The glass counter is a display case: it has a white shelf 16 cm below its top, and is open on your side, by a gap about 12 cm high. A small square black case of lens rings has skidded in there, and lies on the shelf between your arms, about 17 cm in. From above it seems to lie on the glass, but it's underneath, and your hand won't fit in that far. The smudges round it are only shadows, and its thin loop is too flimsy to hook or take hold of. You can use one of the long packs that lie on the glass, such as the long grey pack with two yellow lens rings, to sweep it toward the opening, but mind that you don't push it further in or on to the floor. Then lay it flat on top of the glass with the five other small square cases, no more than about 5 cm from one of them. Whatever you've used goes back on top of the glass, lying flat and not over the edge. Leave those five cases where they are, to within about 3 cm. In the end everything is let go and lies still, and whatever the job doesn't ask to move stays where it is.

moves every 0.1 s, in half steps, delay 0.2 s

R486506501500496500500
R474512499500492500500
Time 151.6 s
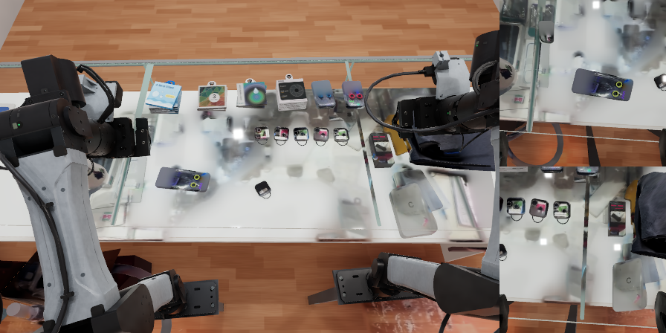C564 R585628341493587548599500514098 L432629322497591542600499508098

R450522501502484500500
R432522501504480500500
R436518496506482501500
R436516496506484503500
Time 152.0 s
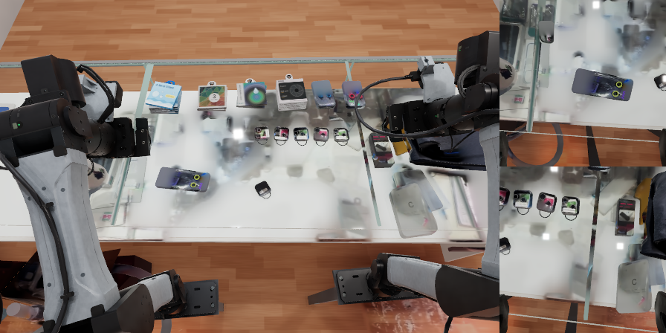C564 R579632342489589545598501522098 L432629322497591542600499508098

R432518495506484503500
R426522497506482503500
R426524497504482502500
R426524497504482502500
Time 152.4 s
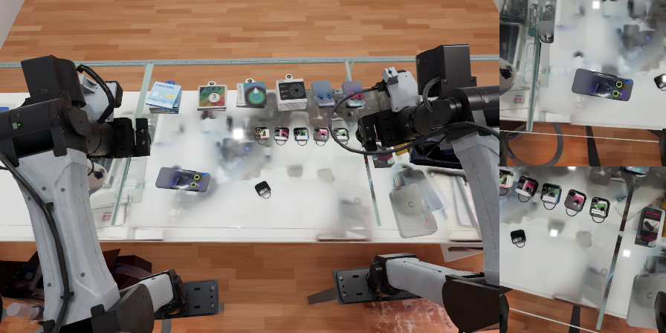C564 R566638342482588543594502535098 L432629322497591542600499508098

R428522497506482503500
R428524497504482502500
R426526497504482502500
R426528501502482502500
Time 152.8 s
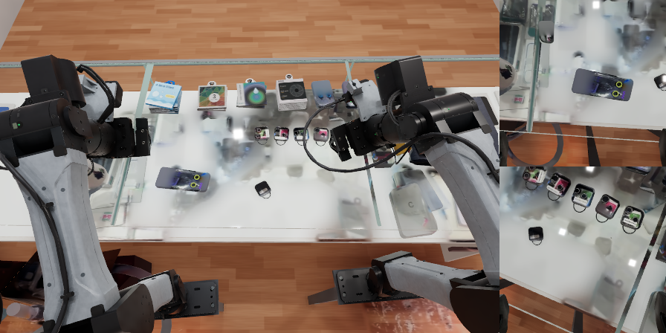C564 R552643342475588541588502548098 L432629322497591542600499508098

R426534501500482500500
R424538500500482500500
R426536501500480500500
R426536501500480502500
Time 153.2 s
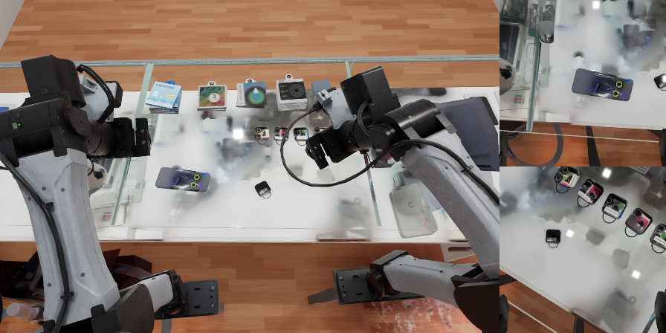C564 R539648342469587538580502560098 L432629322497591542600499508098

R424536500500480502500
R422538498500478500500
R420538498500476500500
R420538498500476500500
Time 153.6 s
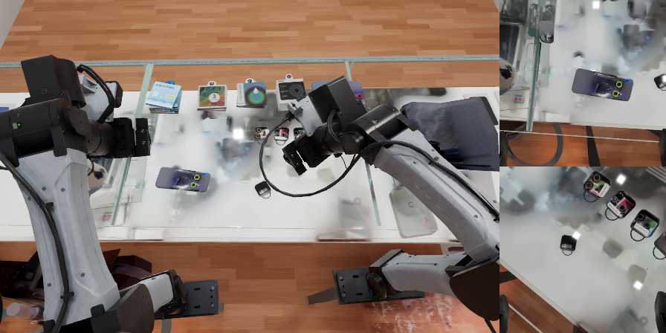C564 R526654343464587535572502569098 L432629322497591542600499508098

R420536496500474500500
R418536494500474502500
R414532496500472504500
R414528496500470504500
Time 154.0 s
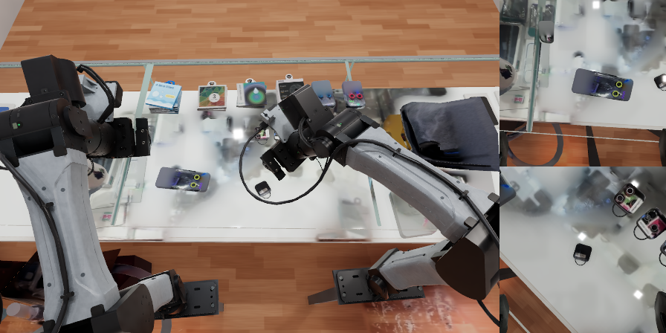C564 R513661343461587530563501578098 L432629322497591542600499508098

R410524497500470504500
R401514500503468508500
R399506504505470511500
R399508502505468511500
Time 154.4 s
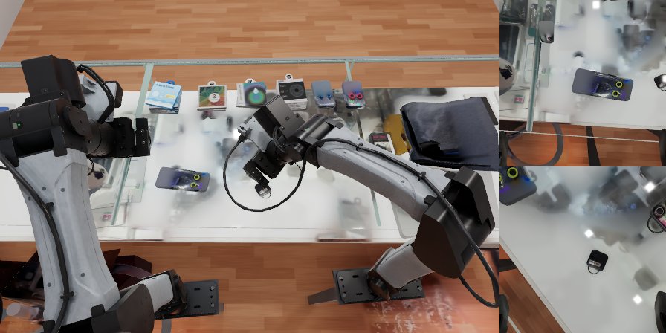C564 R501671342460589522552502585098 L432629322497591542600499508098

R399508502503468510500
R400510500503468510500
R398510500503468510500
R396510500503468510500
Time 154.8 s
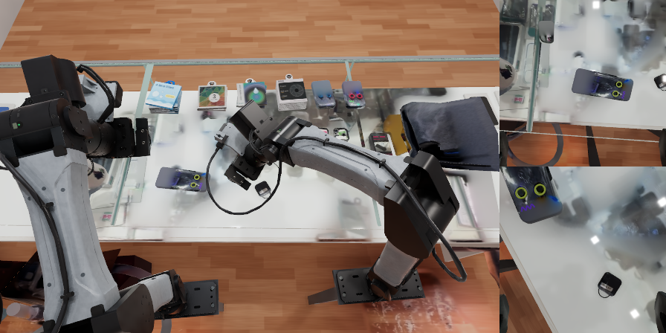C564 R487677342456588516539503592098 L432629322497591542600499508098

R398510500503468510500
R426498499503476510500
R432496497503478510500
R434492499503480510500
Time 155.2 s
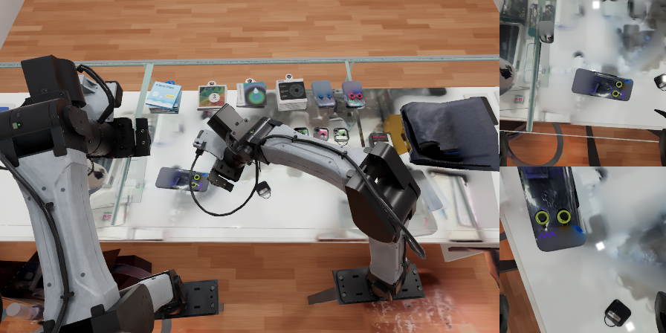C564 R474683342454588509526503596098 L432629322497591542600499508098

R430496499503480510500
R438500496501480508500
R446496495501484508500
R454492495501486508500
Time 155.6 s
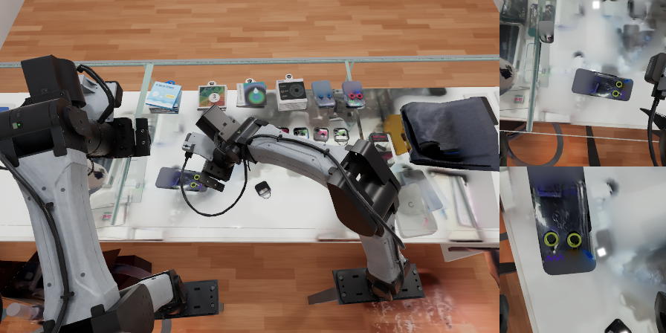C564 R467685343452588506519503598098 L432629322497591542600499508098

R460490494501488508500
R462490494499488508500
R462492494499488508500
R460494494499488506500
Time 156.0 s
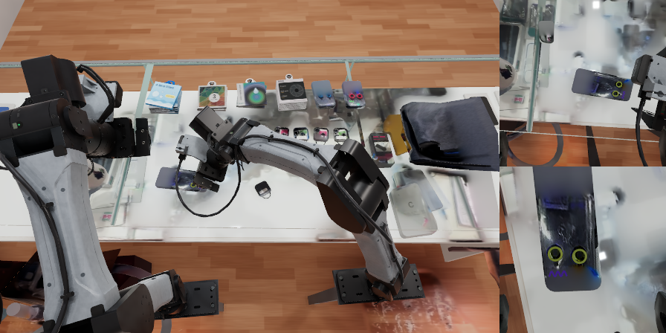C564 R462687343451587505514503599098 L432629322497591542600499508098

R463494492499488506500
R469492493499490506500
R475488493499492506500
R476486496499494506500
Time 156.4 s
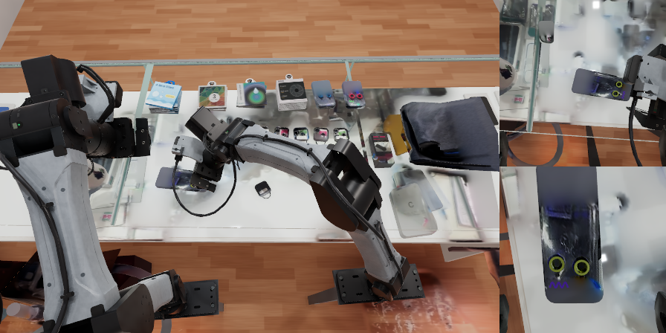C564 R460688343451587503511503599098 L432629322497591542600499508098

R476486496499494506500
R478486494499494506500
R478488494499494506500
R482490494499496506500
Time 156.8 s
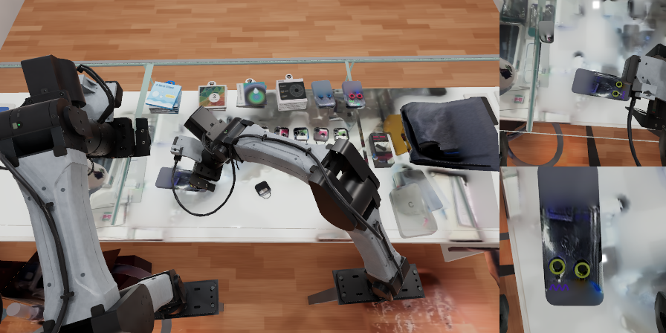C564 R459688343451587503510503599098 L432629322497591542600499508098

R488494495
R494496497
R496498502
R498498502
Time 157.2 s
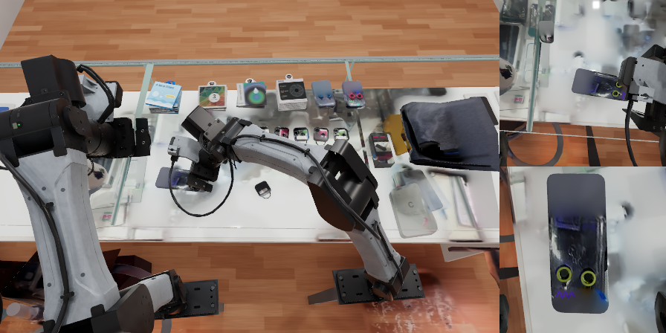C564 R457687342449586501508504600098 L432629322497591542600499508098

hold
hold
R482514502
R466530503502498500500
R455550504
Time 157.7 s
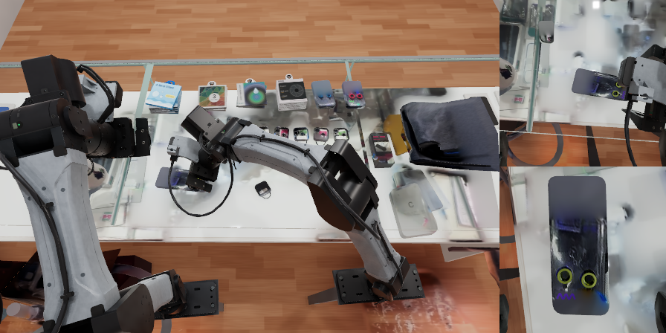C564 R456686342448586501508503600098 L432629322497591542600499508098

R460556502
R465550505
R477530508
R481522508502504500492
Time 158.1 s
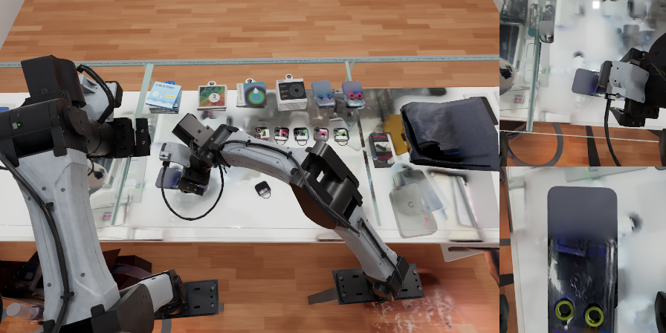C564 R449694341448586500505503600098 L432629322497591542600499508098

R485518511502504500492
R487520511
R491522507
R491520505500506498500
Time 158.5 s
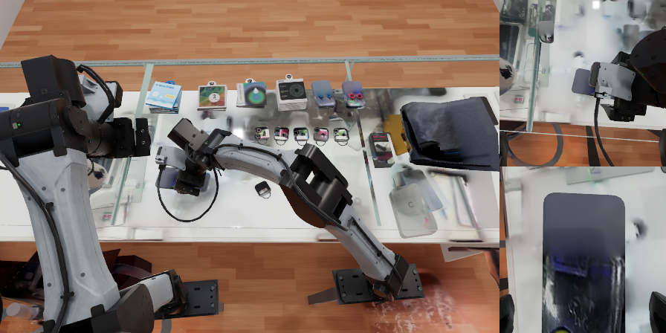C564 R445699342448585499504503600091 L432629322497591542600499508098

R491516505
R491514507500506498500
R493516507502506498500
R495514508502506498500
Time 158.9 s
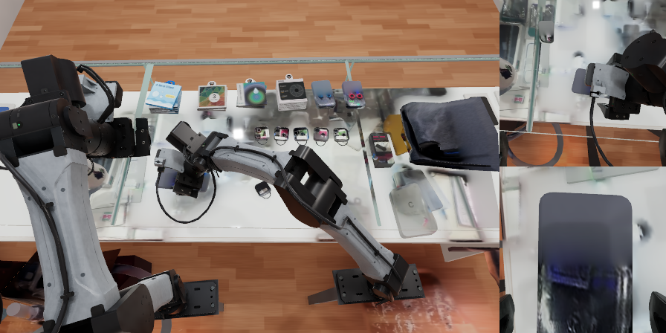C564 R444702342448585499503504600091 L432629322497591542600499508098

R499510508500506498500
R501506508500506498500
R501502508502506498500
R503502508502506498500
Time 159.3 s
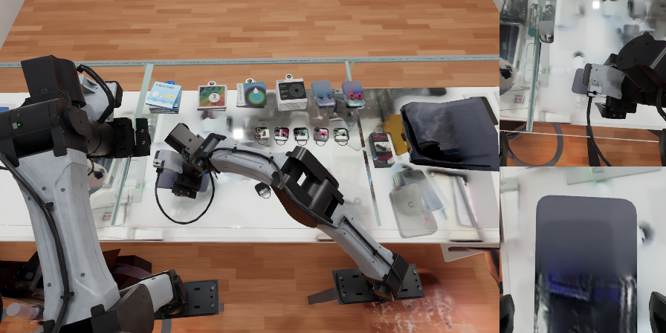C564 R442703342448585499503504600091 L432629322497591542600499508098

R503502506500506498500
R503502506500506498500
R503502506
R502502504
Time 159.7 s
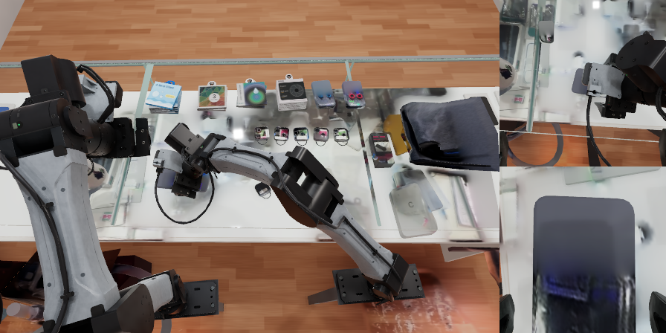C564 R442703342448585499504504600091 L432629322497591542600499508098

hold
hold
hold
hold
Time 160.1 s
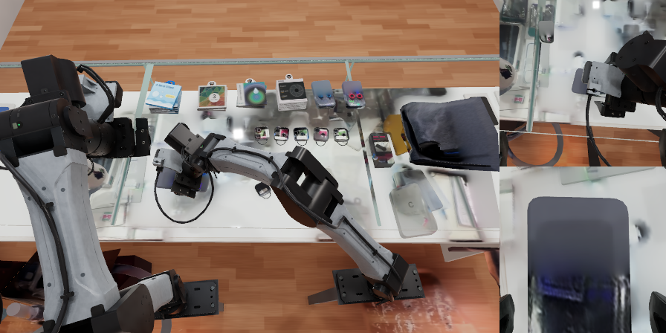C564 R443704343448586501506503600091 L432629322497591542600499508098

R502502500500500500460
R502500500500500500460
R502502498500500500460
R502502500500500500460
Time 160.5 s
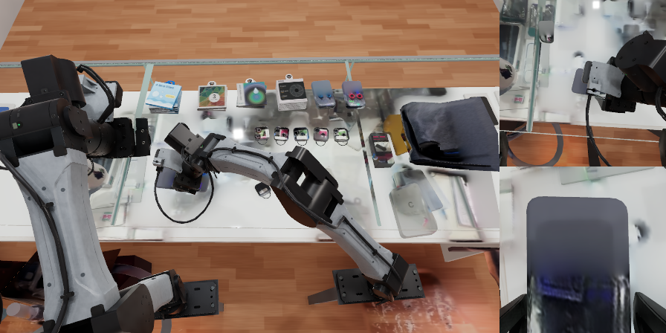C564 R443704343448586501506503600065 L432629322497591542600499508098

R502502498500500498460
R502502498500500500460
hold
hold
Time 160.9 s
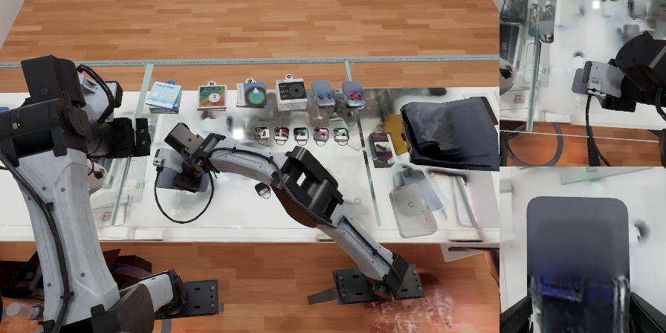C564 R442704343448586501506503600061 L432629322497591542600499508098

R504502498
R502502498
R502490498
R502480498
R508456499498502498490 L507504495502504504500
R514434501498506498490 L515510491503506506500
R527426509498518500490 L532522479509514515495
R541424516498530500490 L547524468514522521495
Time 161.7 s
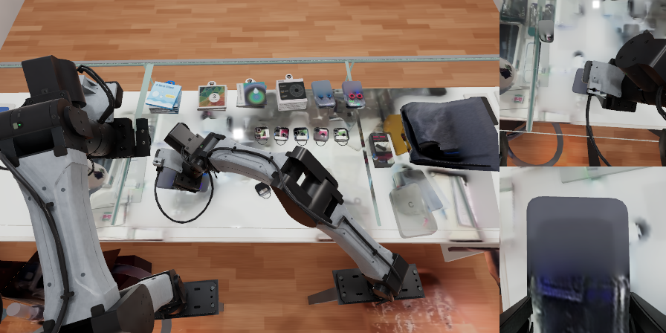C564 R443703342450587500507504600061 L432629322497591542600499508098

R558430520496540500490 L556530457517526528493
R566436523494546497490 L555532455517528532495
R552446525498538500490 L533526467510518525500
R556452528498540500490 L529528471512516525500
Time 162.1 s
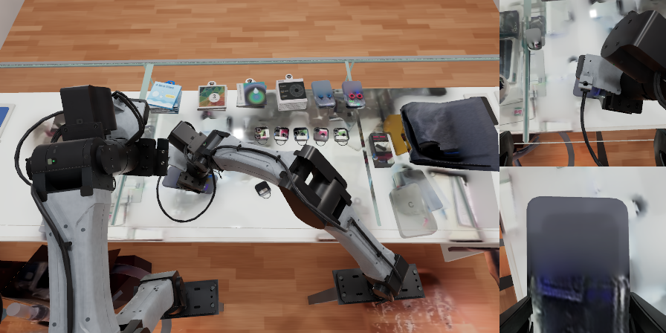C564 R450700341454589502519507598061 L441634318496587549599509494090

R564458522496544498490 L537532473515518530500
R550456521498536500490 L527526473510514523500
R552450527498538502490 L523522472514510523492
R562450526496542500490 L533528475518512526492
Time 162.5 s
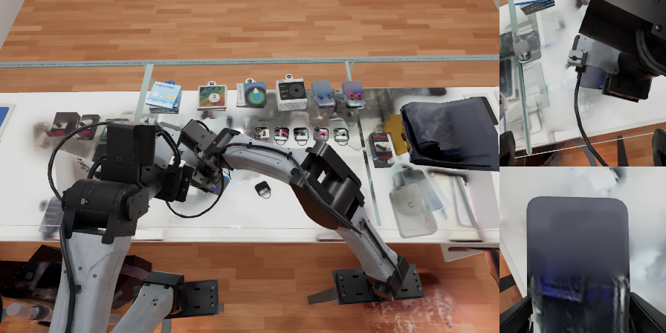C564 R460699343460591507537510592061 L449640313493583555595522478089

R552454521498534500490 L524524478514508521500
R556454524498538500490 L520522480518506522495
R564456520496542498490 L528524477522508524495
R555458517498536500490 L522520482516506520500
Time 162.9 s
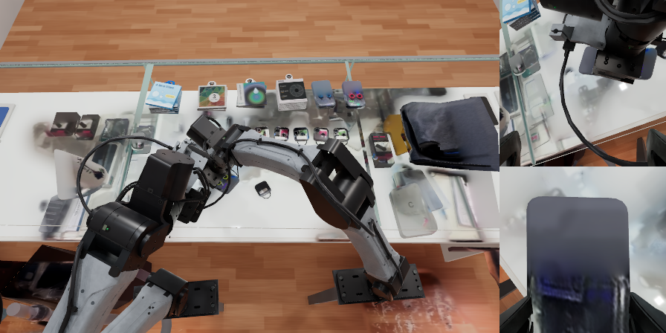C564 R468698345464593510553511584061 L456644309492579561588534467080

R559456518498540500490 L519520488520504520500
R567458513498544498490 L527524487524508522500
R578462504496550496490 L544536486524516526492
R584462500496552496490 L543532494527514527492
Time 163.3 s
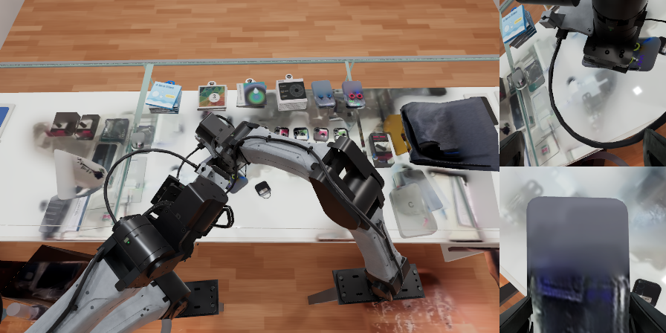C564 R478697346470594513568512572061 L463648306492573568579547459077

R585464496494554495490 L546532501529516527492
R585466494494556495490 L548532501529518527500
R585468494496556496490 L548530499529520529494
R587470493496556496490 L550532499529522529500
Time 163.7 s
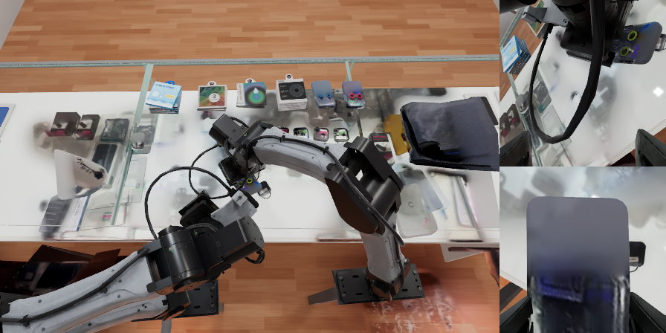C564 R491696343479597514584511553061 L473655304493565575563562453066

R587470493497556494490 L552532499527524529494
R585470494497556494490 L551532497527526533495
R581472494497554494490 L551532497527528537494
R579474494496552496490 L552534499526530539500
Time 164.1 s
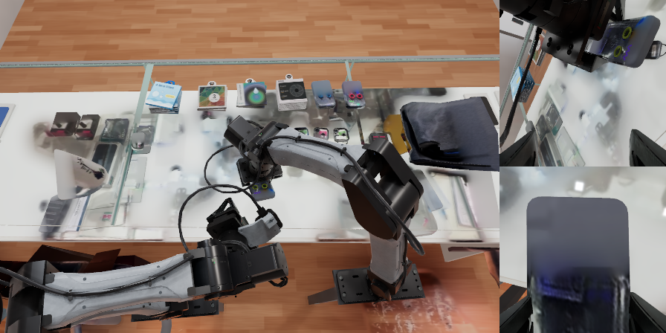C564 R505696339488598513595508529061 L484663304496556583546574452058

R563474496498542496490 L553534509524528543500
R546474499502532498490 L549532517520526546500
R530476501504520500490 L531524515516520542500
R524476502504512500490 L520522518512516539500
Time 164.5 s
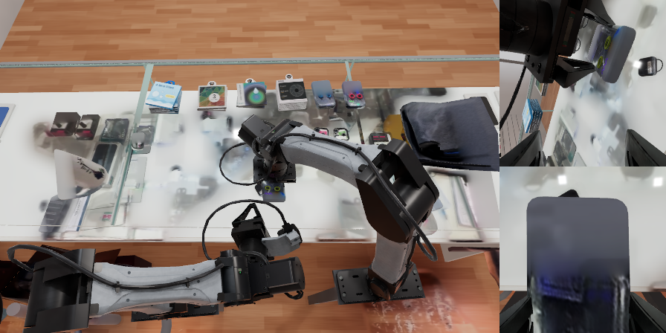C564 R515695337495599511600505506061 L497669305503547588529584454054

R518476504504508500490 L518518520509512535500
R516478504504506500490 L514518523507508531500
R514478503504504500490 L512514521505506527500
R514478503504504500490 L512510517504504520500
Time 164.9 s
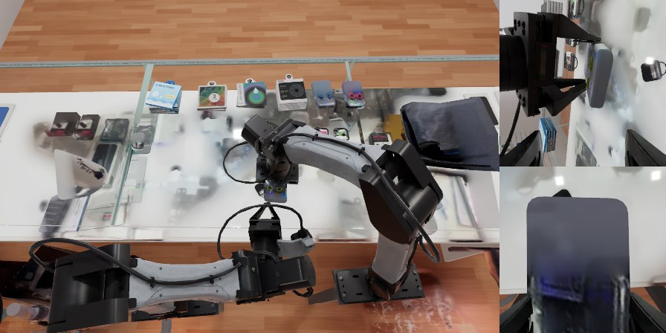C564 R517695336495599511600505500061 L503672308505544590511589456054

R510480505 L511506513505504515500
R508488503 L515500514503502508500
R504496500 L515498514503502506500
L517500514503502506500
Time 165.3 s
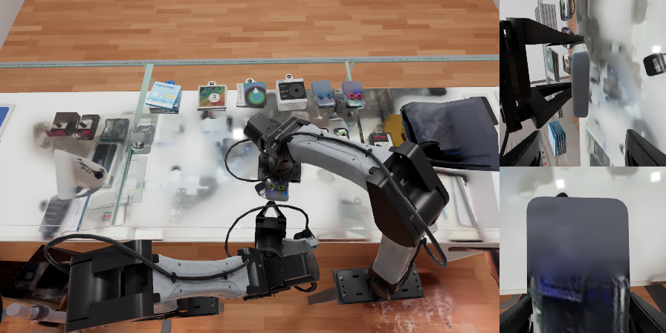C564 R518692337495599513600505499061 L505674310503543590500590457054

L521498514503502506500
L515496512
L511492509
L509490507
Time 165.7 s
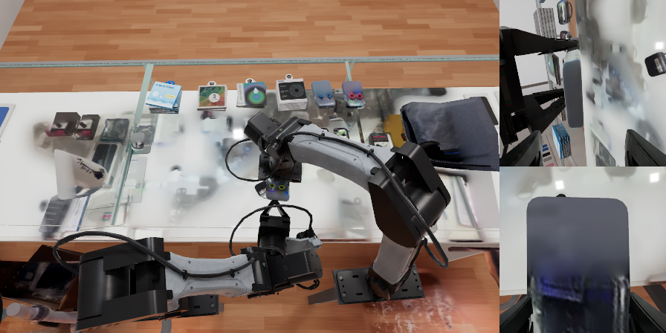C564 R519692337495599513600505498061 L507676311503543590495590458054

L509490507
L507490507
L507490507
L505492507
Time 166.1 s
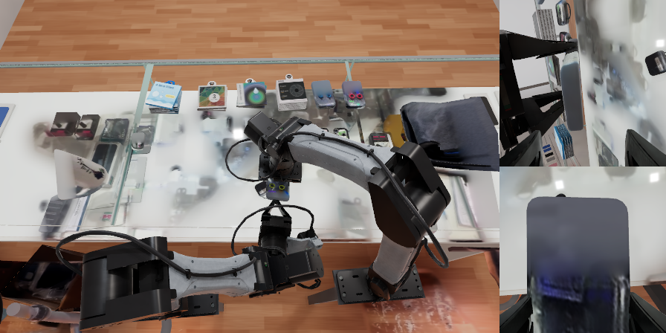C564 R519692337495599513600505498061 L508676311502543590493590458054

L504494504
hold
hold
hold
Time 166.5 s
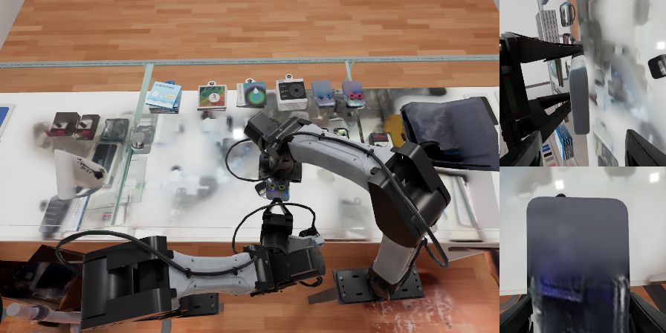C564 R519692337495599513600505498061 L508675312503542591495591458054

hold
L499504510502500498500
L500508520502498496500
L495518526
L490528523499500508500
L488530517497502510500
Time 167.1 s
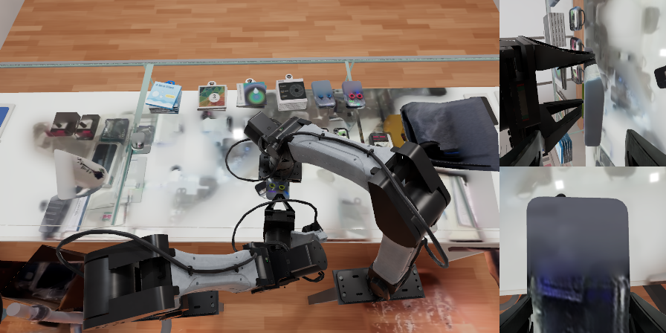C564 R519692337495599513600505498061 L510673315503540592501592460054

L487532513497504510500
L489530509495504508500
L487528505495504510500
L490528503495504510500
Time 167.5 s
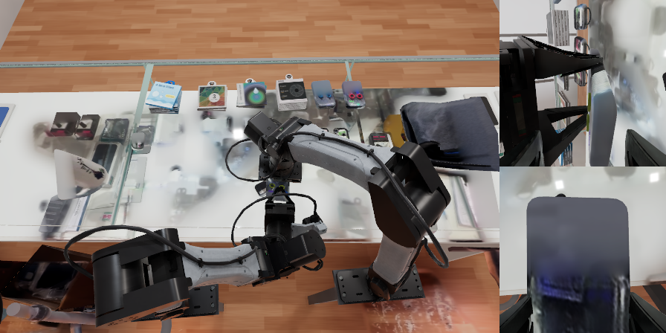C564 R519692337495599513600505498061 L510675319502538592503592462054

L491526505495504508500
L489528507495504508500
L490526501495504508500
L488524495495504508500
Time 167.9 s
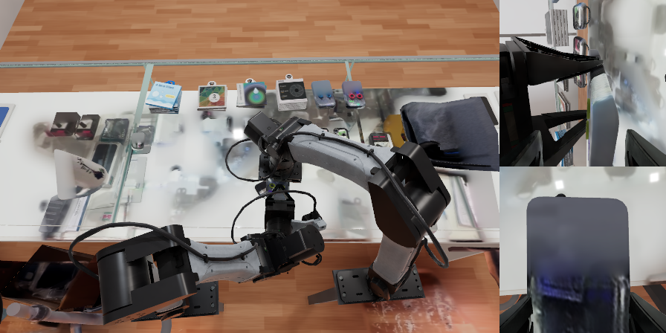C564 R519692337495599513600505498061 L510676321502538592502592462054

L491522491495504508500
L491520493495504506500
L491520493495504506500
L491520493495504506500
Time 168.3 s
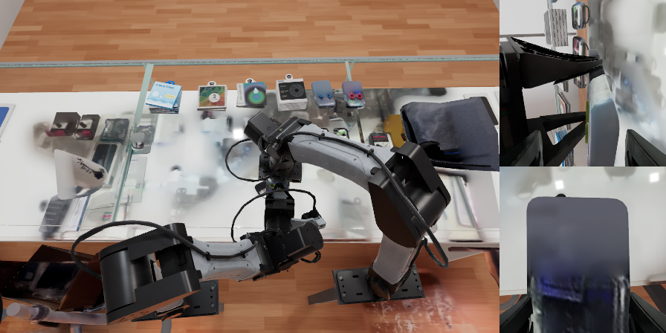C564 R519692337495599513600505498061 L510676322502538592501592462054

L493516493496502504500
L496508496
L498504498
L496504498
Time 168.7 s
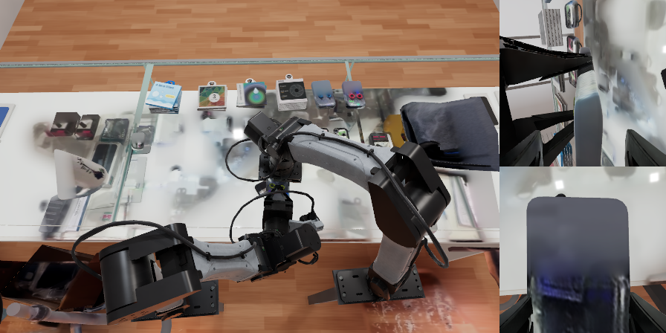C564 R519692337495599513600505498061 L509678322503540592499592460054

L496504498
hold
hold
hold
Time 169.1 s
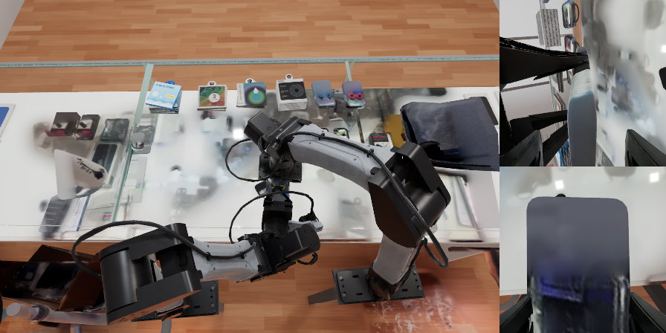C564 R519692337495599513600505498061 L509679321503540591498591460054

hold
L500498500500500500460
L502498500500500500460
L502498500500500500468
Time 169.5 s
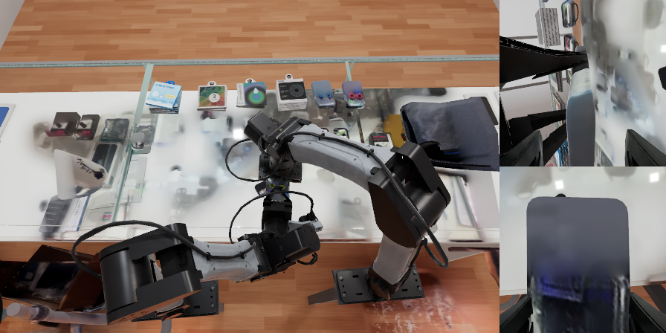C564 R519692337495599513600505498061 L509679321502541591498591459043

L502496500500500498485
L502498500500500500487
L502498500500502500488
L502498500500500500488
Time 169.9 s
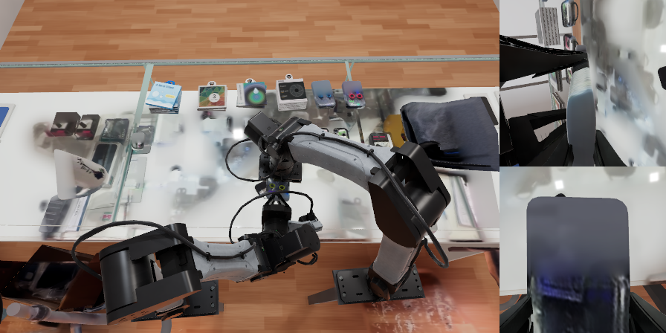C564 R519692337496599513600505498061 L509679321502541591499591459013

R500500502500500500538
R500500502500500500538
R500500502500500500528 L502496484
L501494470
L499490446503500494490
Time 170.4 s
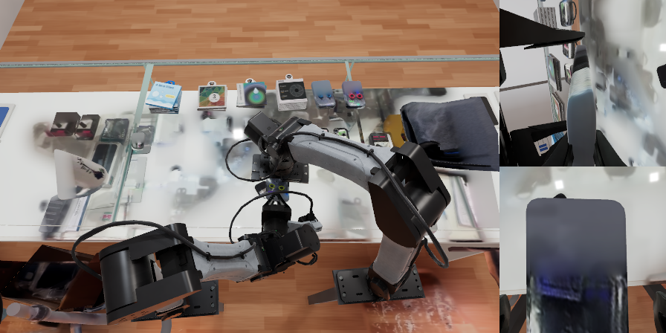C564 R519692337496599513600505498097 L508680321502541591497591459013

L499480428507498489490
L500474438510496483490
L500472440510494479490
L498470436510494479490
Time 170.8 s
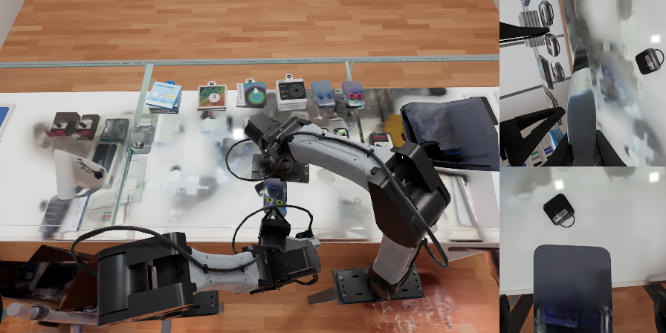C564 R519692337496599513600505498097 L507682311502545589488589456013

L504468440511496475490
L508468437511496469490
L505472432511498471490
L510478443509498471490
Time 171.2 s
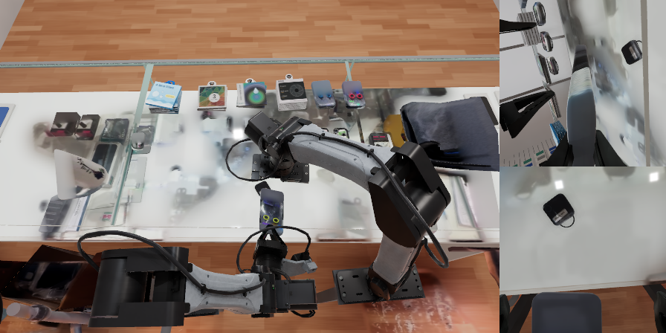C564 R519692337496599513600505498097 L505681300502544590484589457013

L510484439507498469490
L507486430507500473490
L510490437505502472490
L511496433501502468490
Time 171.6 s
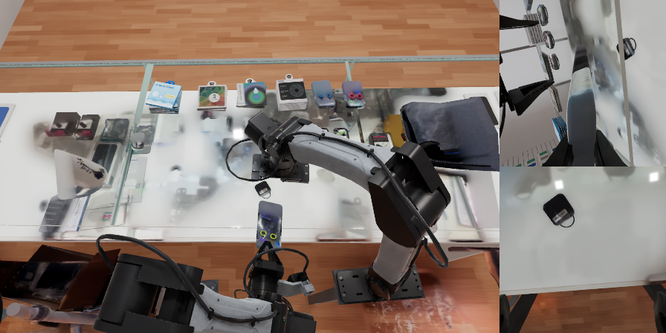C564 R519692337496599513600505498097 L502679289504542591483590460013

L505500424501502474490
L504506422498504478490
L503532432496500478490
L500552442496498480490
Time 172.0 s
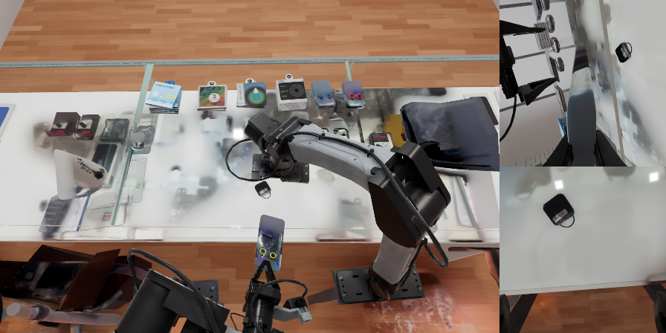C564 R519692337496599513600505498097 L502679277511538592483592464013

L496550457499498486490
L498558476499498488490
L503570486499498488490
L503582490501500492490
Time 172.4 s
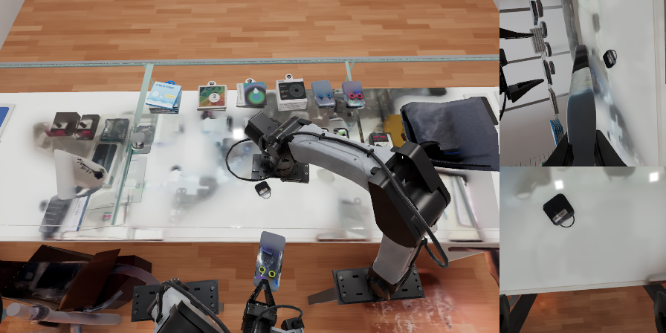C564 R519692337496599513600505498097 L501686269513537592488593465013

L501556494
L500554498
L502564500502502496490
L500578504506502499490
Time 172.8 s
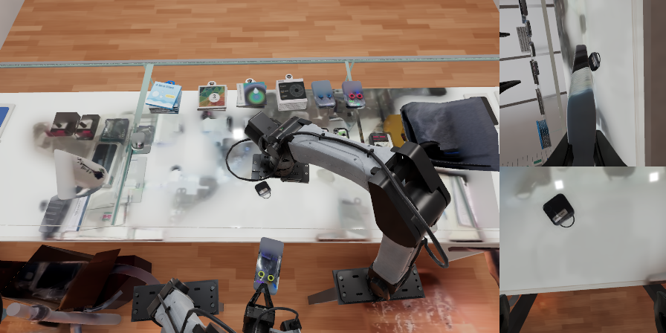C564 R519692337496599513600505498097 L501698268513537592491593464013

L500572524510500499490
L504564543513496495490
L505546549515498495490
L508532561516498498490
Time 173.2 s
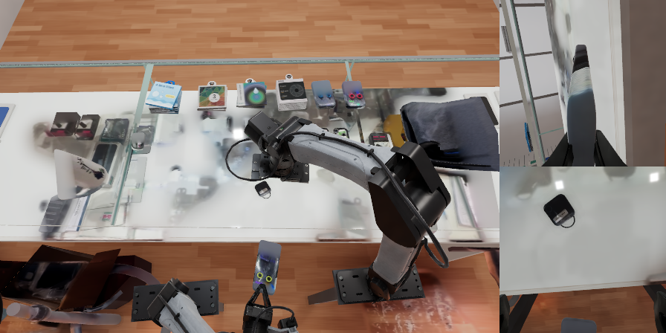C564 R519692337495599513600505498097 L500711270512536592492593465013

L509522569518500498490
L506516581522500502490
L497512588527500509490
L493510590529500513490
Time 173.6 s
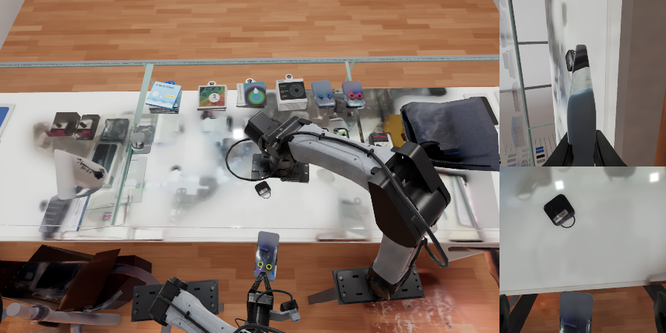C564 R519692337495599513600505498097 L501720279508533594502594466013

L495502568526504517490
L492494558526506523490
L491494551524506522490
L488490539522504526490
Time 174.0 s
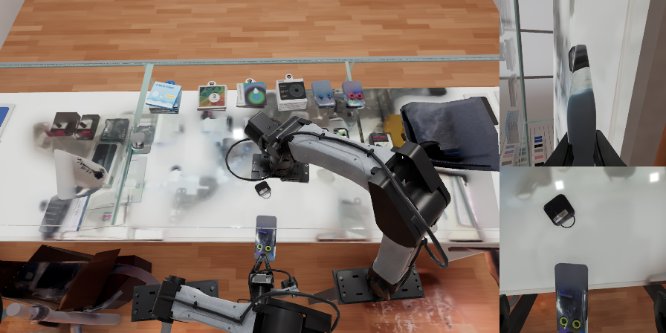C564 R519692337495599513600505498097 L501725291504528596509596472013

L478490536523504536490
L485494533520502526490
L481492528517500528490
L475492528517500532490
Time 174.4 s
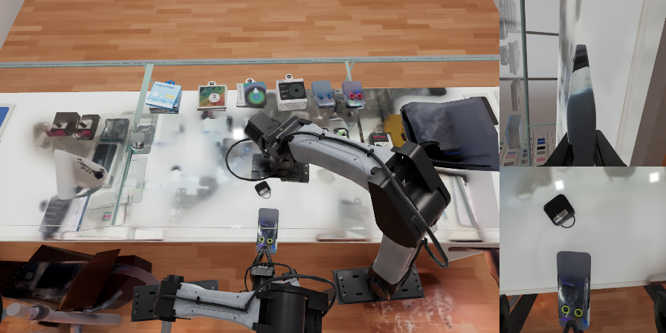C564 R519692337495599513600505498097 L502727296505524597511596476013

L480494524516500522490
L476494524515498528490
L470496521515498532490
L474494520514498525490
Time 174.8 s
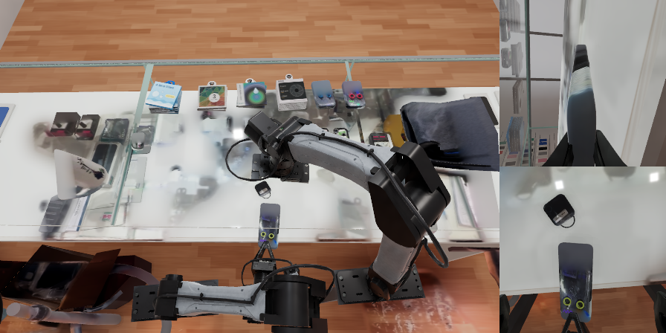C564 R519692337495599513600505498097 L503727300505521598510597479013

L474496520514496525490
L470496517511496527490
L472496515512496523490
L475494510510496521490
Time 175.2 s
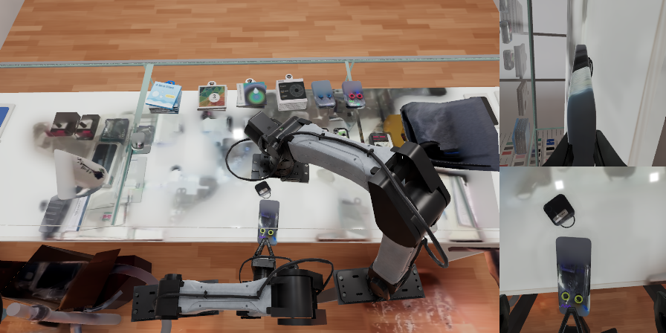C564 R519692337495599513600505498097 L503728303504518598508598481013

L473496507508496523490
L477494506507494515490
L478494504507494511490
L480492504507494507490
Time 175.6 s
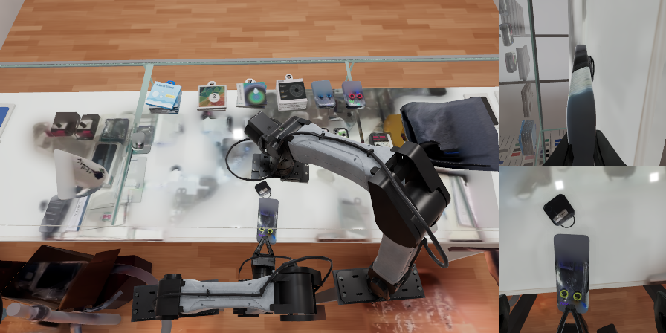C564 R519692337495599513600505498097 L502728304504517598502599483013

L483490504508494503490
L485492505506496503490
L486496503504498504490
L488498501501498506490
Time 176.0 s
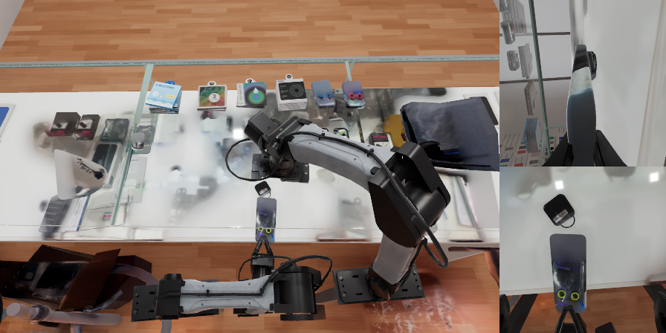C564 R519692337495599513600505498097 L501727304502515599501599485013

L494500499
hold
L506496501501500492490
L508496501501500494490
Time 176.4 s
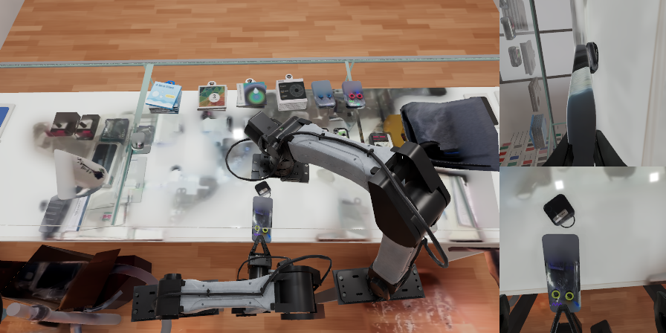C564 R519692337495599513600505498097 L499727304500514599496599486013

hold
hold
hold
hold
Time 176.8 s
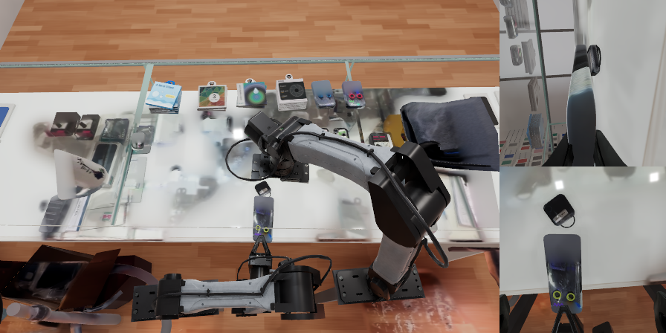C564 R519692337495599513600505498097 L500727304501514599500599486013

hold
L507500513500496500490
L514498525500490500490
L523500549500484500490
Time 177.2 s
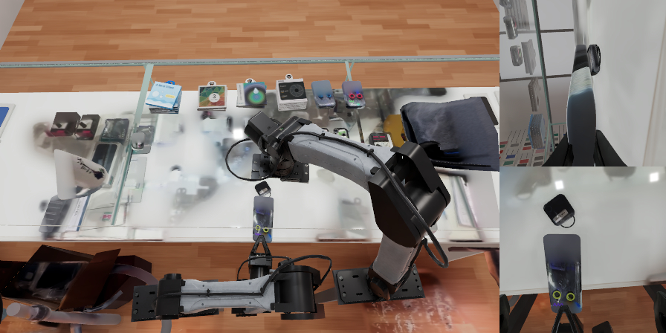C564 R519692337495599513600505498097 L500727304500514599499599486013

L534498566500480500490
L533498576496484502490
L529498577494488503490
L525502573490496503490
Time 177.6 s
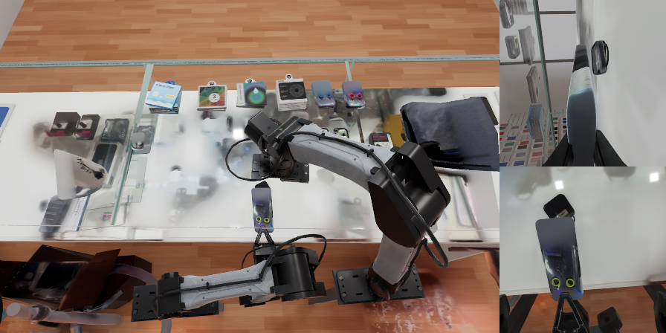C564 R519692337495599513600505498097 L501726312488512599502599488013

L525504569488504503490
L524504565486510501490
L524506561486512499490
L526512545484516496490
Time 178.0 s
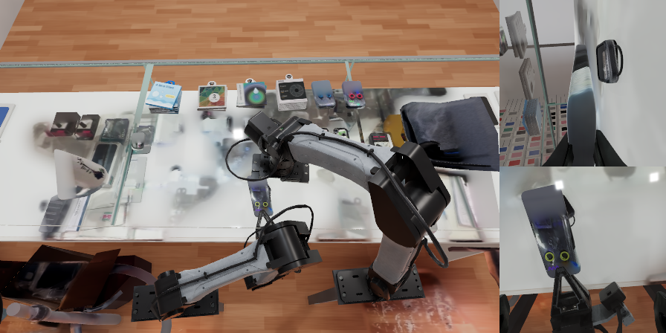C564 R519692337495599513600505498097 L500727324479515597501599485013

L531512531483520492490
L534508501485522490490
L534506477487522491490
L529506451489522491490
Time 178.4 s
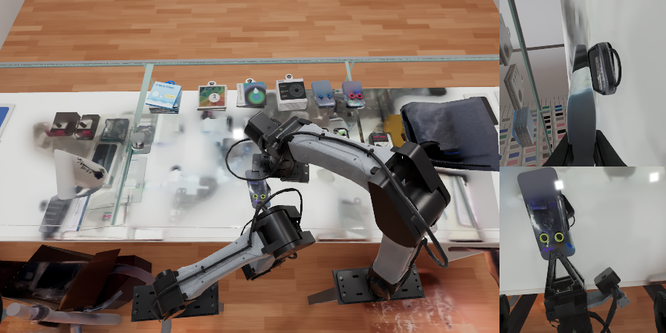C564 R519692337495599513600505498097 L499729331480521596499598478013

L529504434491522491490
L527504432489520491490
L524502440487516489490
L523498454485512486490
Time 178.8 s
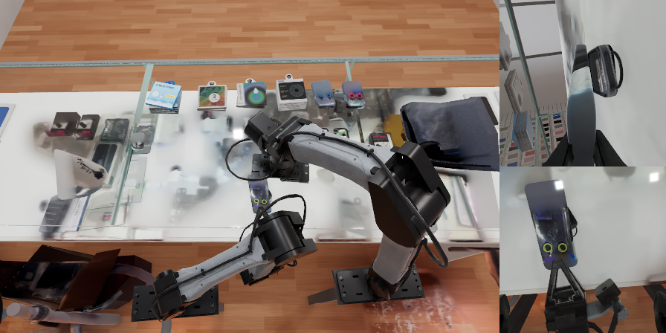C564 R519692337495599513600505498097 L500728325485524596496597476013

L524496460483510484490
L524494464484510482490
L526494464482508478490
L526494464482508478490
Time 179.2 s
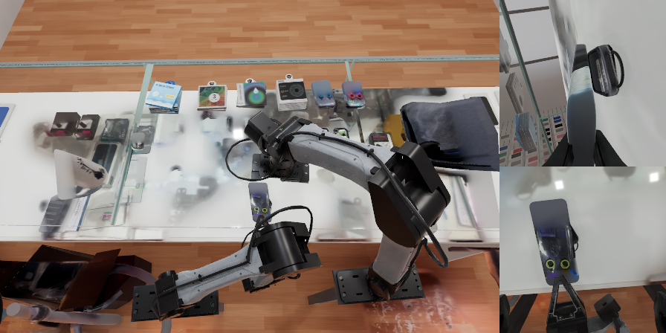C564 R519692337496599513600505498097 L500726319486528595492595471013

L528492465482506478490
L528490465482504478490
L528488465480504476490
L528486465480502474490
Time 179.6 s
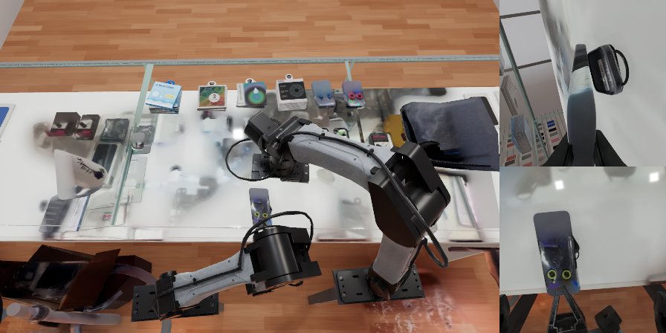C564 R519692337496599513600505498097 L500725315487534593490593464013

L526486462480502476490
L524486458482500478490
L524486456482500478490
L527488452484500476490
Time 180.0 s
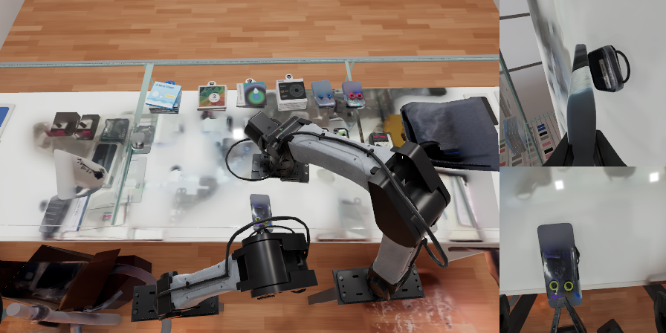C564 R519692337496599513600505498097 L500722310488542590491590457013

L527490450484498476490
L525494448486498477490
L531496453489498473490
L532498459490496475490
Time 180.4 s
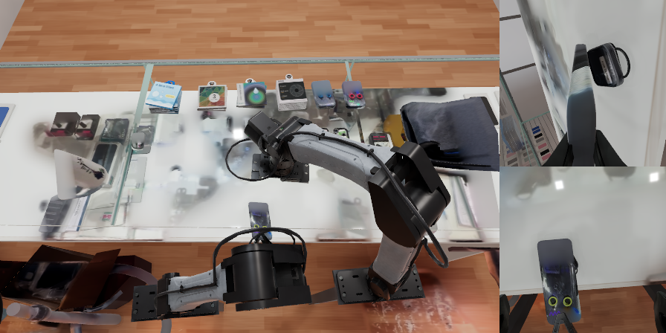C564 R519692337496599513600505498097 L499720304488547587489587452013

L530498465492496477490
L529500469494496477490
L525500470494498479490
L523500470494498481490
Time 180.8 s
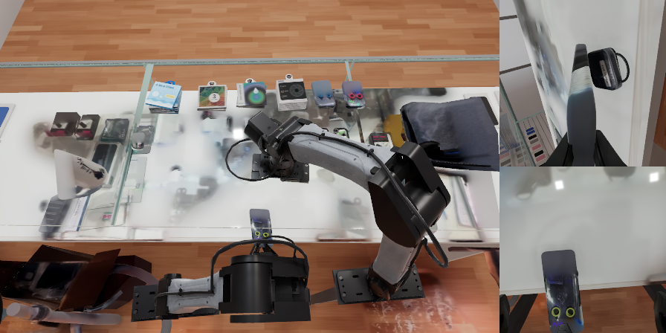C564 R519692337496599513600505498097 L500719299489549586492586450013

L520500476495498485490
L522500476495498485490
L523502474495498485490
L520502478495500485490
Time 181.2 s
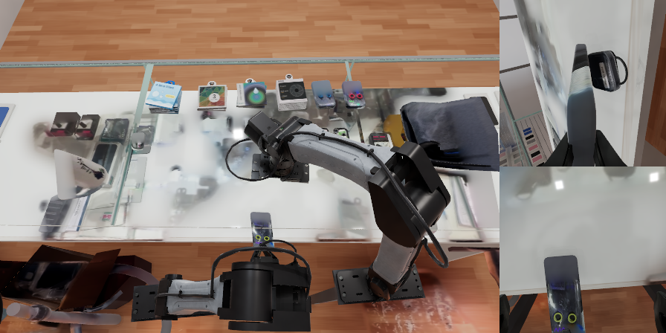C564 R519692337496599513600505498097 L500719296489549586494586450013

L518504482495500485490
L515504487495498489490
L513504487495500491490
L515504487495500491490
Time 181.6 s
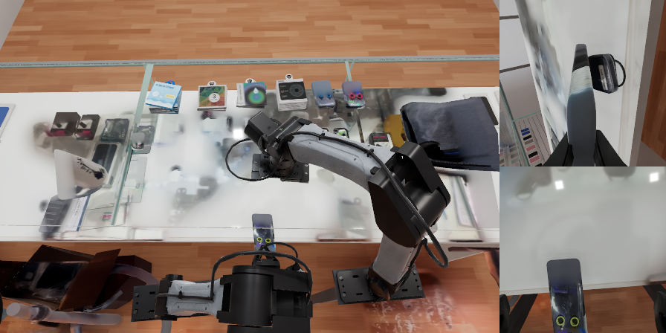C564 R519692337496599513600505498097 L501719295490549587496587450013

L515504487495500491490
L513504489495500491490
L509504493497500494490
L504502496
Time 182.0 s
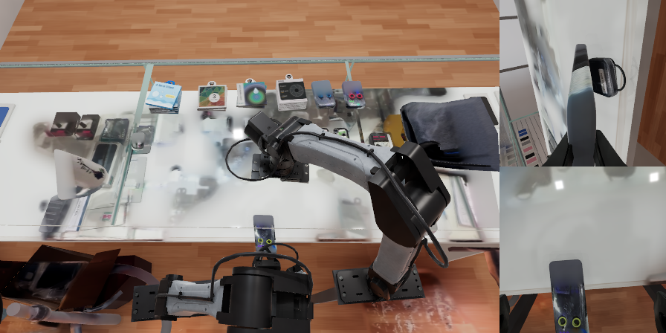C564 R519692337496599513600505498097 L502719294491550586498586450013

hold
hold
hold
hold
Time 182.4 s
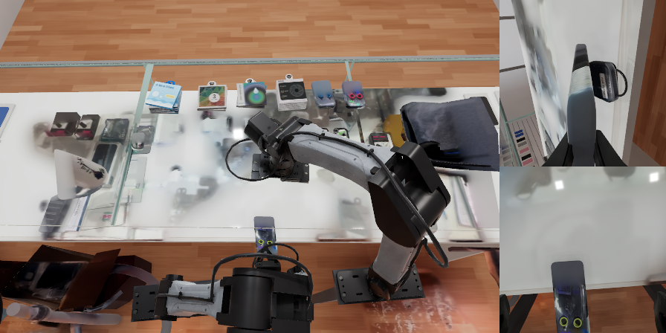C564 R519692337496599513600505498097 L502720294492551585499586449013

hold
hold
hold
hold
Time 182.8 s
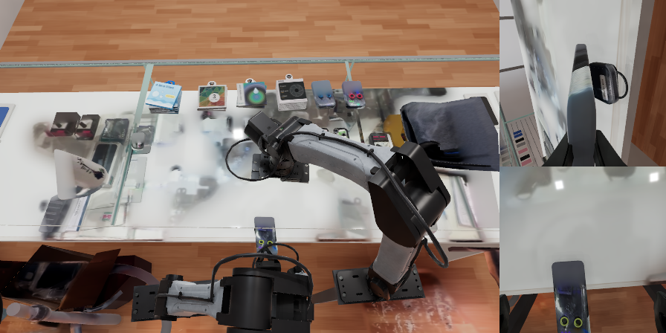C564 R519692337496599513600505498097 L503720293492552585500586448013

L500488502
L500478504
L498458502504502502490
L490446503507502507490
L486446477509508507490
L487452452510514503490
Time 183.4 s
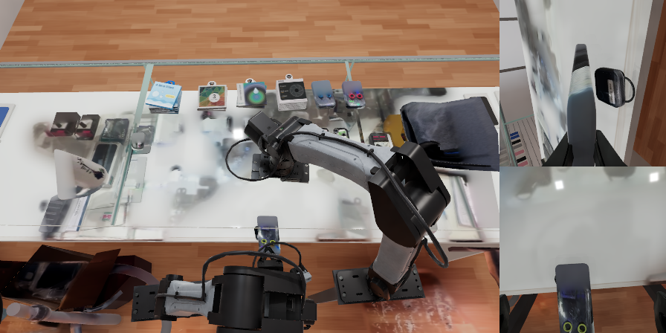C564 R519692337496599513600505498097 L504716293493552585502585448013

L489468433508518497490
L489480427507516493490
L487488426505514490490
L491482425503510488490
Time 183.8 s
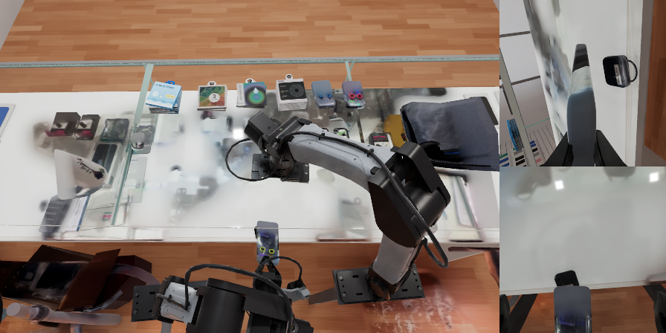C564 R519692337496599513600505498097 L502708285500549587490587452013

L491476427501508488490
L491482445501504488490
L492454463501500488490
L492422475505498492490
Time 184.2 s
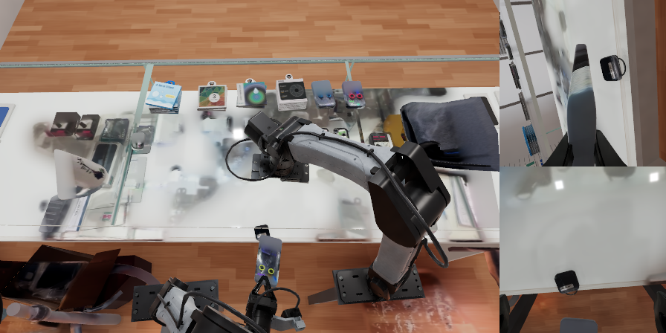C564 R519692337496599513600505498097 L501703272511545588486589456013

L500396484505496490490
L507388489503496486490
L510408517503494488490
L514430540503494490490
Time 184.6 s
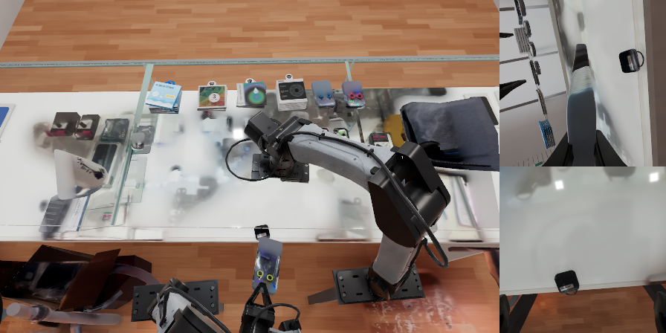C564 R519692337496599513600505498097 L500688268512541590486591461013

L520458566504494496490
L520476584508496505490
L514488582509500511490
L508492585512502521490
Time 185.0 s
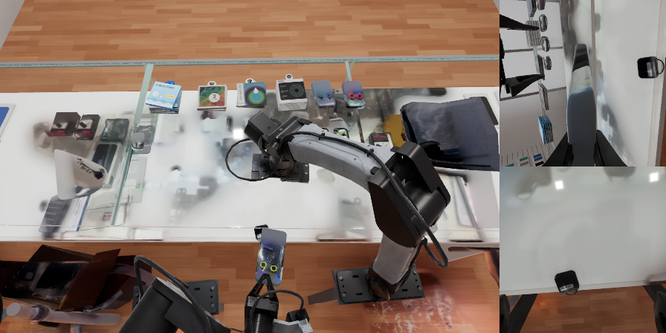C564 R519692337496599513600505498097 L502679273511544589499590456013

L509494589512502523490
L503494575513504527490
L499494576515504532490
L500500582511502529490
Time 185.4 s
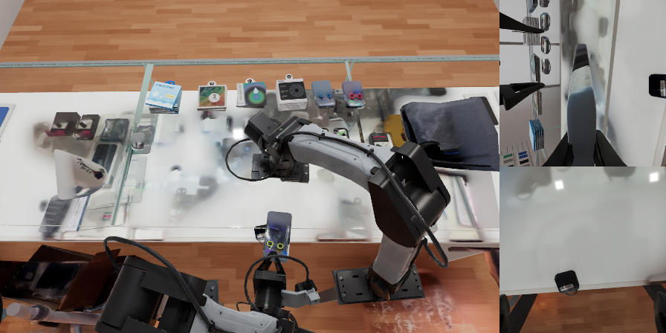C564 R519692337496599513600505498097 L506680285510545589506589454013

L493498572511500529490
L489500571511502535490
L494504578507502531490
L491504571505502529490
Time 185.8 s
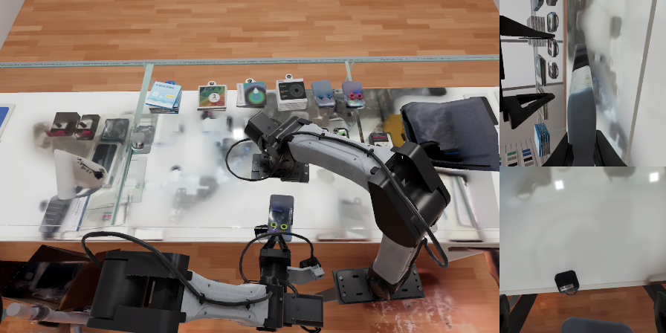C564 R519692337496599513600505498097 L509679296508544589505589455013

L485508567503504532490
L488512561499506528490
L490512559499504526490
L488516541497506526490
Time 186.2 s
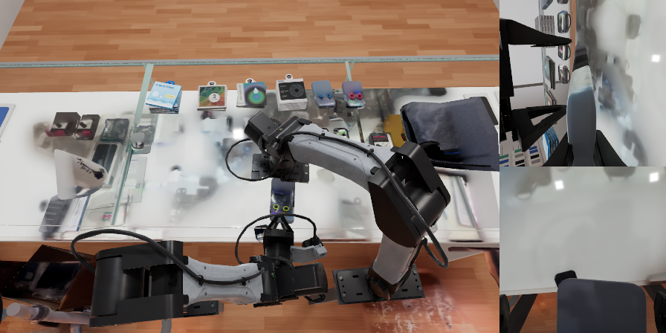C564 R519692337496599513600505498097 L510678308505541591505591458013

L491518533496506524490
L489520531496504520490
L491518531496502518490
L489520525496502518490
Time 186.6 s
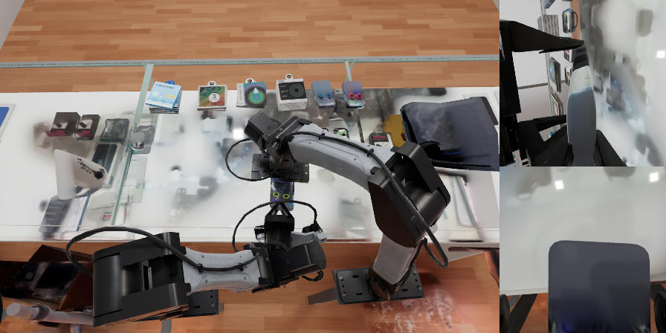C564 R519692337496599513600505498097 L511677315505541591501591459013

L492522523496502516490
L494522522497502514490
L492524521495502514490
L492524521495502514490
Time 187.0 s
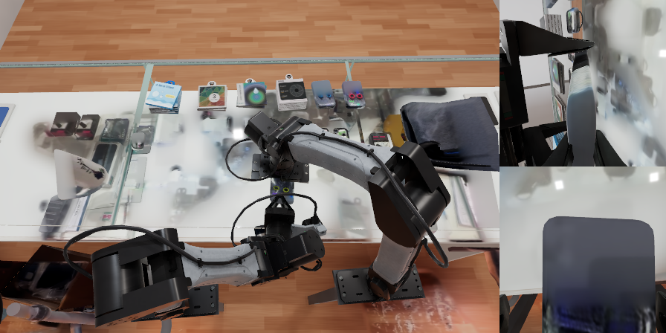C564 R519692337496599513600505498097 L511676319504541591500591459013

L494522518495502514490
L495524512497502514490
L495522508497502512490
L493522507497500510490
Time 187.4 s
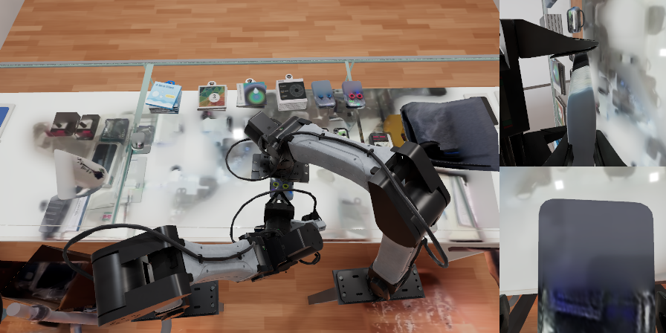C564 R519692337496599513600505498097 L511676321504541591499591459013

L491522507495500510490
L491522507495500510490
L493518505497500510490
L496512502497500506490
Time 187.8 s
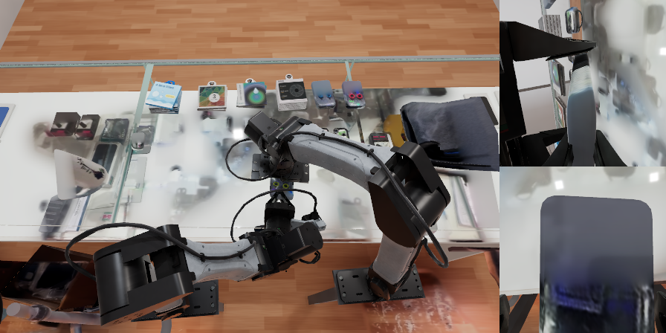C564 R519692337496599513600505498097 L511677322504542591497591458013

L498506502
hold
hold
hold
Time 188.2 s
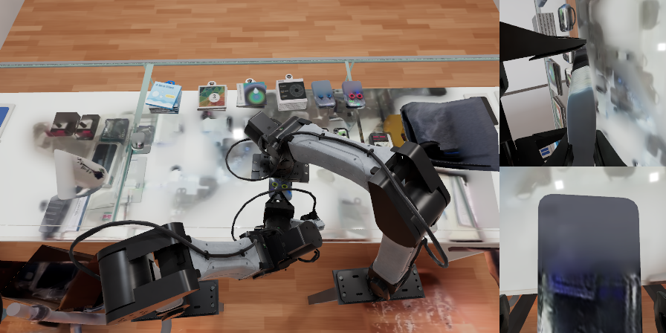C564 R519692337496599513600505498097 L510678322503543590494590457013

hold
hold
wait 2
R504498496500502500483
R509498495498504500483
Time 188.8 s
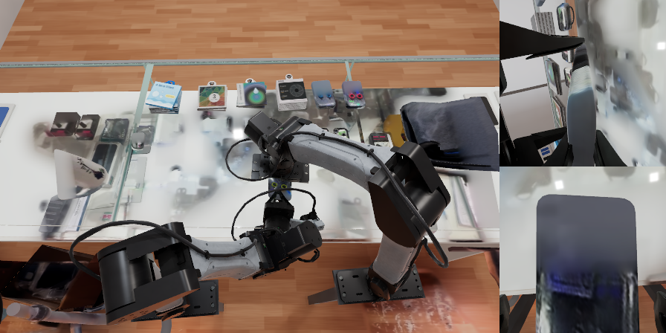C564 R519692337496599513600505498097 L510679322503543590494590457013

R508498497498502500460
R506496497498502502460
R502496496498502502460
R500498496498502502460
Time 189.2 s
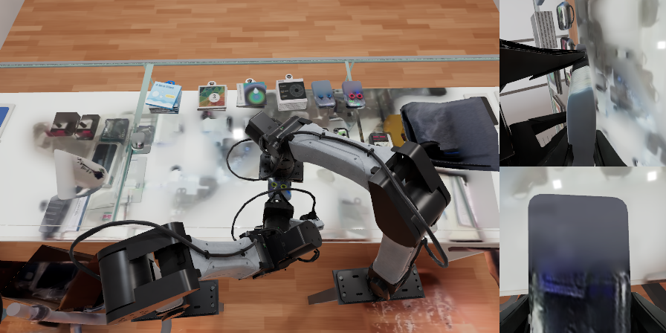C564 R520692337497599512600504497062 L510679322502543590494590457013

R500496498500502504460
R500496498500502504460
R500496496 L502498498500500500529
R502498496 L502498498500500500529
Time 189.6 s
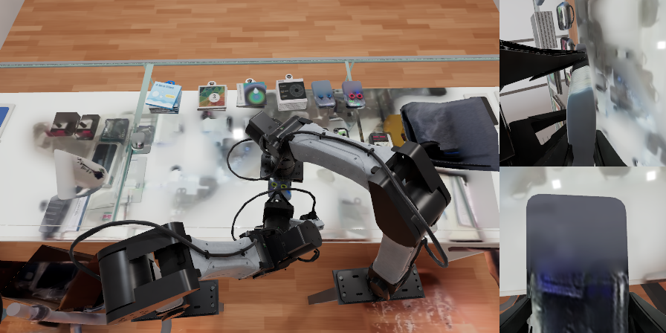C564 R520692337497599512600503497061 L510679322502543590494590457013

R502498496 L501492486500500496521
R500498496 L501486474501498492500
R516500498504498500490 L497478449502494484500
R528500501508498499490 L499464432505490472500
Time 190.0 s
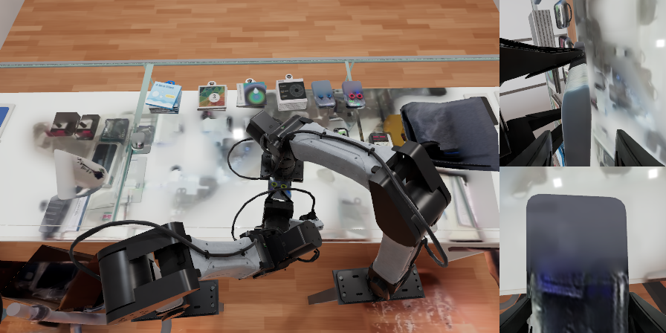C564 R520692337496599511600504497061 L509679321501544590492589456041

R551502511518494500490 L499468434506484456507
R568504523526490499490 L498480441509478447507
R570504521525488494490 L496488457509478453500
R576504522527486491490 L495496465508480455500
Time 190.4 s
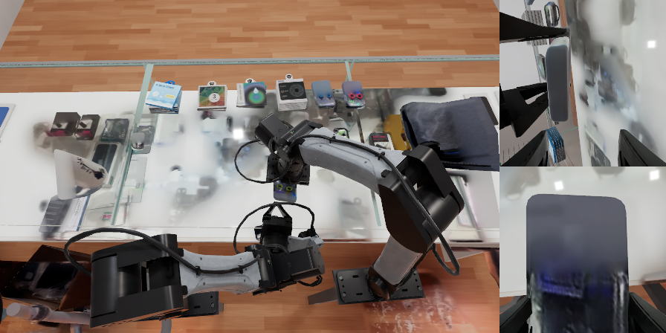C564 R525693336494599515600507496061 L508680310502546589497589454047

R578508524531484491490 L495506467508480459500
R584508522531484489490 L491512465508482463500
R588508523529484487490 L491514465508482463507
R590508523529482487490 L495510465508482459507
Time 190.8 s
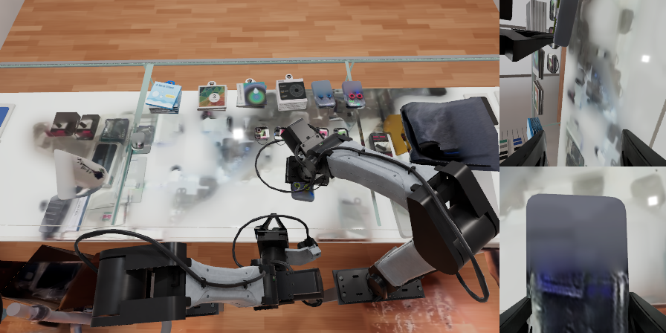C564 R537694340492595529600509500061 L507682303503545589515588455048

R586510521527482487490 L499508468508484459500
R579520516526482484490 L500510464507484454500
R573532515523482486490 L496514459507482454500
R552544507515484487490 L496524461507480450506
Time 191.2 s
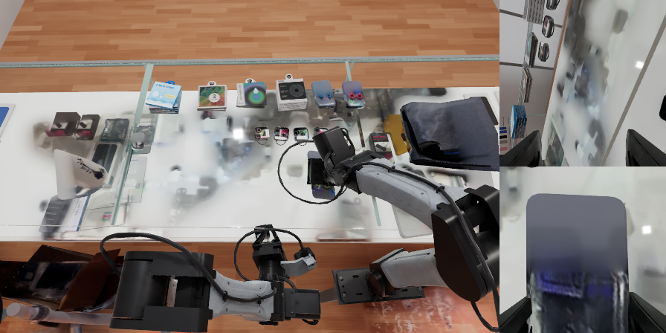C564 R551696344491589544600508504061 L505687297502544590530586458055

R530548499505486488490 L499532468508478442506
R508538497501488492490 L500540482508476438506
R502534496497490494490 L499546492508474440500
R500526496497494494490 L498552498508474442506
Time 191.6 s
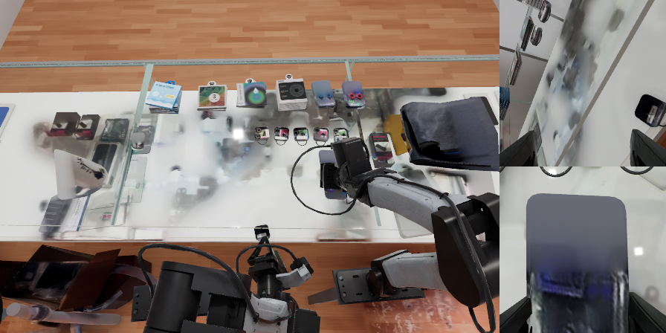C564 R559700346492585553600504509061 L503694290500542591548580463061

R500518498498494496490 L500554500508476442505
R500514498498496496490 L500556502508476442506
R500514498496496496490 L498556502507476444500
R500512498498496496490 L496558504507476444506
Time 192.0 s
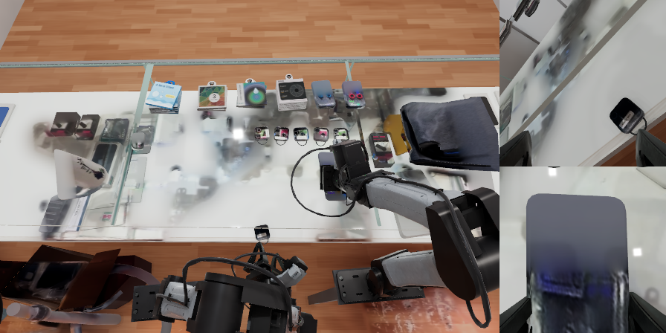C564 R559702346492585552599503510061 L502706289496541591571566473069

R500512498498496496490 L495560506507474446500
R500510498498496496516 L493560505507474446506
R500510496496496498516 L493562505505474446500
R500508496496498498527 L490562517505474448500
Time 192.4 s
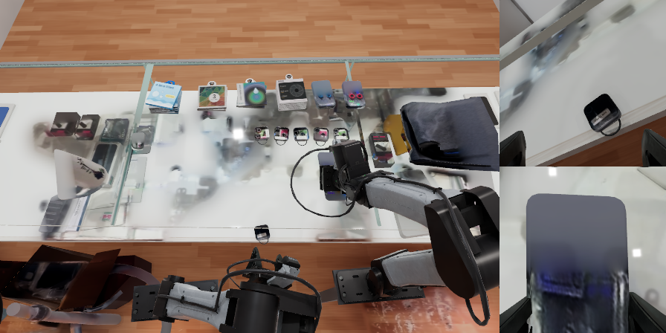C564 R559703346492585553599502511061 L503719288494540592588546485076

R500502498498500500515 L489562529505474450500
R501486492500500500508 L486558545505476454500
R500470484 L485552553506480460500
R502442478 L482532544508488479500
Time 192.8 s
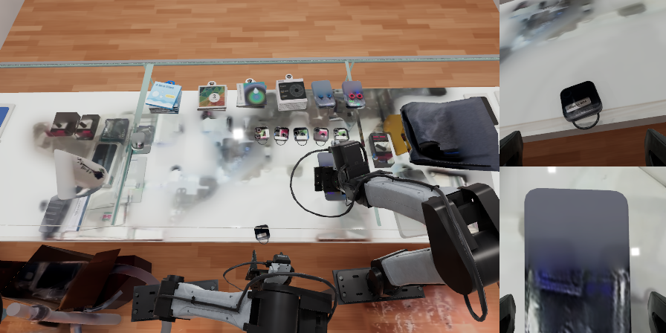C564 R559704346493586551599501512089 L505733290493541591598518499079

R500416482506502503500 L475516534508494497500
R494412495512500505500 L474504522509500507500
R493398513516502506500 L479496514509502511500
R496390518516502506500 L477492508509502513500
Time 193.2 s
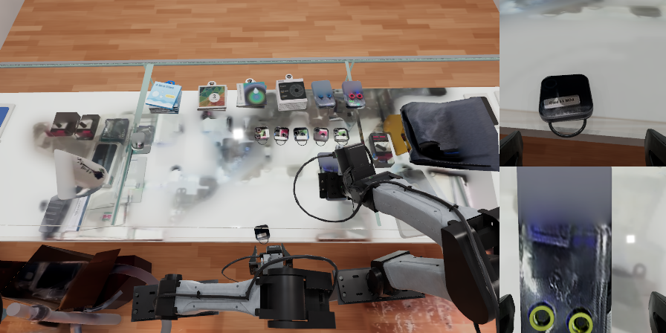C564 R562699338495589545599500512090 L508741296493543590599496509079

R498394520516502506500 L479492506507504513500
R500398524516502506506 L481492506507504511500
R500408520514502505507 L479490506507502513500
R500416518514502505500 L483492504505502511500
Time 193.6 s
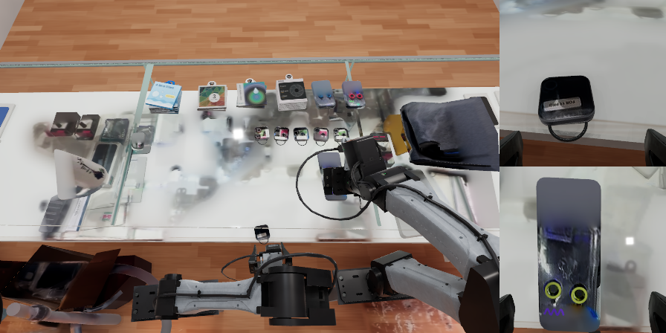C564 R562688337494588546599500513092 L507741297493542590599496509079

R500422518514500505500 L490494503504502504500
R502430516512500505500 L494498501
R500442516512500505500
R498446516512500505500
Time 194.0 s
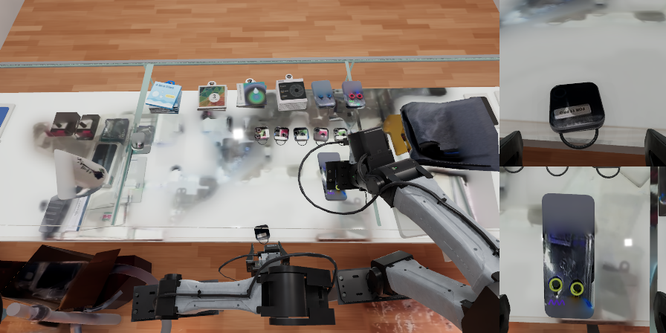C564 R563680337494588547599500512097 L505740297492540591600500508079

R499448514510500505500
R499446514512502505500
R499444514512500505500
R499444514512500505500
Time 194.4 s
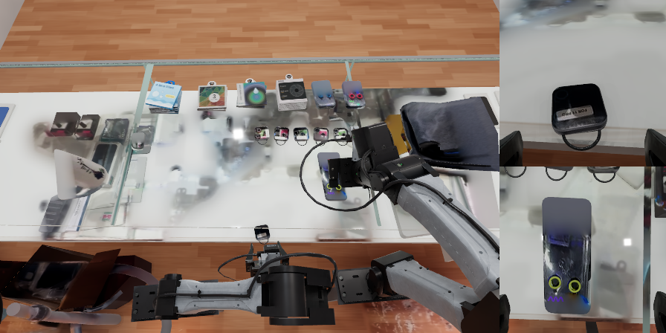C564 R564677337494588547599500512097 L504740298493539592600501508079

R499448514512500505500
R497454514512502505500
R497460512512502505500
R497462512512502505500
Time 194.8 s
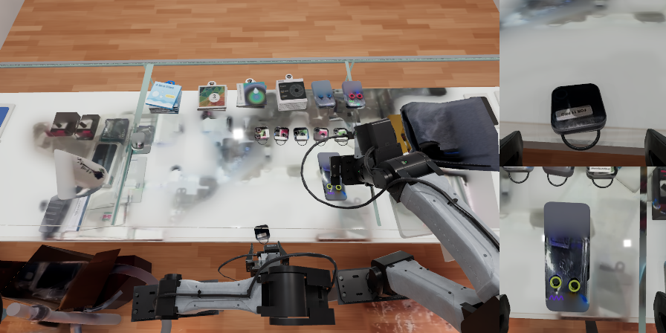C564 R564674337494588547599500513097 L504740298493539592600500508079

R497462512510502505500
R497464512510502505500
R497470512510500503500
R499484506
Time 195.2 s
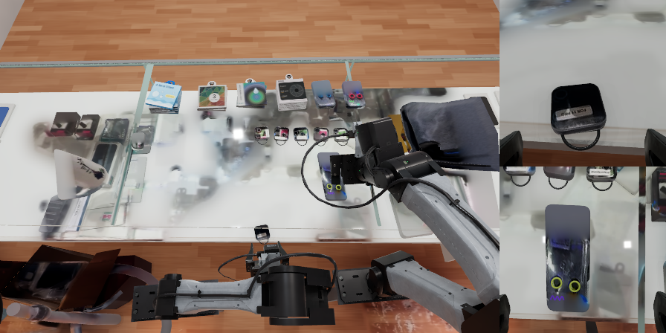C564 R564672338494587549599500513097 L505740298493539592600500508079

R500492502
R500496502
hold
hold
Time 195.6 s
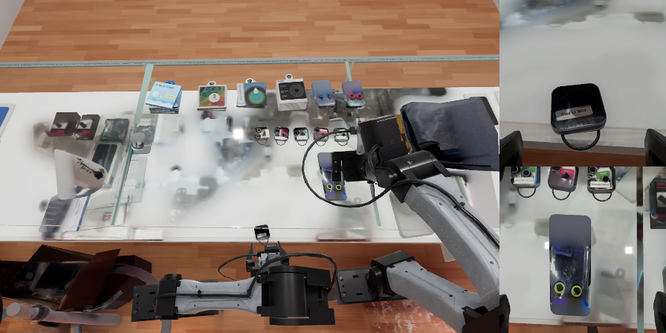C564 R563669339493586551599501513097 L504740298493539592600500508079

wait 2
L497502506
L497504512
L488508523499498506500
L483510528499498510500
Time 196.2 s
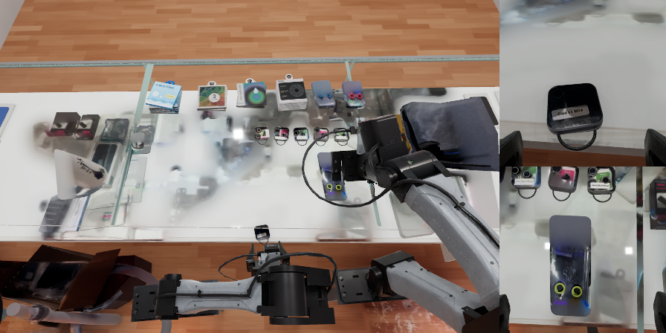C564 R563669339493585551599501513097 L505740298494540592600497508079

L483512532501500512500
L483510528501502514500
L482506520500502520500
L484504517500504518500
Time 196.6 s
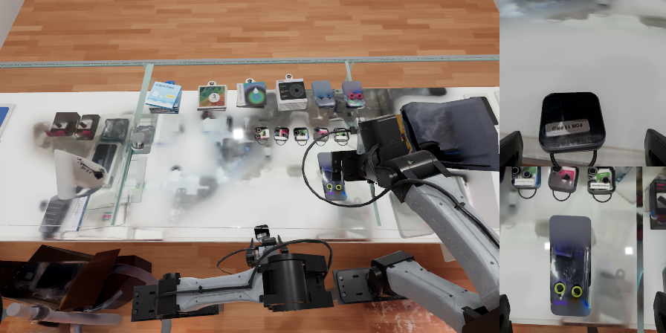C564 R563669339493585552599501513097 L505743303493540591599492511079

L492502515501504512500
L490502515501502514500
L489504513499502514500
L491504513499502510500
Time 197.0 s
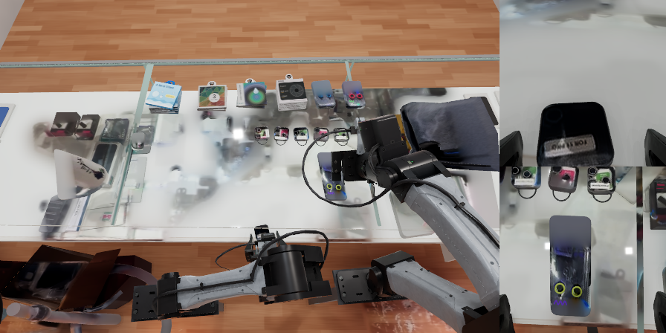C564 R563669339493585552599501513097 L504744306492540591599495511079

L491504511499502510500
L489504507499504512500
L492502501499504510500
L492502499497502510500
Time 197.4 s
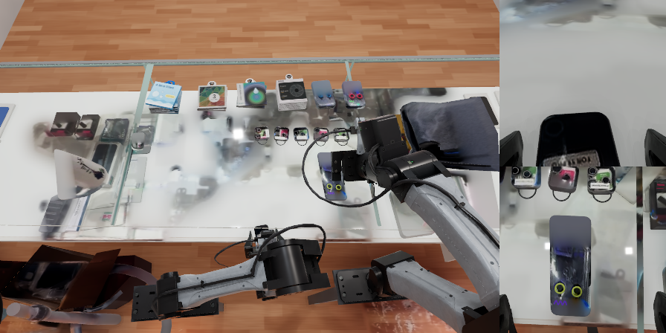C564 R563669339493585552599501513097 L504745309491539592599496511079

L494500497497502508500
L496500498
hold
hold
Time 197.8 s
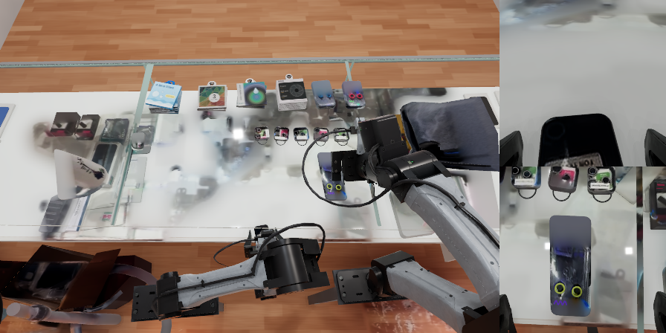C564 R563669339493585552599501513097 L503745309491539592599498510079

hold
hold
hold
hold
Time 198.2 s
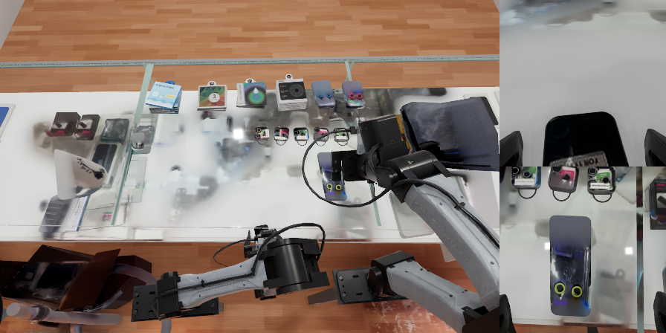C564 R563669339493585552599501513097 L502745309491540591600500510079

L502498500500500498460
L502498500500500498460
L502498500500500498460
L502498500500500498460
L504498500500500498460
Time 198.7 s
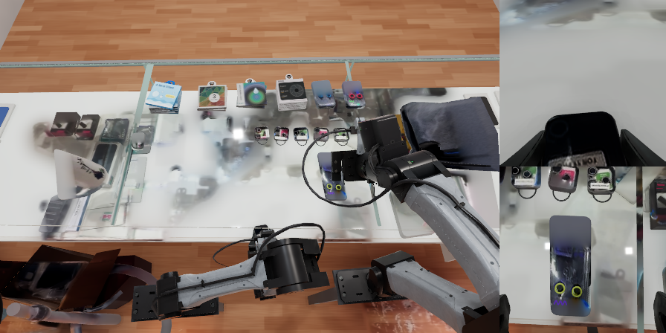C564 R563669339493585552599501513097 L502745309491540591600500510046

L504498500500500498460
L504494498
L505488494
L506478484
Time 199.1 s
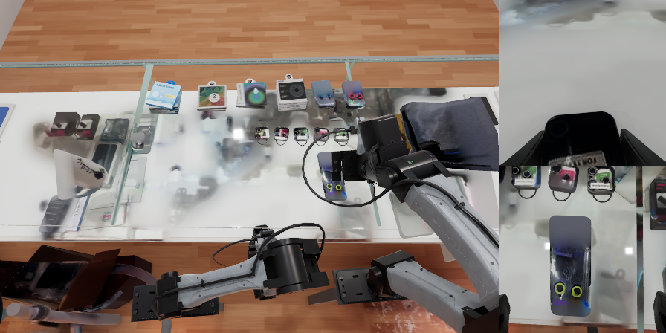C564 R563669339493585552599501513097 L502745309491540591600501510046

L511470475503500494490
L520468460503500486490
L525470448506500482490
L534468437506502478490
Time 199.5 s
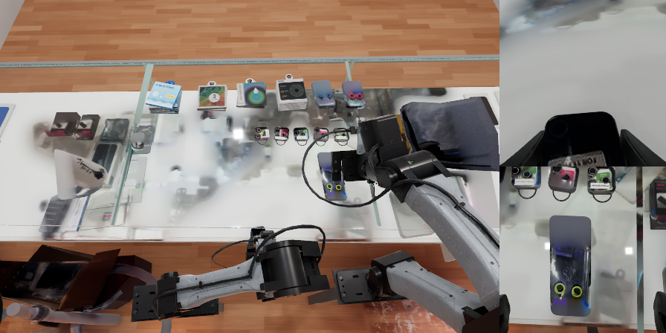C564 R563669339493585552599501513097 L499742306487541590599511509046

L541466430506506477490
L543450432504508476490
L539436435500510478490
L535410455498510478490
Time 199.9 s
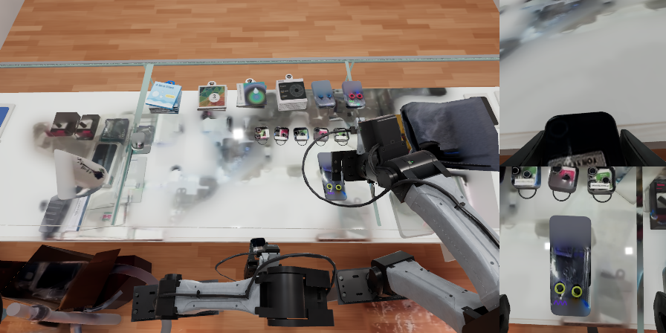C564 R563669339493585552599501513097 L499736296488539591598521504046

L527392471496510480490
L513378487495510487490
L511376493497512494490
L510378497498516498490
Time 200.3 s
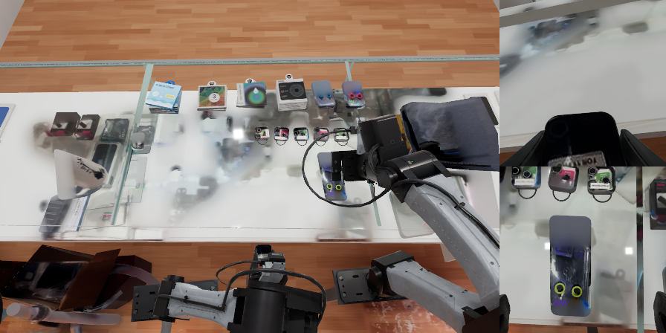C564 R563669339493585552599501513097 L502720289496540591599515498046

L508382499498516502490
L510406517500512504490
L509430535502508504490
L502464562503502506490
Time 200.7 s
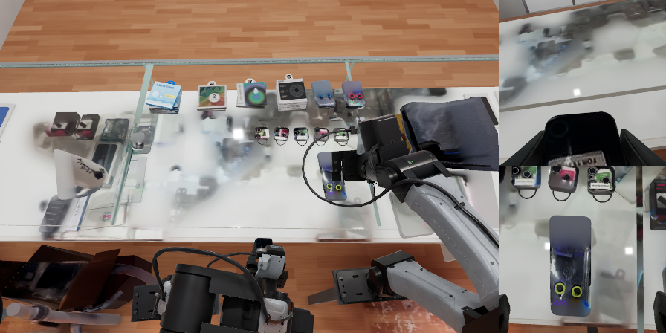C564 R563669339493585552599501513097 L502700289502543590599511492046

L498480578505500509490
L494490586504500517490
L490496585504500524490
L492500562501504526490
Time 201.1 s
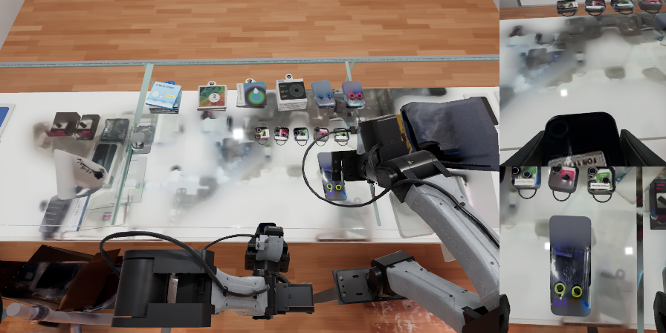C564 R563669339493585552599501513097 L505694299505544590600500494046

L496502560500504522490
L499504568498502516490
L499508572499498512490
L497518572496500516490
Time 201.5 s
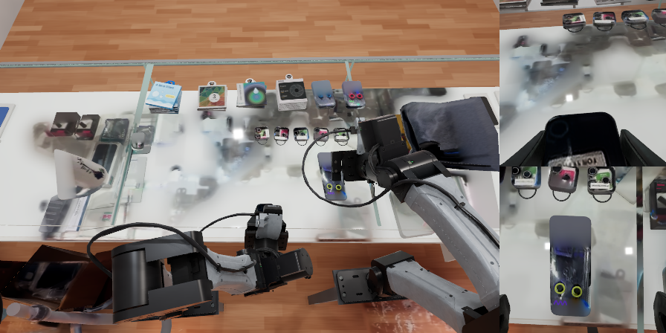C564 R563669339493585552599501513097 L504693312502542591600501497046

L500520576495500512490
L504516583495498508490
L512510557495502506490
L520504560498502502490
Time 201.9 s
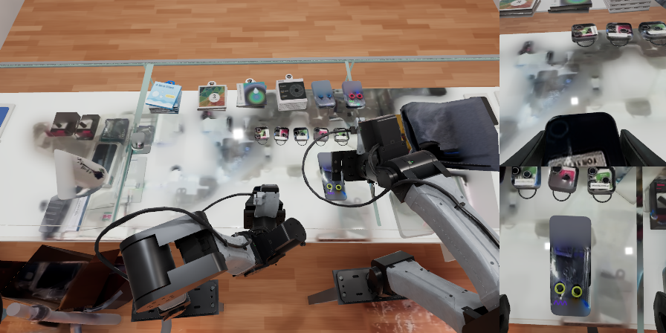C564 R563669339493585552599501513097 L501694324497543590600503502046

L519502572498500498490
L517504590498496496490
L516502564
L518506564500500496490
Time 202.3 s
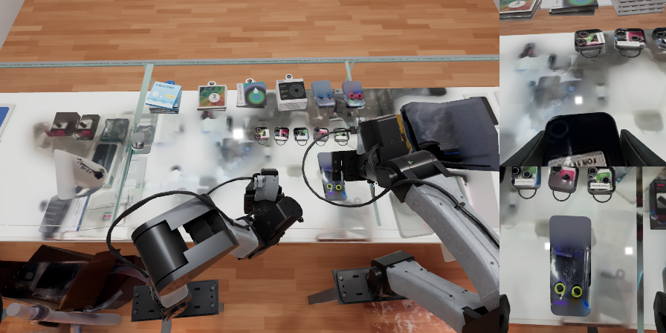C564 R563669339493585552599501513097 L501696335494544589600504505046

L517508574501500494490
L514510582501498494490
L513516576
L516520564500502496490
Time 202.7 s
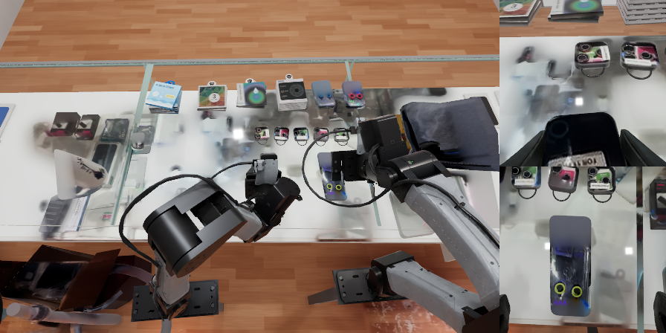C564 R563669339493585552599501513097 L501697345492545589600503508046

L515524556
L514518544
L512516537
L513514531
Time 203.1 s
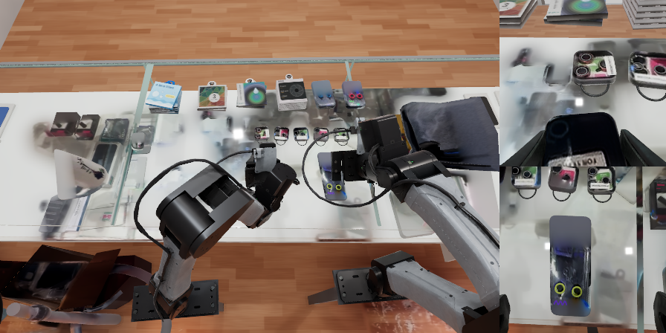C564 R563669339493585552599501513097 L501700354492546589600502508046

L511516529
L511516527
L511514527
L510510523
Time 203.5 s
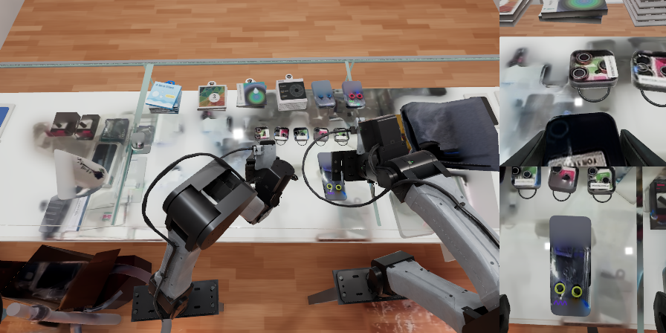C564 R563669339493585552599501513097 L501703357492546588600502508046

L510510521
L510512521
L510510519
L509506515
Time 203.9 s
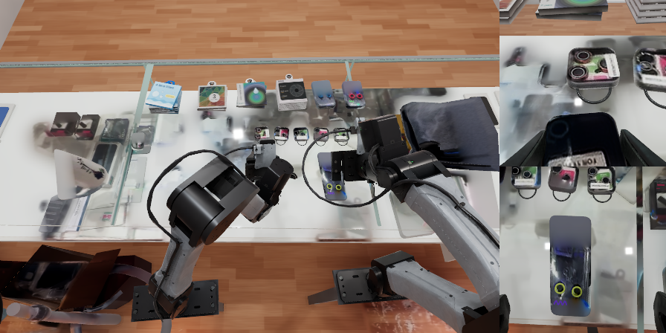C564 R563669339493585552599501513097 L501705359492546588600502507046

L509504513
L509506513
L509504513
L509506513
L505504511
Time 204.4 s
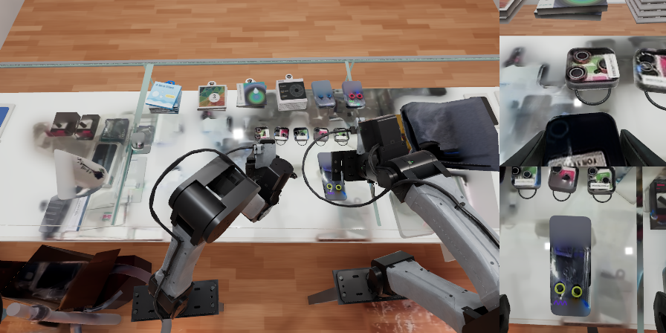C564 R563669339493585552599501513097 L501705359493546589600502507046

L503504506
L502504502
L502504500
L500504498
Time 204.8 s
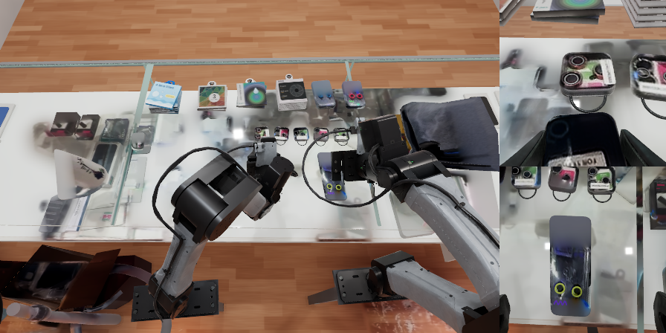C564 R563669339493585552599501513097 L502705361493545589600500508046

L500504498
L500504498
L500504498
L500504498
L500504498
hold
L500504498
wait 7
L498502498500498500514
L498502498498498500512
L500502498498498500520
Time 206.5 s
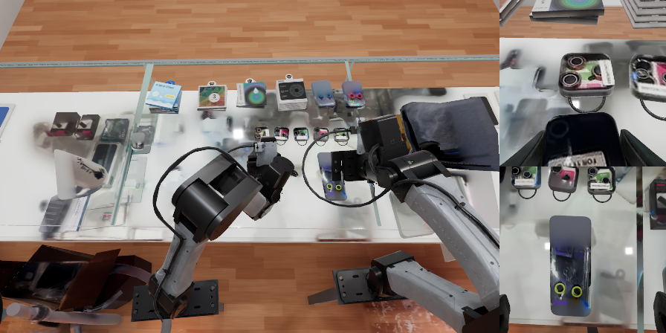C564 R563669339493585552599501513097 L502705361493545589600500507046

L500498500500500498510
L503490494500500498506
L503484490
L503462474498500500505
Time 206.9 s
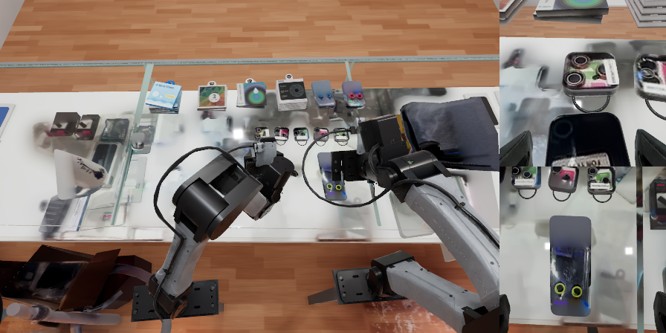C564 R563669339493585552599501513097 L502705361491545589600501509067

L502440462498500498505
L508412438496502496510
L513386427499500490508
L517362427502496482511
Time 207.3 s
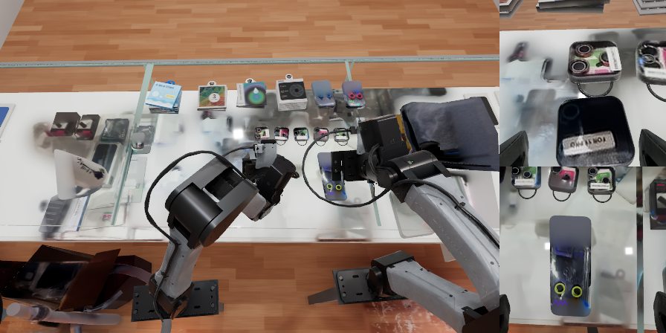C564 R563669339493585552599501513097 L501704356490551586600506507074

L515358429504492480507
L509382449508488479506
L513396471514488477500
L511418493516488479500
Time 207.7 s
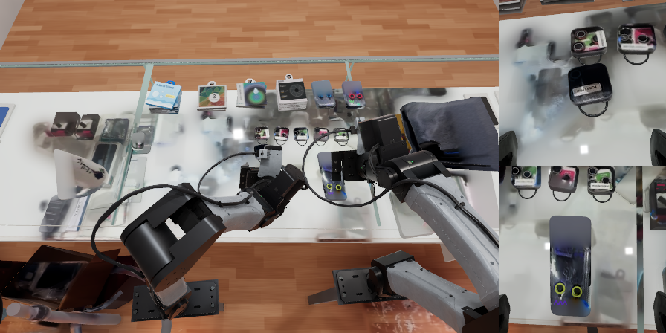C564 R563669339493585552599501513097 L502691340492560579599510503087

L506434505516488481500
L505442511518490484500
L503446510515492487500
L503446510515492487500
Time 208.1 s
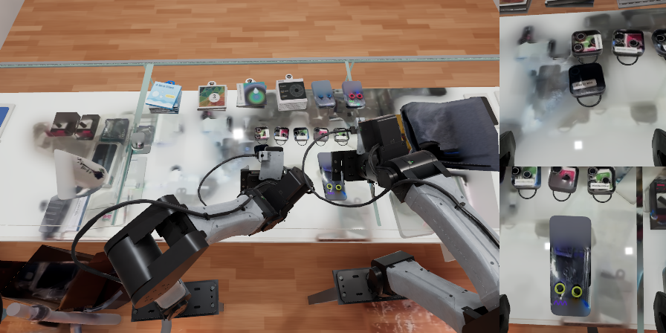C564 R563669339493585552599501513097 L503687337492561579600506505089

L505446511515494487500
L505454509515494489500
L502472504509496495500
L502488502
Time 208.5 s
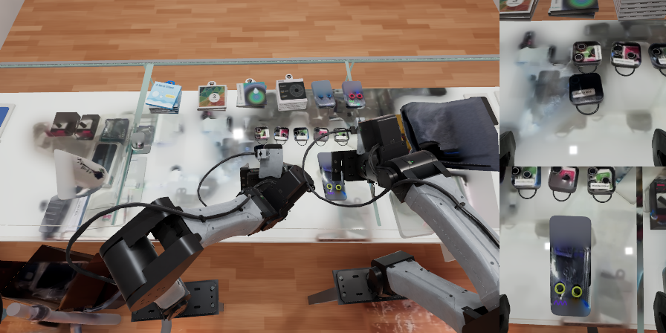C564 R563669339493585552599501513097 L504683338493558581600502507089

L500494502
hold
hold
hold
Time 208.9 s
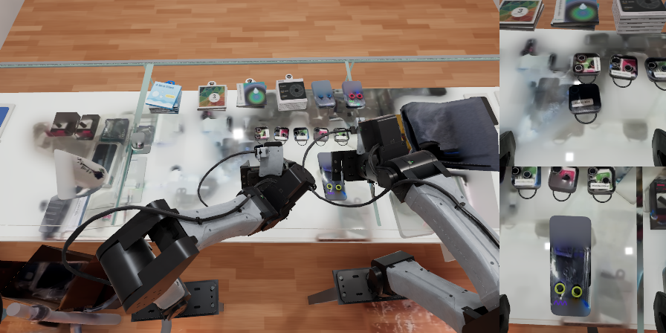C564 R563669339493585552599501513097 L504680338492556583600500509089

hold
hold
hold
hold
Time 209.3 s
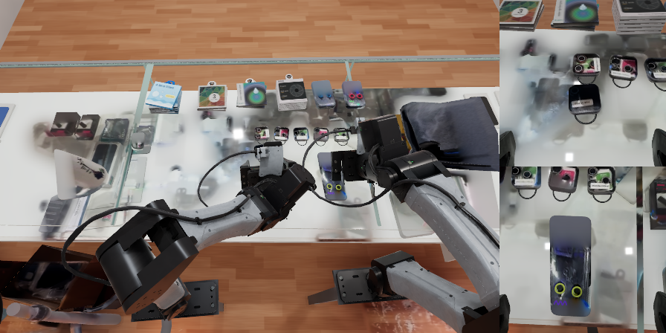C564 R563669339493585552599501513097 L504680339492556583600500509089

hold
hold
hold
hold
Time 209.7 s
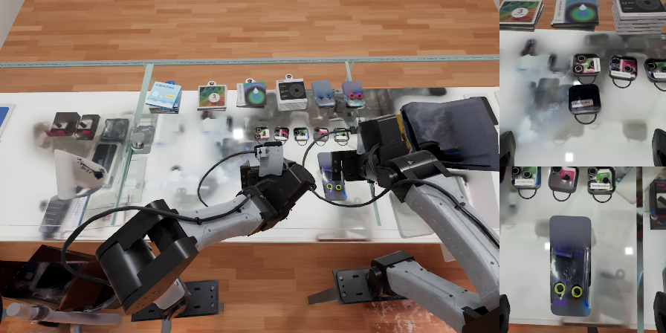C564 R563669339493585552599501513097 L504680339492556583600500509089

hold
hold
hold
hold
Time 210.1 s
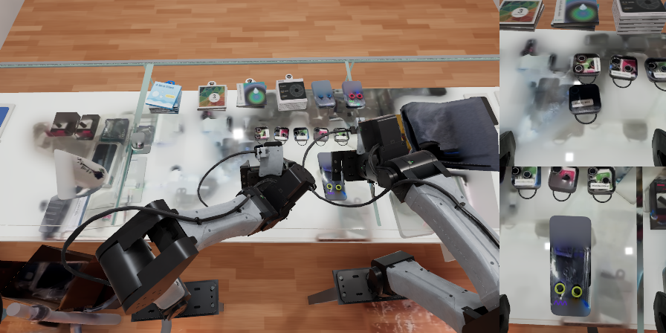C564 R563669339493585552599501513097 L504680338492556583600500509089

done
